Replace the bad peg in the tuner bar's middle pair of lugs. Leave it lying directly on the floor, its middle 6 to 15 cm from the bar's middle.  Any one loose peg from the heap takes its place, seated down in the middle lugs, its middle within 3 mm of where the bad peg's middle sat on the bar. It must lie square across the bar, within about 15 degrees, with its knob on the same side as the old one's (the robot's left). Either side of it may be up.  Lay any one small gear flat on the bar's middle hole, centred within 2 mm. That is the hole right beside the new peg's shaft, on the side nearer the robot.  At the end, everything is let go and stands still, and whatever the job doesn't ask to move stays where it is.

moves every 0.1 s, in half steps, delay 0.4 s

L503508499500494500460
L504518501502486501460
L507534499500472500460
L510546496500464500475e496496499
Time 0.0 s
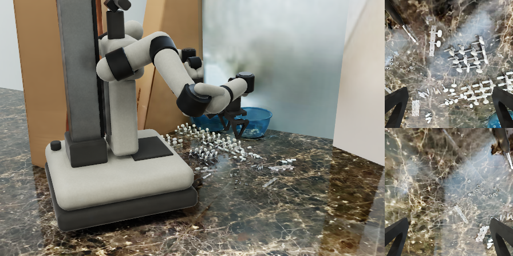C520 R538649643501600503463498593089e502593565 L507650720502600500462500593089e427591750

L509552493500460500492e498496499
L510548496502462501500
L516546504503460499500
L507556492500460500500
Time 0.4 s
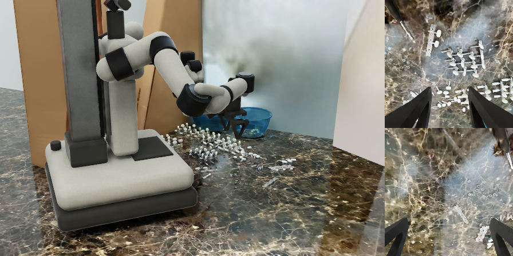C520 R538649643501600503463498593089e502593565 L507655720501600500450500587035e426594749

L506558485497460501500e502524490
L509554484498462499500e506520490
L514548493501462498500
L519546497501460498500
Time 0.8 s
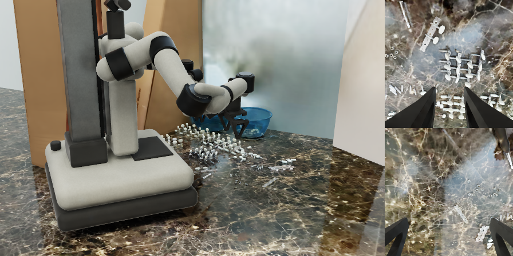C520 R538649643501600503463498593089e502593565 L510664720501600502427499569029e426596748

L512556487498460499500
L506560485497460501500
L507556488497460501500e513534477
L511554489500460500500e518530477
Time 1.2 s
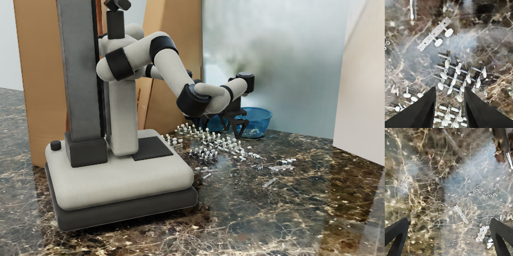C520 R538649643501600503463498593089e502593565 L512675718501600502410500543029e427603745

L513554490501462498500
L519548490501462496500
L512560487498460499500
L508566486498462499500
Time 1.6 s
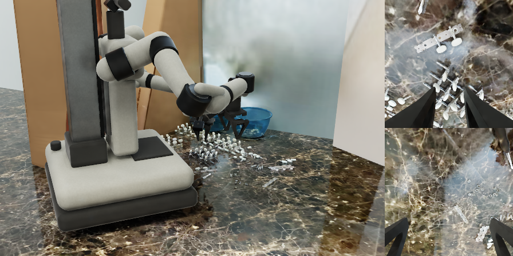C520 R538649643501600503463498593089e502593565 L512688715498600500401498515029e428612740

L506544490500476500500
L509532495501490498500
L510530502501494498500
L507532503
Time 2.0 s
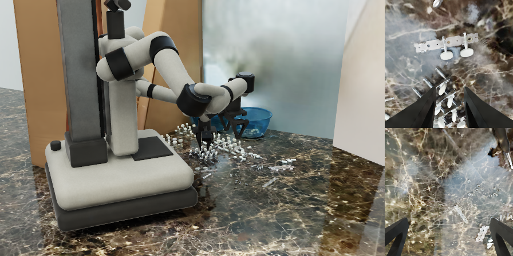C520 R538649643501600503463498593089e502593565 L515699714499600500401499487029e431620734

L503528503503496499500
L506522502
L508516501501498498500
L507514503
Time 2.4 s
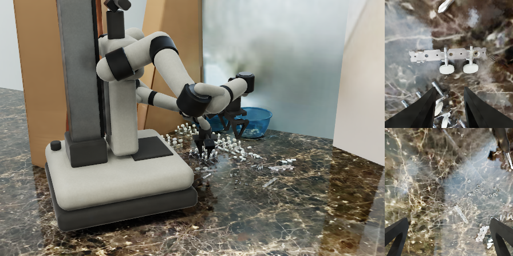C520 R538649643501600503463498593089e502593565 L515706713499600499402499481029e432624729

L507512503501498498500
L506514502
L506514502501498498500
L507510505
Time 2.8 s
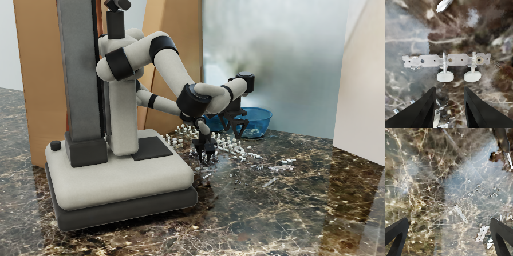C520 R538649643501600503463498593089e502593565 L515709713499600500402499479029e433626727

L507502505
L507498505
L507498505
L507498505
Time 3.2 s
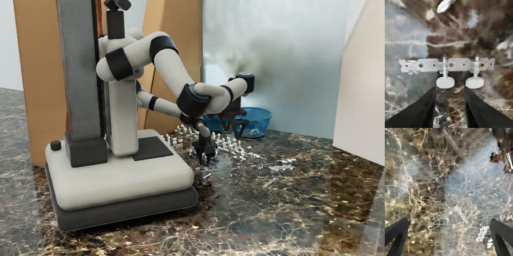C520 R538649643501600503463498593089e502593565 L515712713499600499403499478029e433627726

L507498505
L507498505
L507498505
L505498504
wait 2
L504506501
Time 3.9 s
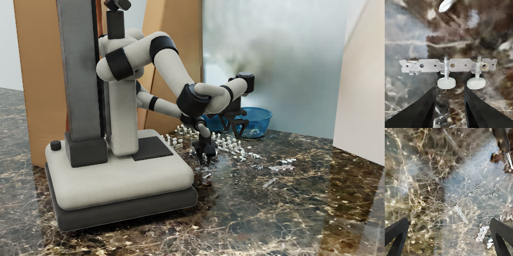C520 R538649643501600503463498593089e502593565 L516712713500600499403500478029e433627726

L504512501
L504514500
L504512500
L503512499
L500512500
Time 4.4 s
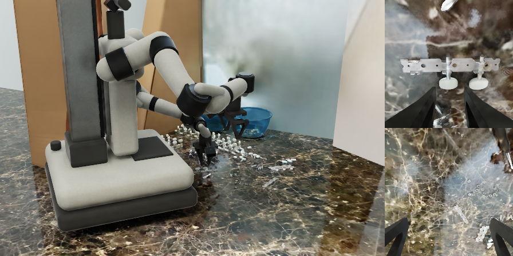C520 R538649643501600503463498593089e502593565 L516713713500600500402500478029e434628725

L500510500
L498510499
L500504500500498500495
L501502498500498500495
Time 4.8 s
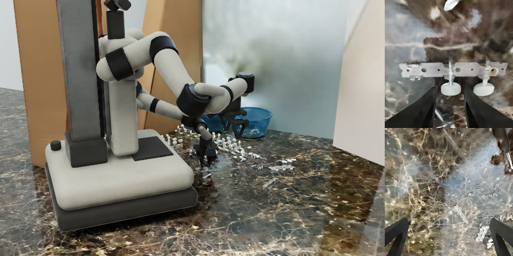C520 R538649643501600503463498593089e502593565 L517716713500600500402500478029e435628724

L500502500500500500491
L497502501500500500491
L497502501502500501491
L497500501502500501491
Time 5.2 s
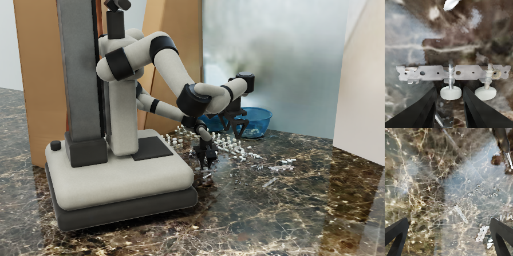C520 R538649643501600503463498593089e502593565 L517717713500600500403500478024e435629724

L497502501500500500495
L496502499499500502495
L496502499499498502495
L496502500499498502505
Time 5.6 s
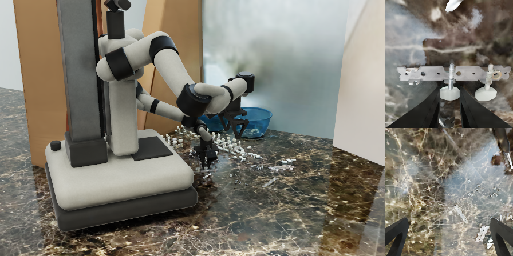C520 R538649643501600503463498593089e502593565 L517717713500600500402500478020e435629723

L496502499
L496502499
L496502500
L496502500
L496502500
L496502500
L496502500
L496500500
hold
L497492501
L498484499
L499476497
L496474499
L494482500499502502500
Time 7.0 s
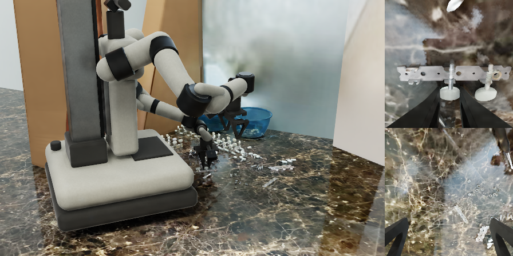C520 R538649643501600503463498593089e502593565 L517717713501600500403501478020e435629723

L498488499
L520490504499512502500
L542486508499520502500
L562488516502526501500
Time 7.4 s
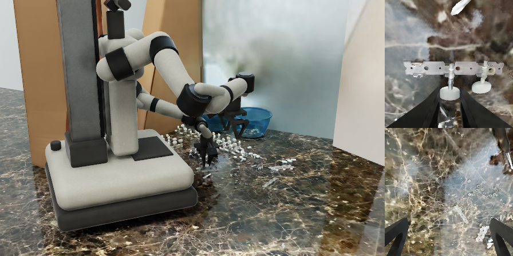C520 R538649643501600503463498593089e502593565 L518712713502600500403502477020e435628725

L571488511498526499500
L565490511499520497500
L542492508501512498500
L533500503501512498500
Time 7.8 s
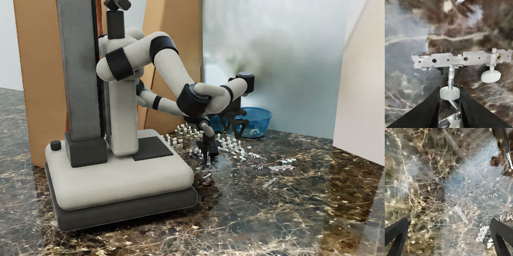C520 R538649643501600503463498593089e502593565 L523712716500600500401500489020e440626725

L531506504501512498500
L527502507501508498500
L521502502
L515506500
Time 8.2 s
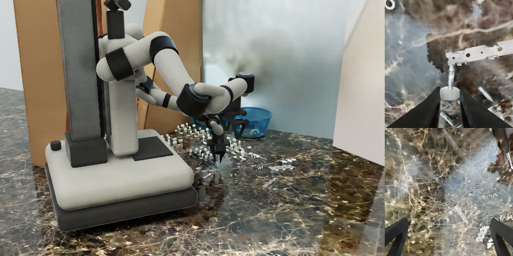C520 R538649643501600503463498593089e502593565 L531712717499600500400499500020e448624723

L507512499
L506512500
L509506499
L507506499
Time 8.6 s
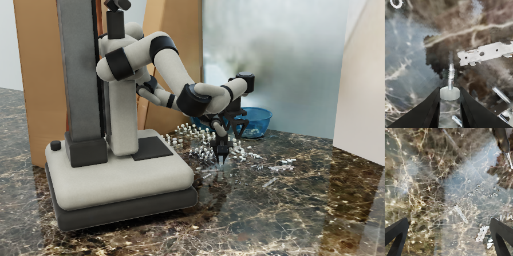C520 R538649643501600503463498593089e502593565 L534714718499600500400499502020e452623721

L509506499
L506504500
hold
hold
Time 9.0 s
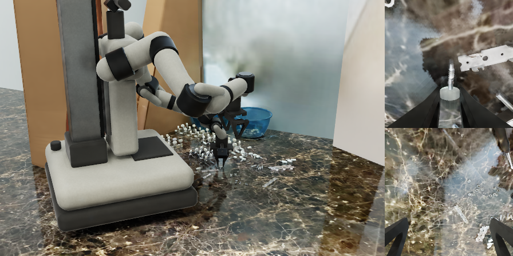C520 R538649643501600503463498593089e502593565 L534717718499600500400499502020e454623720

hold
L500500500501502498514
L500500500501502498510
L499500497500502500506
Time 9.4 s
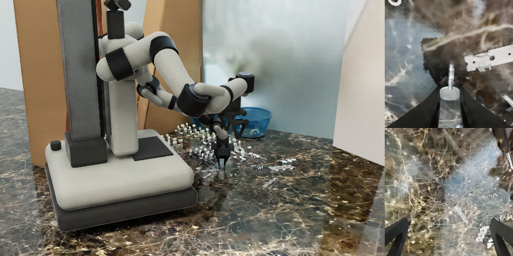C520 R538649643501600503463498593089e502593565 L535717719499600500400499502020e455623719

hold
L501492498
L501486498
L501474496
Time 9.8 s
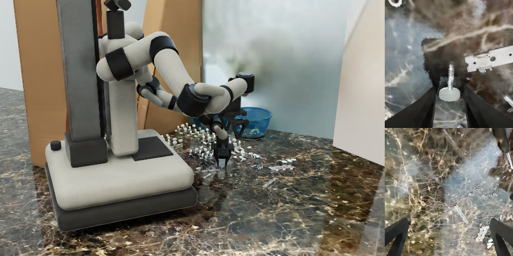C520 R538649643501600503463498593089e502593565 L535717719500600500400500503030e455623719

L494468498
L496472505502502501495
L500480506504504501495
L514486514511514500495
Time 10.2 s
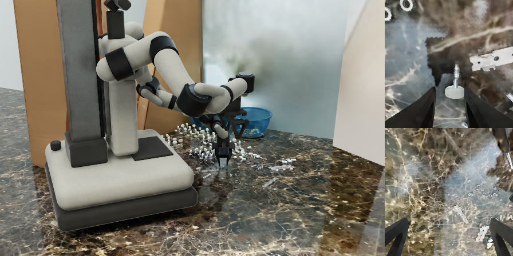C520 R538649643501600503463498593089e502593565 L537715718502600500400502504030e454623720

L532482522517524496500
L546484531520530493500
L552486521517532490500
L553490517518532488500
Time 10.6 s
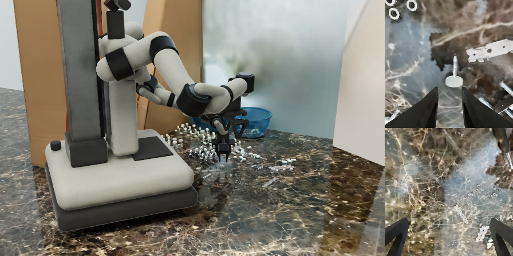C520 R538649643501600503463498593089e502593565 L537711719502600501400502507024e453622722

L552494521518532488500
L550496520516532487500
L548494515512526486500
L539492511510518487500
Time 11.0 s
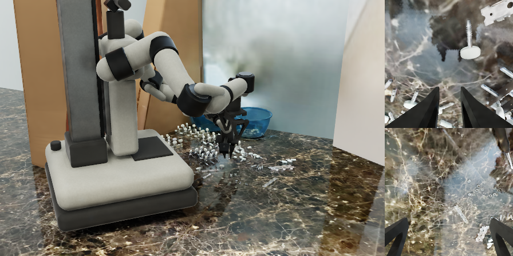C520 R538649643501600503463498593089e502593565 L545709727509598515404505528022e460617721

L531496508507514488500
L525502508506512490500
L522502509506510490500
L521496502503508493500
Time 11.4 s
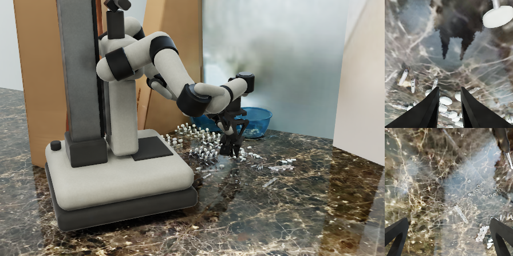C520 R538649643501600503463498593089e502593565 L552710731519596522411508545022e466614718

L517498496501506492500
L514502497502504490500
L508508501502502490500
L506514502501500492500
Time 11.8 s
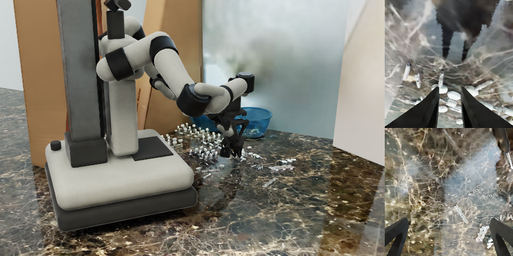C520 R538649643501600503463498593089e502593565 L555711733528593524416511552022e469613715

L504512501500500494500
L506502496
L508498497
L509494499
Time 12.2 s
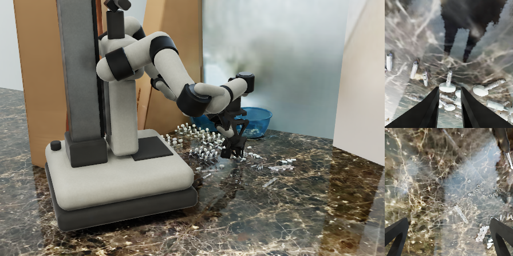C520 R538649643501600503463498593089e502593565 L557713734534591524418515555022e470613714

L510492497
L506494500
L504496501
L504496501
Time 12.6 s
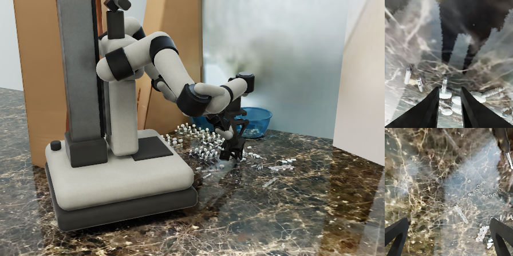C520 R538649643501600503463498593089e502593565 L557714733535591524418517555022e471614713

L504496501
L506496500
L506496500
L506494502
L504494500
L504496500
L506494500
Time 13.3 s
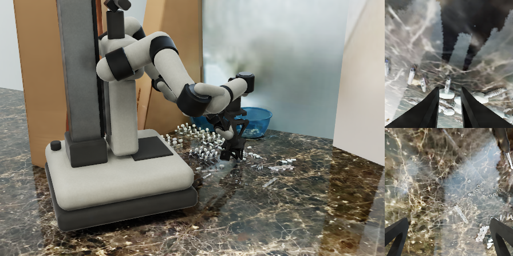C520 R538649643501600503463498593089e502593565 L557714733535591524418517555022e471614712

L505494504
L504496506
L504496501
L505494504
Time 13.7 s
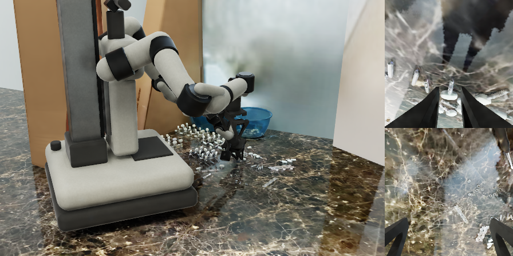C520 R538649643501600503463498593089e502593565 L557714732535591523419517555022e471614712

L504496506
L504496501
L503496503
L504496501
L504496501
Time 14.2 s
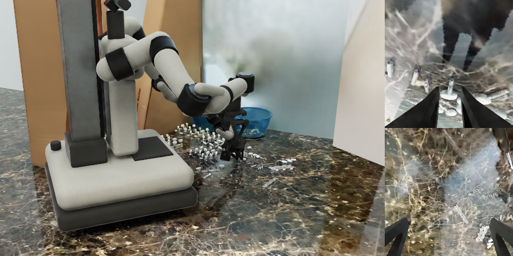C520 R538649643501600503463498593089e502593565 L557714732535591523418517555022e471614712

L504496501
L506498507503496497500
L512500509505494493500
L512504509504496489500
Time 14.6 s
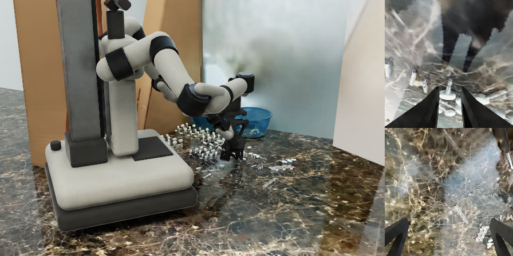C520 R538649643501600503463498593089e502593565 L557714732535591523418517555022e471614712

L507510494501500487500
L502510494499500491500
L502506501
L507498505502500494500
L505500498
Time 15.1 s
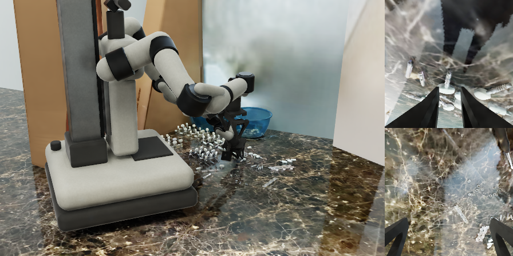C520 R538649643501600503463498593089e502593565 L558714734538588527418520554022e471615711

hold
hold
L504496500
L504496500
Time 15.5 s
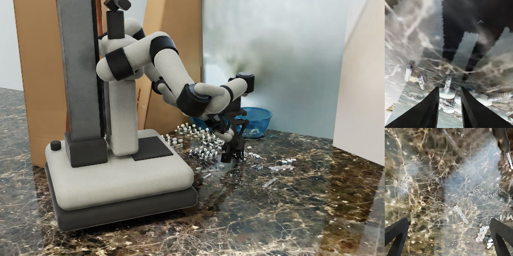C520 R538649643501600503463498593089e502593565 L559715734541587527419522554022e471616710

L504496501
L504496500
L503496499
L502496501
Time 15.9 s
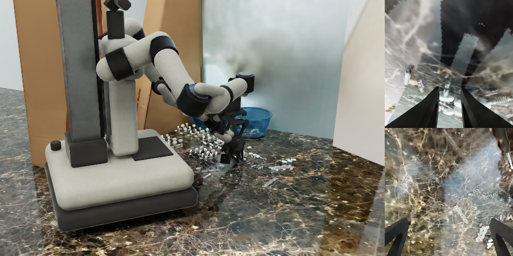C520 R538649643501600503463498593089e502593565 L558716734542587527419522554022e470617710

hold
L504496501
L504496501
L504498501
hold
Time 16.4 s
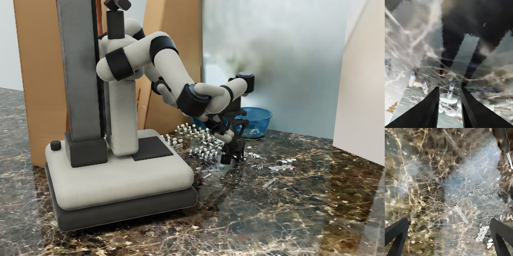C520 R538649643501600503463498593089e502593565 L559716733542587526419523554022e470617710

hold
hold
hold
hold
hold
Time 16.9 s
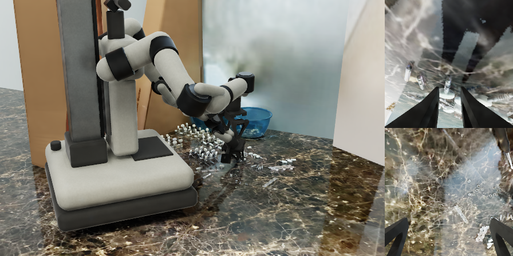C520 R538649643501600503463498593089e502593565 L559715735542586527419523554022e470616710

hold
L499500497500500500495
L500502494500500500495
L500502496500500500492
L500502504501500498495
hold
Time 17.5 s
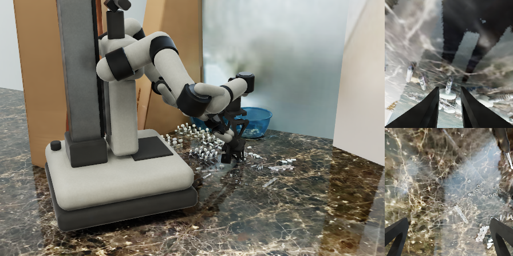C520 R538649643501600503463498593089e502593565 L559715734542587527419523554020e470617710

hold
hold
hold
hold
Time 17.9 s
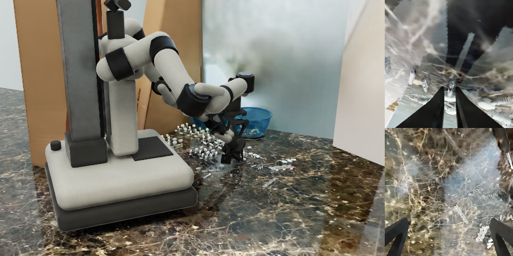C520 R538649643501600503463498593089e502593565 L559716734543586527420523555011e470617710

hold
L500502500499500497500
L500504500
L498504499501500496500
L499504497
L499506497
L498506499
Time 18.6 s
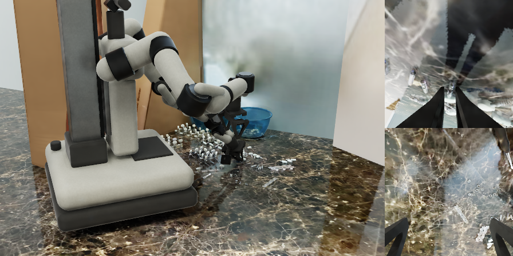C520 R538649643501600503463498593089e502593565 L559716734544586526420524555012e470617709

L496506494498502499495
L496504494498502499495
L496504499500500500495
L500500500
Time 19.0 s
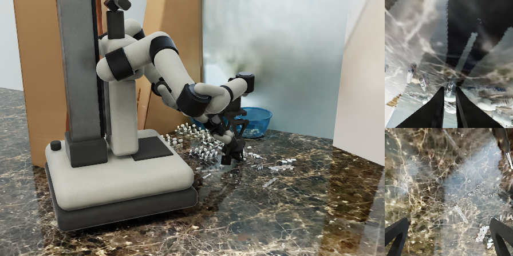C520 R538649643501600503463498593089e502593565 L560716734546584528420525555012e470618709

hold
hold
L496502505
L496500505500500500506
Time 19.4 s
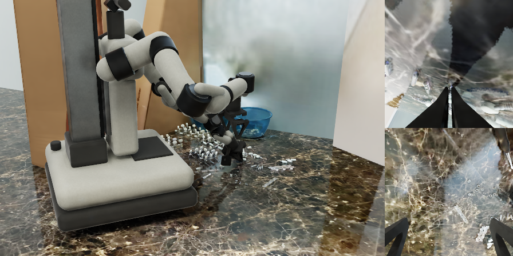C520 R538649643501600503463498593089e502593565 L560716733547584527421526555003e470618709

L497500503499500502500
hold
L502496505
hold
L499498504
hold
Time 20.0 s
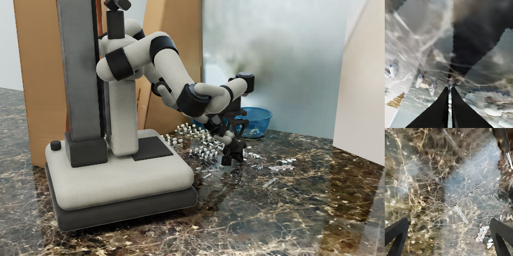C520 R538649643501600503463498593089e502593565 L560716732547585526421527555003e470618709

hold
L500498504
L500498504
L500498504
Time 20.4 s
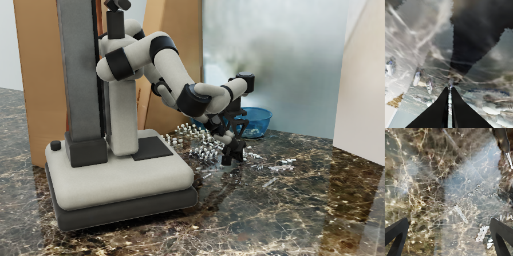C520 R538649643501600503463498593089e502593565 L560716732547585525421527555003e470618709

L500498506
L500498504
L500498504
L500498504
L499500504
L499500504
L500498504
L495480502501498507500
L489464500499496513500
L484458509500492511500
L479458526503484508500
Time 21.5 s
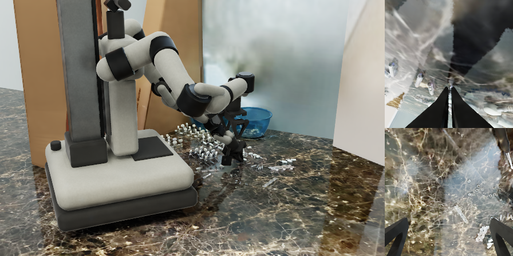C520 R538649643501600503463498593089e502593565 L560716732547585525421527555003e470617710

L451478500498476510500
L432490475494468510500
L445502480494478509500
L441510485494476509500
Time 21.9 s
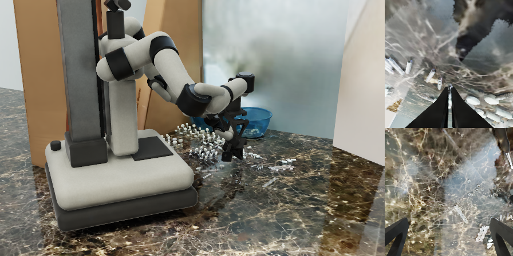C520 R538649643501600503463498593089e502593565 L558709730540588526417523551003e464615717

L435504480493466506500
L450504474494478504500
L445510471493478506500
L438504471492468503500
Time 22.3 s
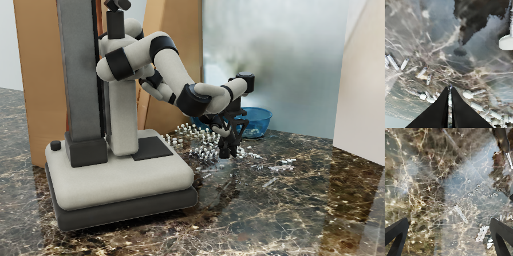C520 R538649643501600503463498593089e502593565 L550707725532591527409521536003e456617723

L450504474492476503500
L444510469491478505500
L436504472492468503500
L450504474495476502500
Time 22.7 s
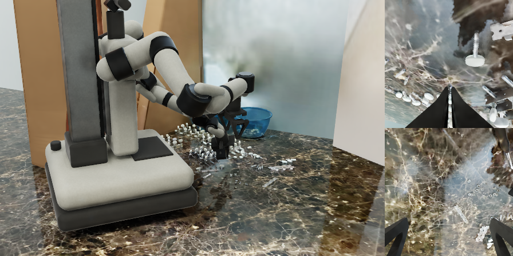C520 R538649643501600503463498593089e502593565 L539706720524592530403521513003e449620725

L453512473494480504500
L455506478495478502500
L458502475494480500500
L465504480496486500500
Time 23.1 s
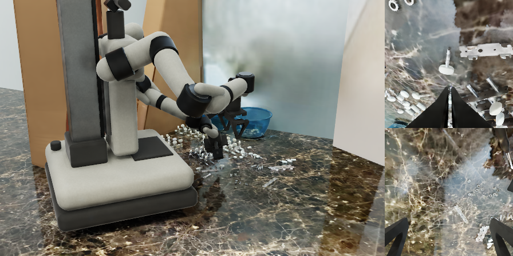C520 R538649643501600503463498593089e502593565 L531706715519594528402521498003e444623725

L470508490497488501500
L474508490497490501500
L478508489497492501500
L480506490499492502500
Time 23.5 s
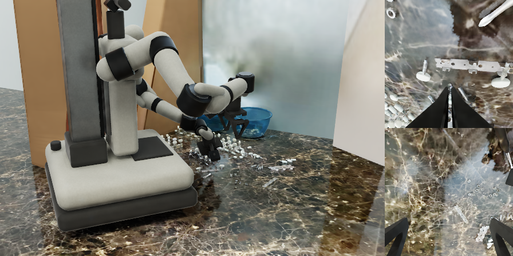C520 R538649643501600503463498593089e502593565 L523707710515595526404520482003e440626724

L485504494
L491508494
L497512497
L498514499
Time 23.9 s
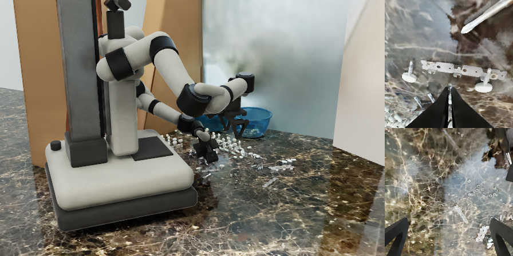C520 R538649643501600503463498593089e502593565 L519708709513596526405520475003e438627723

L497512501
L505502498
L507498499
L506498500
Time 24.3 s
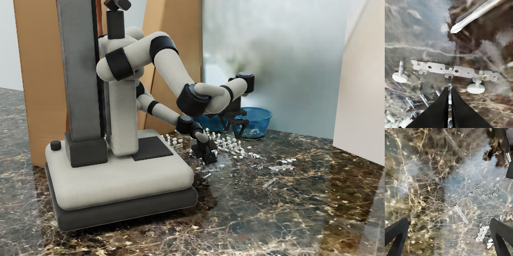C520 R538649643501600503463498593089e502593565 L516711709511596527405518474003e437628722

L506498500
L506498500
L506498500
L504500500
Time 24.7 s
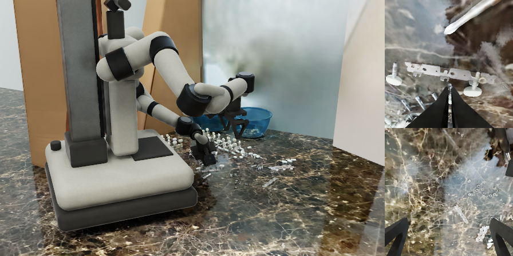C520 R538649643501600503463498593089e502593565 L516711709511596527405518474003e437628722

hold
hold
hold
L504504500
L506510500
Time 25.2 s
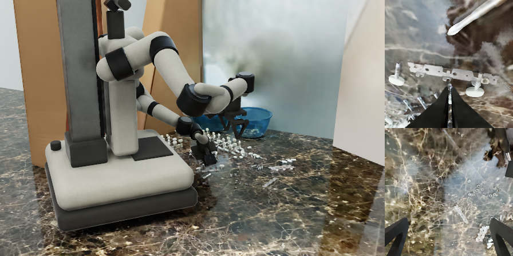C520 R538649643501600503463498593089e502593565 L517711709511596526405518474003e438628722

L505510498498500499500
L503510497
L501512498
L499512497
L497510497
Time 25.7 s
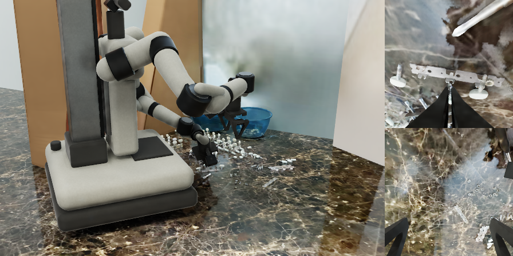C520 R538649643501600503463498593089e502593565 L518712709512596527405519474003e438629721

L497506497
hold
hold
hold
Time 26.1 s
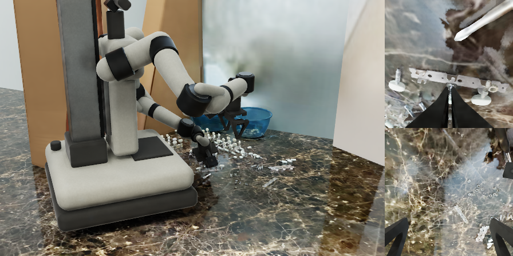C520 R538649643501600503463498593089e502593565 L519714709512596526405519474003e438629720

L499502497
L500502496
hold
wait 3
L500500500500500500514
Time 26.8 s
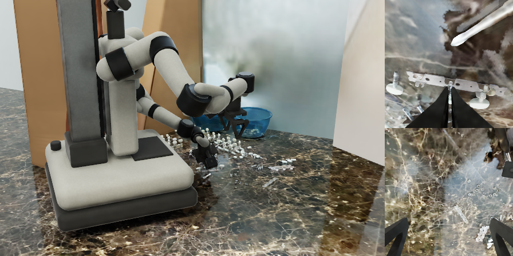C520 R538649643501600503463498593089e502593565 L518715708512596526405519474003e438630719

L500500500500500500508
hold
hold
L500494500
L500488500
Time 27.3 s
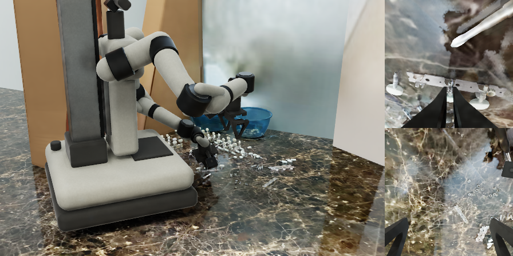C520 R538649643501600503463498593089e502593565 L518715708512596526405519474009e438630719

L498484499
L498482495
L492476499502500501510
L490470503502500501510
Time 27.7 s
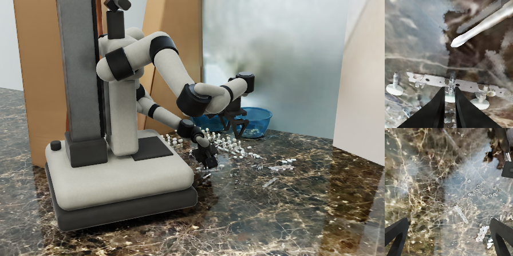C520 R538649643501600503463498593089e502593565 L519714708513596526405519474010e438630720

L494478504502500501506
L497490507
L494498504
L492500503
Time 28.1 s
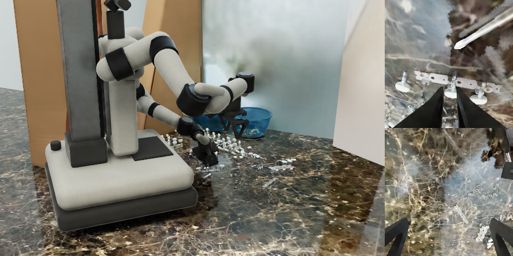C520 R538649643501600503463498593089e502593565 L519710706514596524405520475019e438629721

L494500504
L494500504
L494500504
L495498502
L495498502
L494500504
L495500502
L497498503
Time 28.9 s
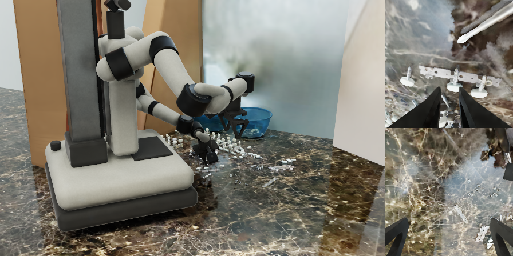C520 R538649643501600503463498593089e502593565 L519709706514596525405520475019e438628722

L497498503
L495500502
L495500502
L497500503
L497498501
L496498500
L496498500
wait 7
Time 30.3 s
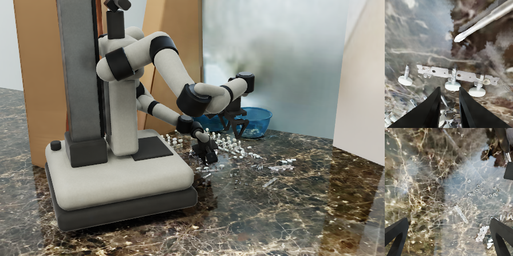C520 R538649643501600503463498593089e502593565 L519709706513596525405520474019e438628722

hold
L508500490499506502500
L515502478497512503500
L530502456491524505500
L540504438489532506500
L531500450490522503500
L531498450491522505500
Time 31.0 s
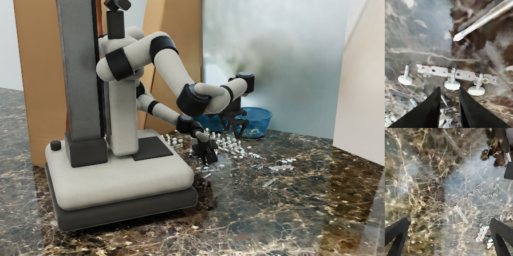C520 R538649643501600503463498593089e502593565 L519708706513596525404519477019e439628722

L534504441490530509500
L529502449491524507500
L535496445490522504500
L537502439490528509500
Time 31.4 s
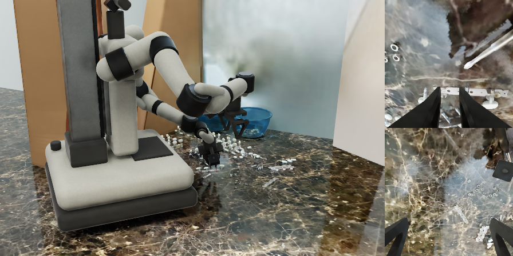C520 R538649643501600503463498593089e502593565 L525709698514597519402516492019e443627720

L528502451493522508500
L538494448491522505500
L541496441491528507500
L533496451491522505500
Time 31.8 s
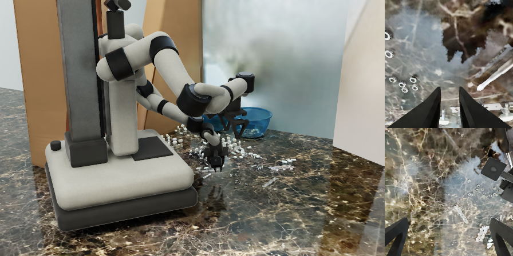C520 R538649643501600503463498593089e502593565 L530710687510599511401509512019e450626717

L534492451491520505500
L533500455493520508500
L533500455493520508500
L526494461494514504500
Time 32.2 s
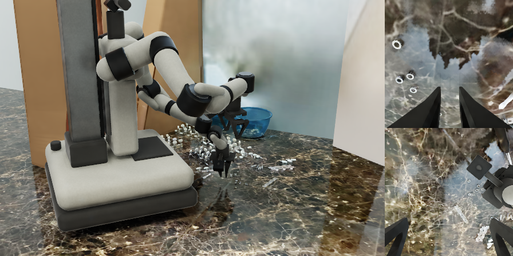C520 R538649643501600503463498593089e502593565 L536710678507600505404505528019e457625712

L523494468495510502500
L519502475497510503500
L518502477497510501500
L518498477496508500500
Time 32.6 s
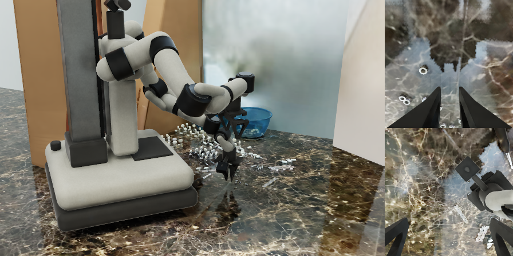C520 R538649643501600503463498593089e502593565 L541711671502600502408502540019e464623706

L519496480494506500500
L514502486
L511508489
L508512490
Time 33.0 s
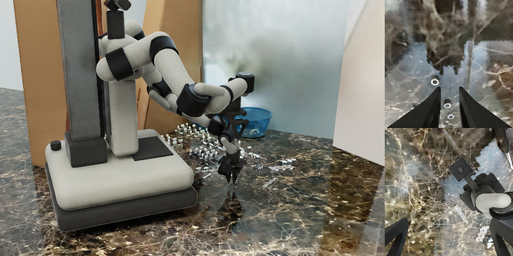C520 R538649643501600503463498593089e502593565 L542712668499600502411498545019e468621702

L506508491
L504502489
L504500489
L504500489
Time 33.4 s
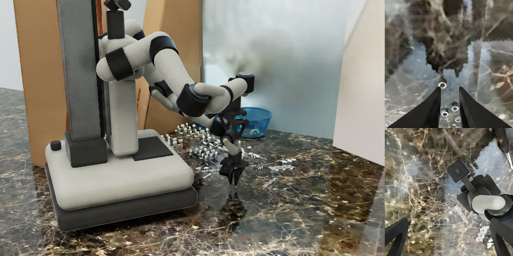C520 R538649643501600503463498593089e502593565 L544713667499600501411498546019e470620700

L504500489
L504500491
L504500491
L504500491
L504500491
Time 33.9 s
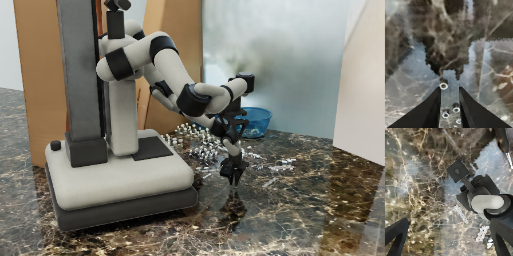C520 R538649643501600503463498593089e502593565 L544714667499600502411499546019e471620699

L504500491
L504500491
L500500494
hold
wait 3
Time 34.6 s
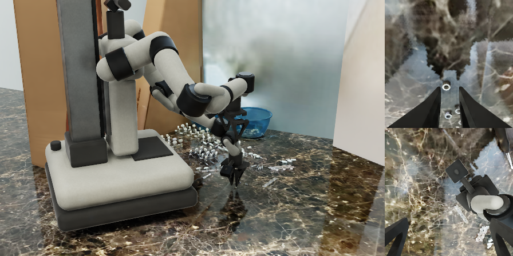C520 R538649643501600503463498593089e502593565 L545714666500600500411500546019e471620698

L501506496
L503510493
L503508493
L501506492
L504508495
L501510498
L499506497
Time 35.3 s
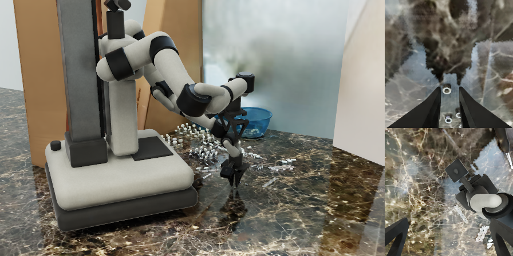C520 R538649643501600503463498593089e502593565 L545715666500600500411500546019e472620697

L501502496500502500495
L503500499500502500495
L503500499501500498493
hold
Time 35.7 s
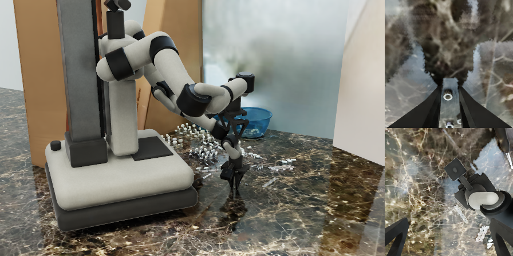C520 R538649643501600503463498593089e502593565 L545717666500600500411500546019e473619695

hold
hold
hold
L500500500502500501495
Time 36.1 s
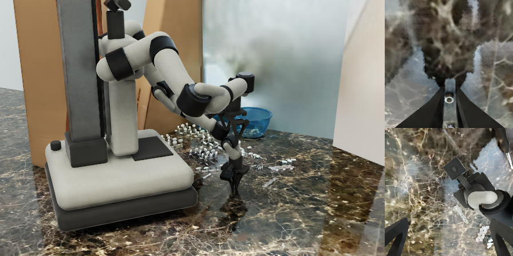C520 R538649643501600503463498593089e502593565 L545717665500600499412500547010e473619695

L500500500502500501495
L499500502500500500495
L500500500500500500495
L499500502500500500495
L500500500500500500506
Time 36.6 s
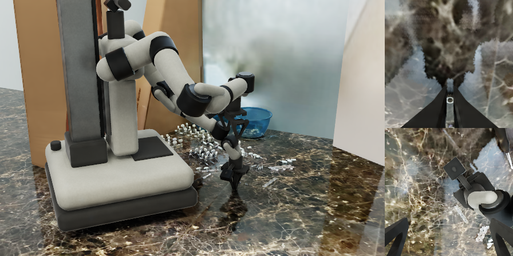C520 R538649643501600503463498593089e502593565 L545717665500600500412500547007e473619695

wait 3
L499484502
L500468500
L496470505
L492486520503502503500
L475488542503514503500
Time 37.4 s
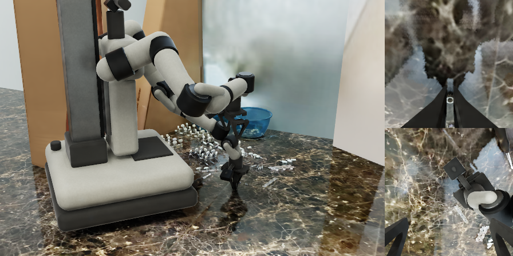C520 R538649643501600503463498593089e502593565 L545717664501600499412501547007e473619695

L463484556503526503500
L454490572503532503500
L454496578505534504500
L464500557503522503500
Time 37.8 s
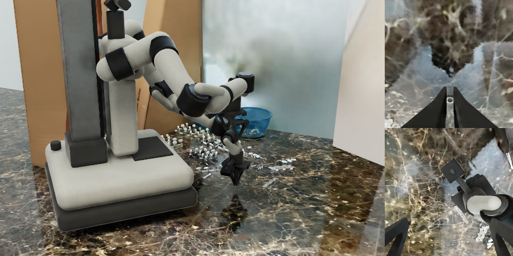C520 R538649643501600503463498593089e502593565 L545711664502600498414503551007e469620702

L472496549502522501500
L466494553500530500500
L474494539500524500500
L470498555502522501500
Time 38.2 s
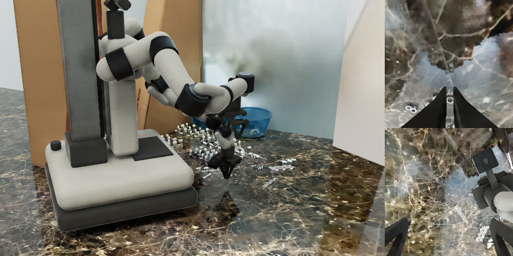C520 R538649643501600503463498593089e502593565 L537710676500600500425500566007e465618712

L463498556500530500500
L472498549502522501500
L473498556504522501500
L464496557500532500500
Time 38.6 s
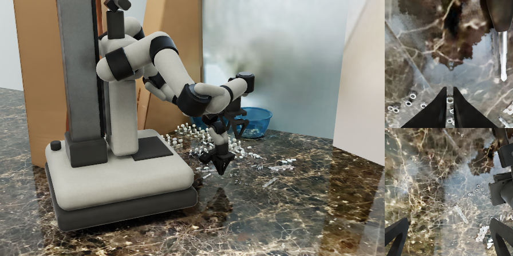C520 R538649643501600503463498593089e502593565 L531709683501600499437501578007e462615719

L471496545500524500500
L475498552504518500500
L477498542503522499500
L474498539502522501500
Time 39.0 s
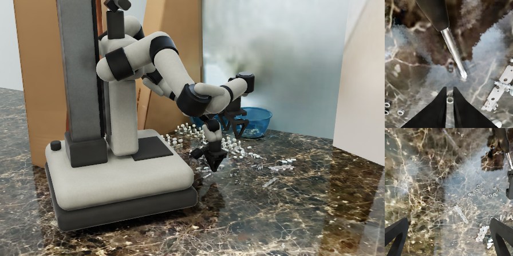C520 R538649643501600503463498593089e502593565 L524709692500600497456503590007e459611726

L481498536502516501500
L484500528502514501500
L487502521502512501500
L487504521502510501500
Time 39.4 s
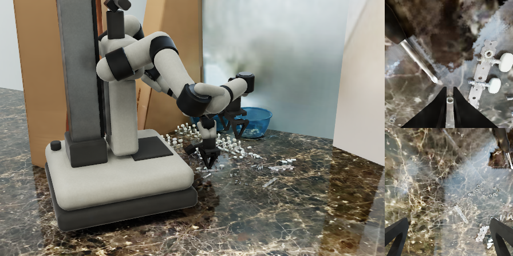C520 R538649643501600503463498593089e502593565 L518710700500600499468502595007e457608729

L490502520502508501500
L491500516
L495506513
L496510509
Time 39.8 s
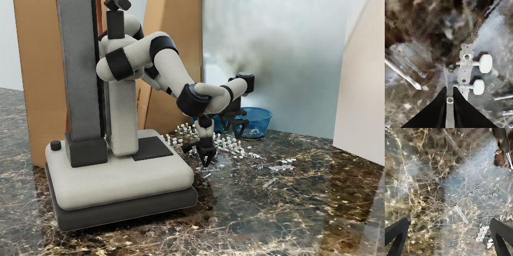C520 R538649643501600503463498593089e502593565 L516710703501600498476502597007e456607731

L497514507
L499508502
L499504497
L503498497
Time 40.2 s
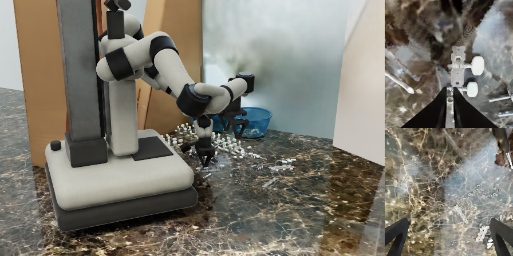C520 R538649643501600503463498593089e502593565 L515712707501600500477500597007e456606731

L503496499
L502496501
hold
hold
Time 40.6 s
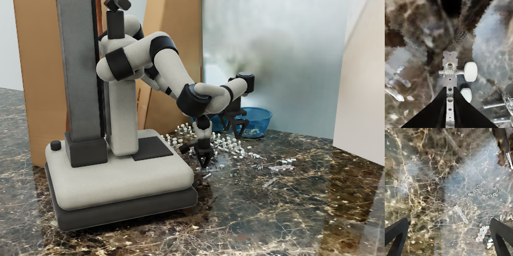C520 R538649643501600503463498593089e502593565 L514713707500600500477500597007e456607731

hold
hold
hold
hold
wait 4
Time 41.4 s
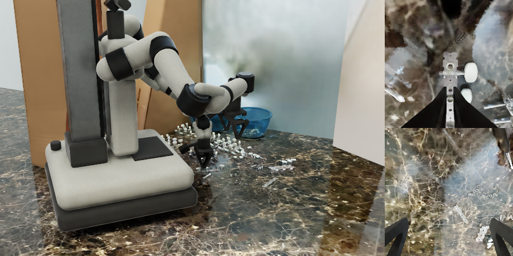C520 R538649643501600503463498593089e502593565 L514713707500600500477500597007e456607730

L502506501
L502512501
L503510499
L500512494
L500514494
L500512494
L499510493
L498508495
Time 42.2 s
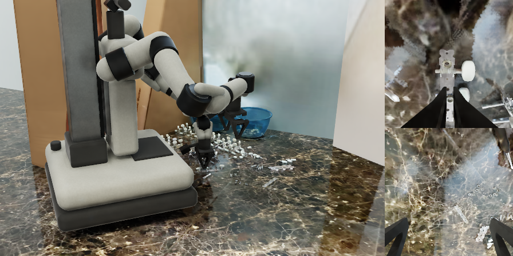C520 R538649643501600503463498593089e502593565 L515714708500600501477499597007e456608730

L496508494
L495506496
L498504495
L497504497
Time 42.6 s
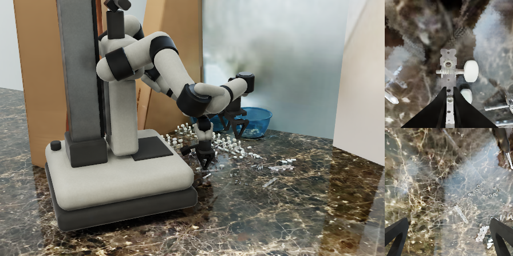C520 R538649643501600503463498593089e502593565 L516715708500600501477499597007e457608729

L497504497
L498504495
L497504497
L497504497
L497504497
L497504497
L498504495
L497504497
L497500497
L497496497
L494496498
L493494495
L494502498
L492510503
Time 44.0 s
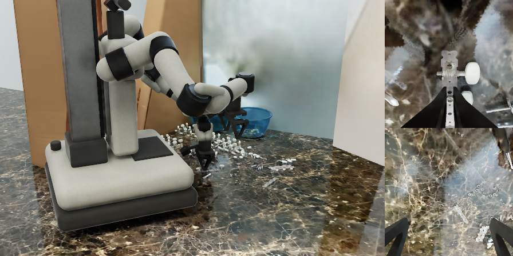C520 R538649643501600503463498593089e502593565 L515716708500600500477500597007e457609729

L493512501
L495510502
L493510506
L498504499
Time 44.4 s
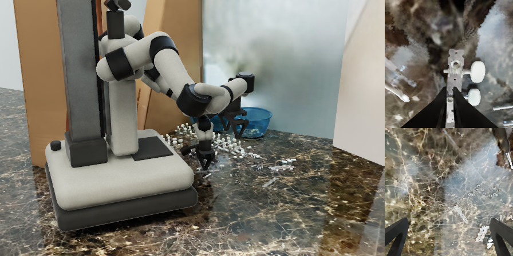C520 R538649643501600503463498593089e502593565 L515715706501600499477502597007e457609729

hold
hold
hold
hold
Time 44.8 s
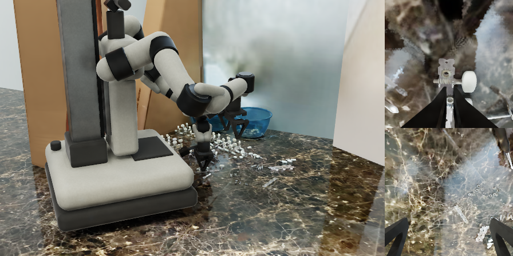C520 R538649643501600503463498593089e502593565 L514717707499600500477500597007e456609729

L503496499
L502492501
L503490499
L504490495
L504498500
L501506503
L499508504
L500506504
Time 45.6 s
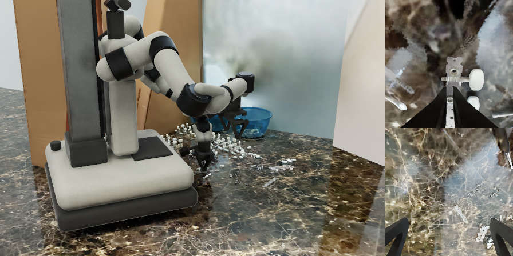C520 R538649643501600503463498593089e502593565 L515716705500600499478501597007e456609729

L501504503
hold
hold
hold
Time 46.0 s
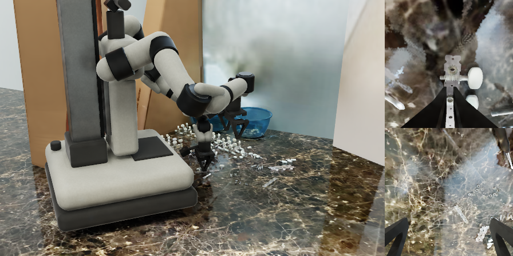C520 R538649643501600503463498593089e502593565 L515716706500600500478500597007e457609728

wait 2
L500500500498500499514
L500500500500500500511
L499500502500500500507
hold
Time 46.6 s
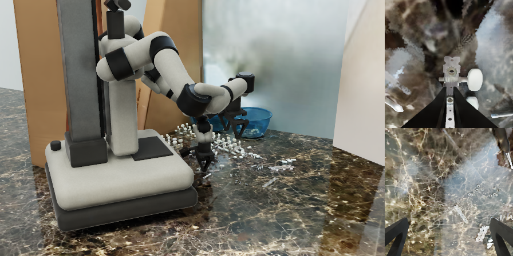C520 R538649643501600503463498593089e502593565 L515717706500600500478500597007e457609728

hold
hold
L499494502
L499488502
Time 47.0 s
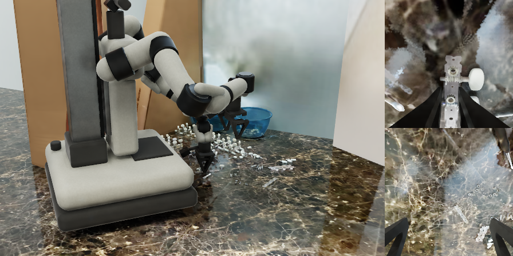C520 R538649643501600503463498593089e502593565 L515717706500600499478501598017e457609728

L501468503
L499452504
L499432514
L495424513
L494452510
L493484512
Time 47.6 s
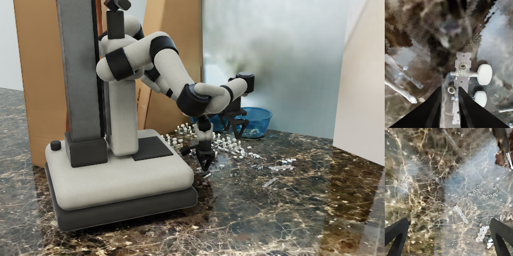C520 R538649643501600503463498593089e502593565 L516713703501600497477503597017e456608730

L487504506
L484506502
L486504503
L486504503
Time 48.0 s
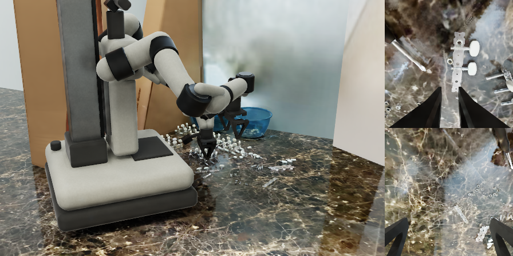C520 R538649643501600503463498593089e502593565 L518701704503600498478503597017e454601735

L486504503
L487504501
L488504504
L488504502
L489504500
L487504499
L487504499
L489504500
L488504502
L489504500
L489504500
L489502500
L489504500500496504500
L490506498500490504500
L492508499501476503500
L494510500502466501500
L493510501501462503500
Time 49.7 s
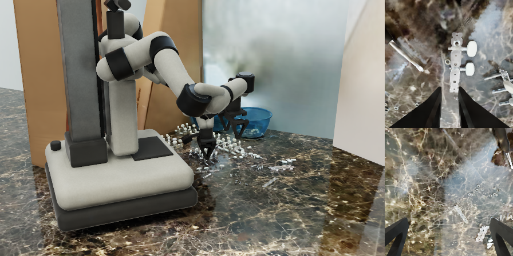C520 R538649643501600503463498593089e502593565 L517701705502600498477502597017e454601735

L496510500501462503500
L498508499502462501500
L496508499501462503500
L494508500501462503500
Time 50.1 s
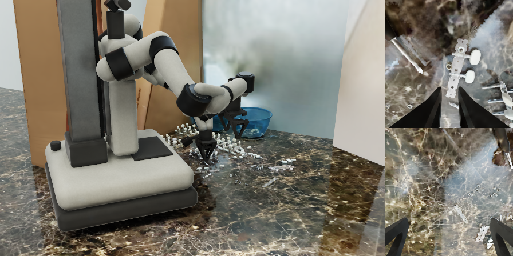C520 R538649643501600503463498593089e502593565 L516703704501600498461502592017e452603735

L494508500501460503500
L493510497501462503500
L493510497500462504500
L493508497499462504500
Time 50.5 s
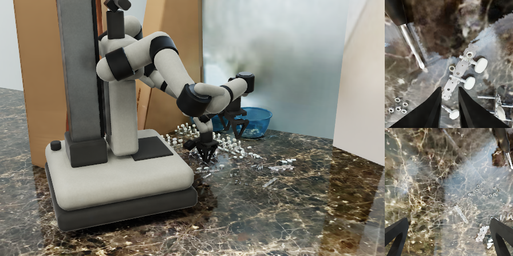C520 R538649643501600503463498593089e502593565 L517704703502600499435502576017e448606736

L494508498499462502500
L492510499501462503500
L491510496500460504500
L492510493499462504500
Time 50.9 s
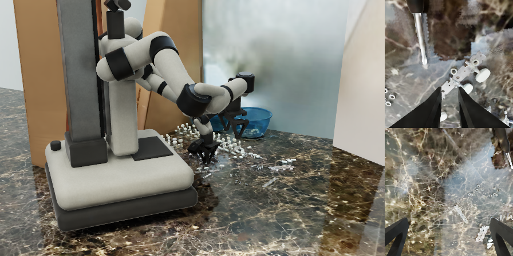C520 R538649643501600503463498593089e502593565 L518706702502600499417502556017e445610735

L495508491499462504500
L493510491499462504500
L498510484497462503500
L497512486497474503500
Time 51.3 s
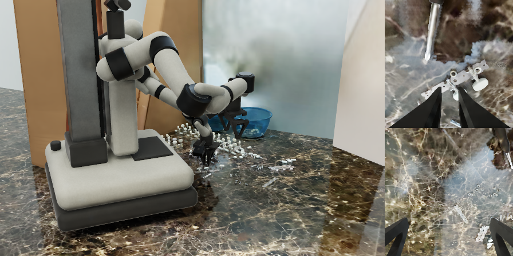C520 R538649643501600503463498593089e502593565 L517708704502600501405502532017e443613734

L494514487497484503500
L495514491497488503500
L497516497499488502500
L497516497499488502500
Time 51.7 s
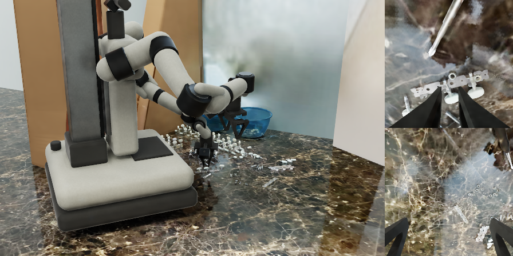C520 R538649643501600503463498593089e502593565 L517710703502600501400502508017e441617731

L498514495497490501500
L500506496
hold
hold
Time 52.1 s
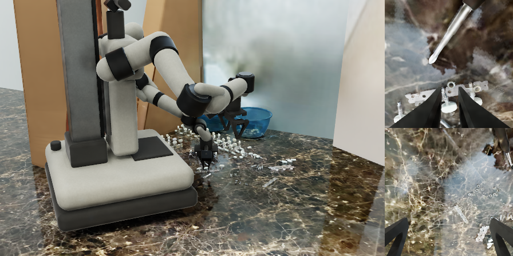C520 R538649643501600503463498593089e502593565 L517713702500600501400500502017e441620729

hold
L501504498
L499510497
L498514499
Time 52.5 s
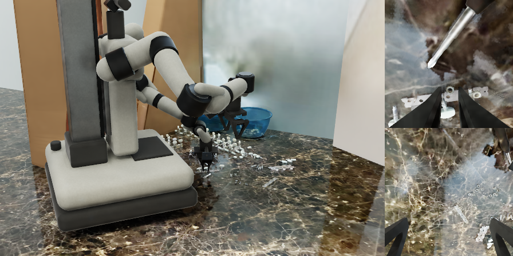C520 R538649643501600503463498593089e502593565 L517714702500600500400500499017e441621728

L498516499
L501512498
L502506494
L502502494500502500495
L501502496500502500495
hold
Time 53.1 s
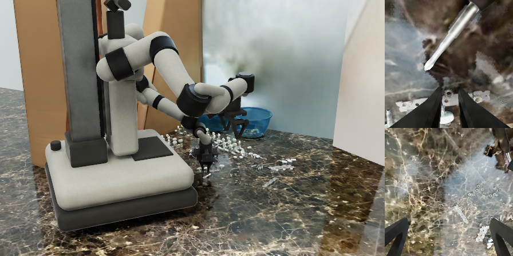C520 R538649643501600503463498593089e502593565 L516717702500600500400500497017e442622727

hold
hold
hold
L500500500500502500495
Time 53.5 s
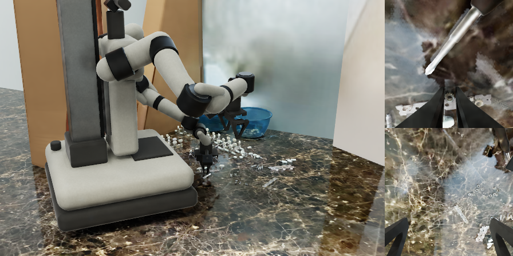C520 R538649643501600503463498593089e502593565 L516717702500600500400500497012e442622727

L500500500500502500495
L500500500500502500495
L500500500500500500495
L499500502500500500495
L499500502500500500495
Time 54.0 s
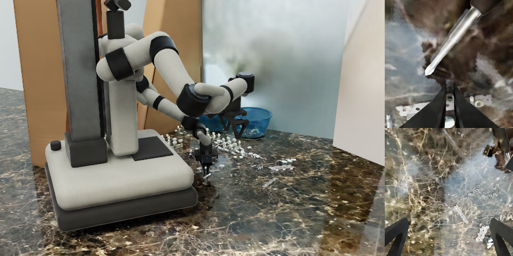C520 R538649643501600503463498593089e502593565 L516717702500600500400500498007e442622727

L499500502500500500506
hold
hold
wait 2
L500482500
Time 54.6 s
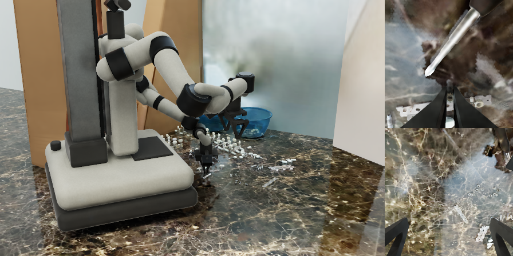C520 R538649643501600503463498593089e502593565 L516717702500600500400500498007e442622727

L500464500500502500500
L498464499500518500500
L492478510503532503500
L487490510502540505500
L487496510502540505500
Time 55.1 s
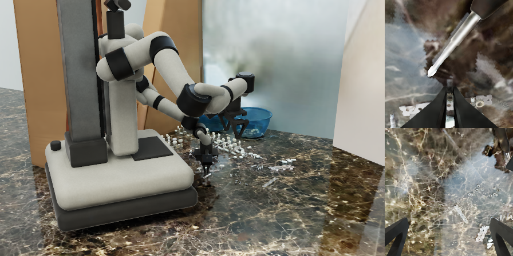C520 R538649643501600503463498593089e502593565 L517715701501600499400501499007e442622727

L490498513503540503500
L490500513504538501500
L493500512504540501500
L496502511502540501500
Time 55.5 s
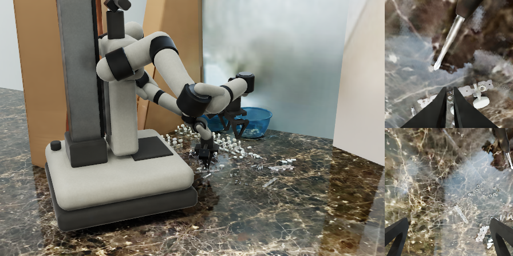C520 R538649643501600503463498593089e502593565 L518710700502600498402503520007e442617731

L496500509502540501500
L497498507502540501500
L498498506502540501500
L499500508503538499500
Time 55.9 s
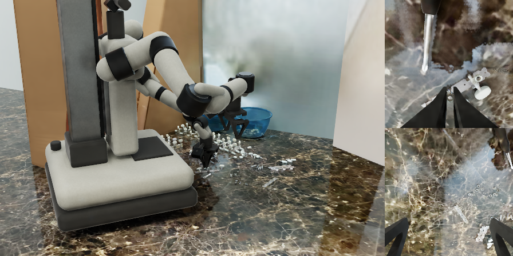C520 R538649643501600503463498593089e502593565 L516710702500600498413501550007e444613733

L501498503503540499500
L500498500502540501500
L501496503500540500500
L501496503501540498500
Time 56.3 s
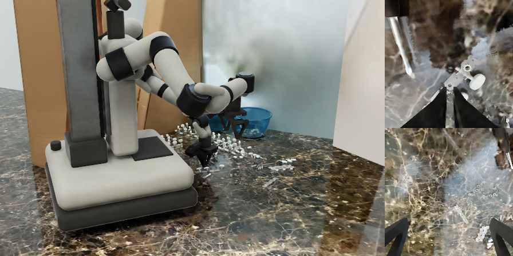C520 R538649643501600503463498593089e502593565 L515710705500600499428500569007e447610734

L499500504503540499500
L499502502502540501500
L500506500500528500500
L503510499500518500500
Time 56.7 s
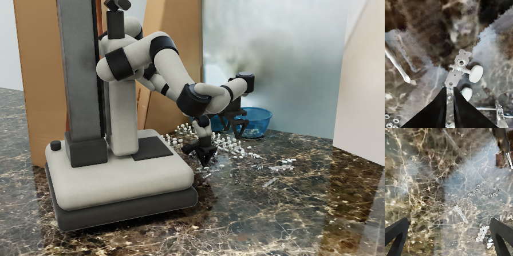C520 R538649643501600503463498593089e502593565 L515710706500600499453501588007e451608733

L499514497502514501500
L499514497502512501500
L500514496500514500500
L497510497500510500500
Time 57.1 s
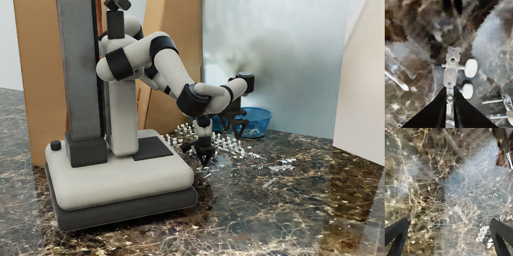C520 R538649643501600503463498593089e502593565 L515711706500600499470501595007e454607732

L497504497
L497502497
hold
hold
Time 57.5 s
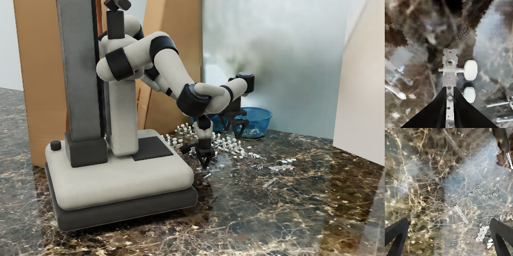C520 R538649643501600503463498593089e502593565 L515714707500600499478501598007e456608730

hold
hold
hold
hold
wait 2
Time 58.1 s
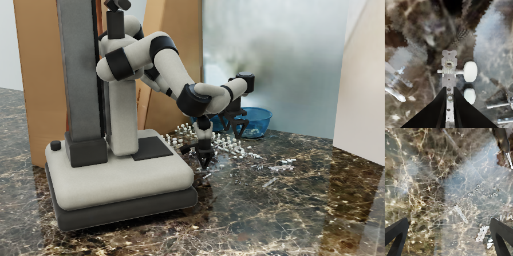C520 R538649643501600503463498593089e502593565 L515714707500600499479501598007e456608730

hold
L501504498
L501508498
L500510500
L497510501
L498510499
L500508500
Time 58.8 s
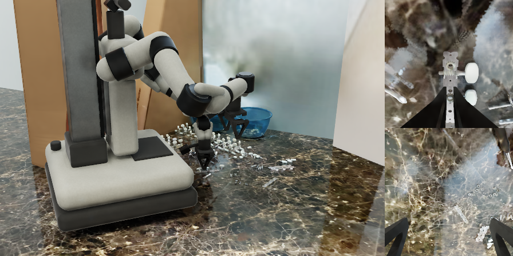C520 R538649643501600503463498593089e502593565 L515714706500600500479500598007e456608729

L502504501
L504502501
L503502503
L504500501
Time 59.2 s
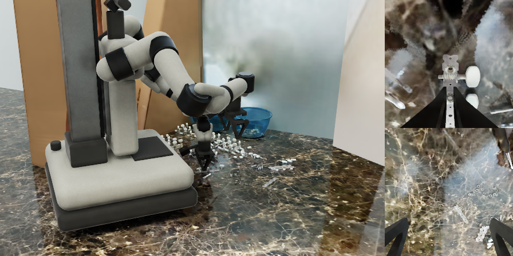C520 R538649643501600503463498593089e502593565 L515716706500600500480500598007e457609729

hold
hold
L503500503
hold
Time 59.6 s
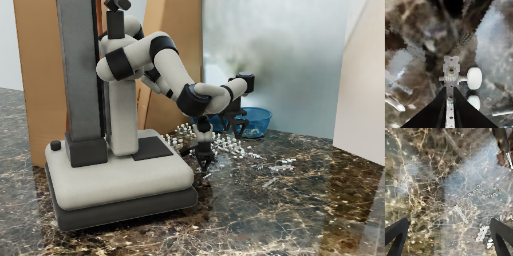C520 R538649643501600503463498593089e502593565 L515716706500600500480500598007e457609728

hold
L503500503
L505500504
L503500503
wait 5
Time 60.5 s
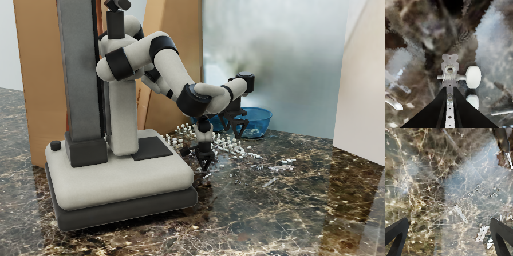C520 R538649643501600503463498593089e502593565 L515716706500600500479500598007e457609728

hold
hold
L500500500500500500514
L500500500500500500514
L500500500500500500509
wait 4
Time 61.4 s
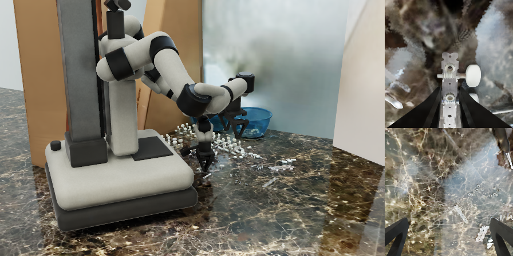C520 R538649643501600503463498593089e502593565 L515716706500600500479500598019e457609728

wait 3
L500498500499500502500
L500494500
L498490499499500504500
L498486499498500506500
L501484503
L509480506501500503500
L511486511503500503538
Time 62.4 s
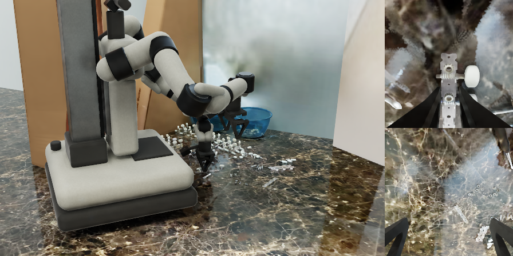C520 R538649643501600503463498593089e502593565 L515716706499600499479501598019e457609728

L514490514502500501538
L513492510502500501524
L512498509502502501505
L512502507
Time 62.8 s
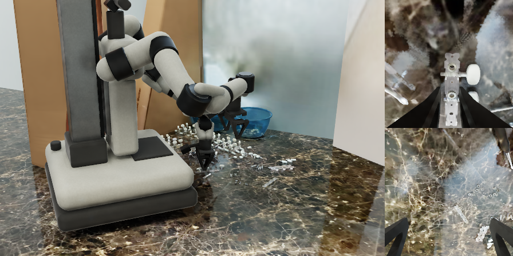C520 R538649643501600503463498593089e502593565 L515714706497600497479502598026e458608728

L515504506
L510502502
L506498500
L503498499
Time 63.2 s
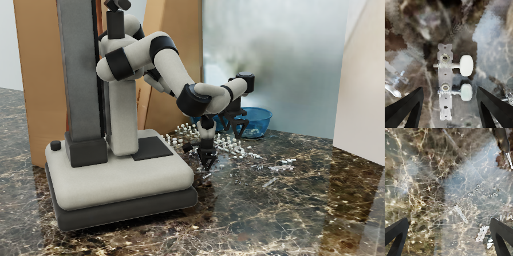C520 R538649643501600503463498593089e502593565 L517714708496600498479501598056e460608727

hold
hold
hold
hold
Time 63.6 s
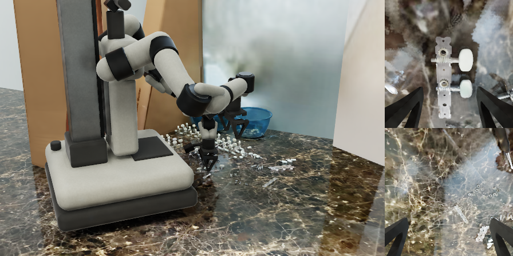C520 R538649643501600503463498593089e502593565 L518714709496600498480501598056e461608726

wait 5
L500504500
L502508501
L501512498
L499512497
L498510495
L495510496
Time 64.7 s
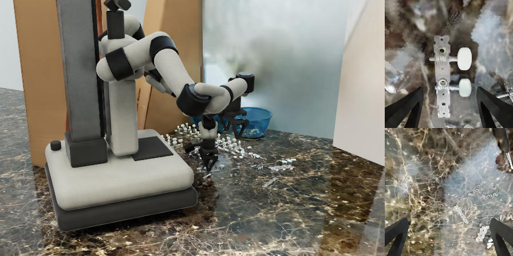C520 R538649643501600503463498593089e502593565 L519715710496600499480500598056e462608725

L495508496
L497506497
L497504497
L497502497
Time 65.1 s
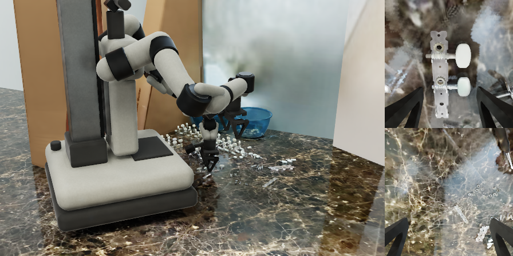C520 R538649643501600503463498593089e502593565 L519716710496600499480500598056e463609724

L497502497
L496504499
L497504497
L497502497
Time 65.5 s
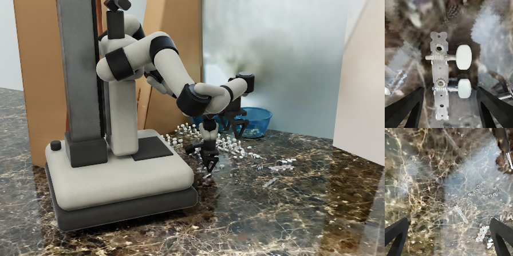C520 R538649643501600503463498593089e502593565 L519716709496600499480500598056e463609724

L497502497
L497504497
L496504499
L497502497
L496502499
L494506493
L493508491
L495508491
L497506490
L500502489
L499502491
L497504497
L497504497
L495504496
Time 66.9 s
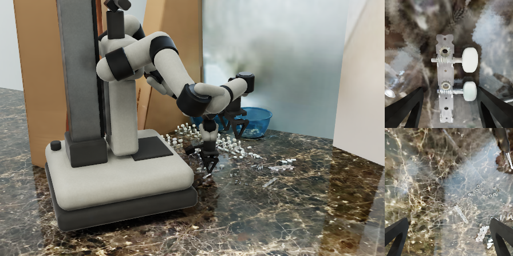C520 R538649643501600503463498593089e502593565 L519716708496600498480501598056e463610723

L497504497
L494506498
L496506499
L496504499
L498502495
L496504499
L496504500
L496504500
L496504500
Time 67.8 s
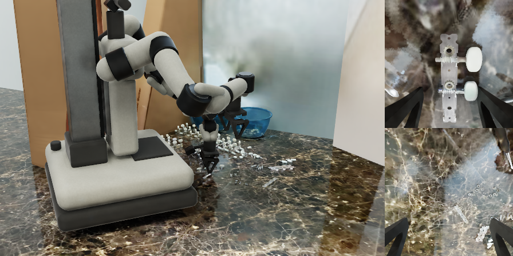C520 R538649643501600503463498593089e502593565 L519716707496600498480501598056e463610723

L496504500
L496504500502498501513
L494504500500498500513
L498502499500500500508
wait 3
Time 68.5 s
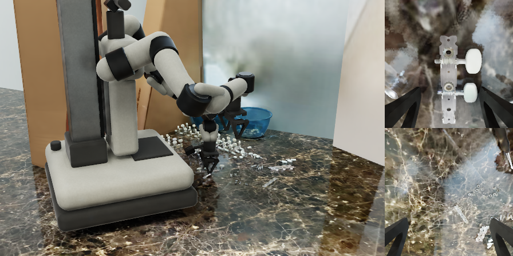C520 R538649643501600503463498593089e502593565 L519717707496600498480501598068e463610723

L499498502
L499494502
L499488502499500504500
L497482501498502506500
L502474501
L503470503
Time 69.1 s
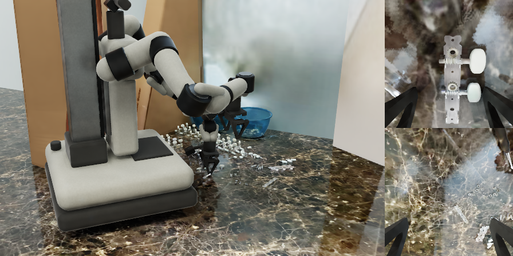C520 R538649643501600503463498593089e502593565 L519716706496600497480502598069e463610723

L500456504
L495446507
L496440509
L498438510
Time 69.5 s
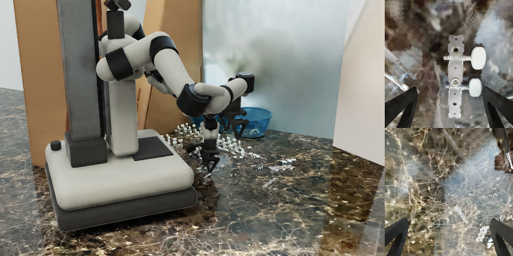C520 R538649643501600503463498593089e502593565 L520713706494600496480503598069e463608724

L494462509
L494488509
L492502503
L491504501
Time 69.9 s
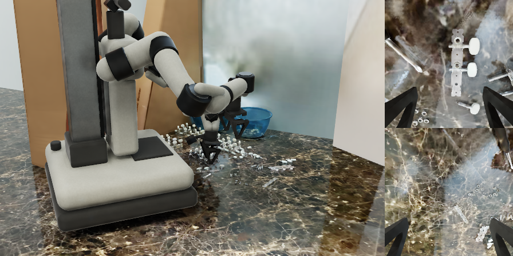C520 R538649643501600503463498593089e502593565 L520701705494600496480503598069e461603729

L491504501
L491504501
L491504501
L491504501
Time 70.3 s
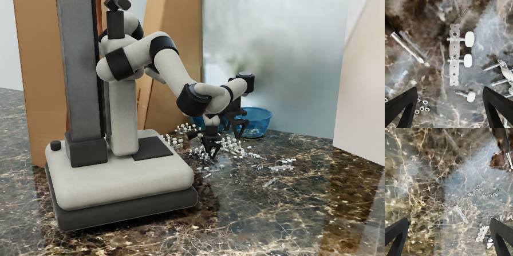C520 R538649643501600503463498593089e502593565 L521698706495600496480503598069e460601731

L492504499
L492502499
L496502500
L497502503
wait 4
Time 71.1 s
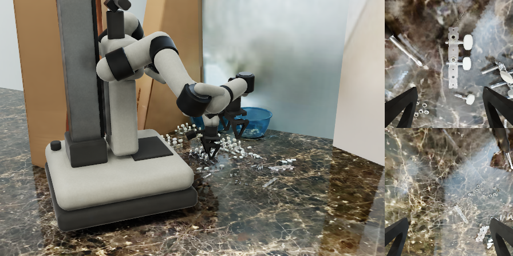C520 R538649643501600503463498593089e502593565 L520699706494600497481502598069e460601731

hold
hold
hold
hold
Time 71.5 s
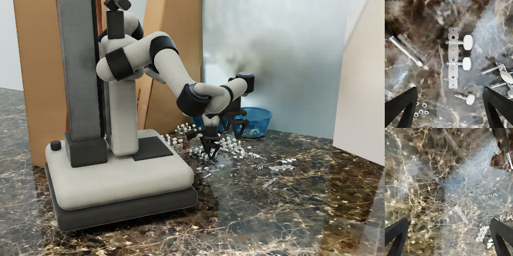C520 R538649643501600503463498593089e502593565 L520699706494600497481502598069e460601731

hold
hold
hold
hold
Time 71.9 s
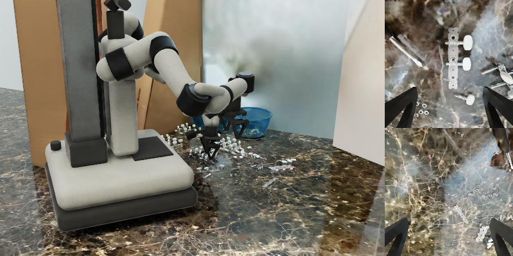C520 R538649643501600503463498593089e502593565 L520699706494600497481502598069e460601731

done
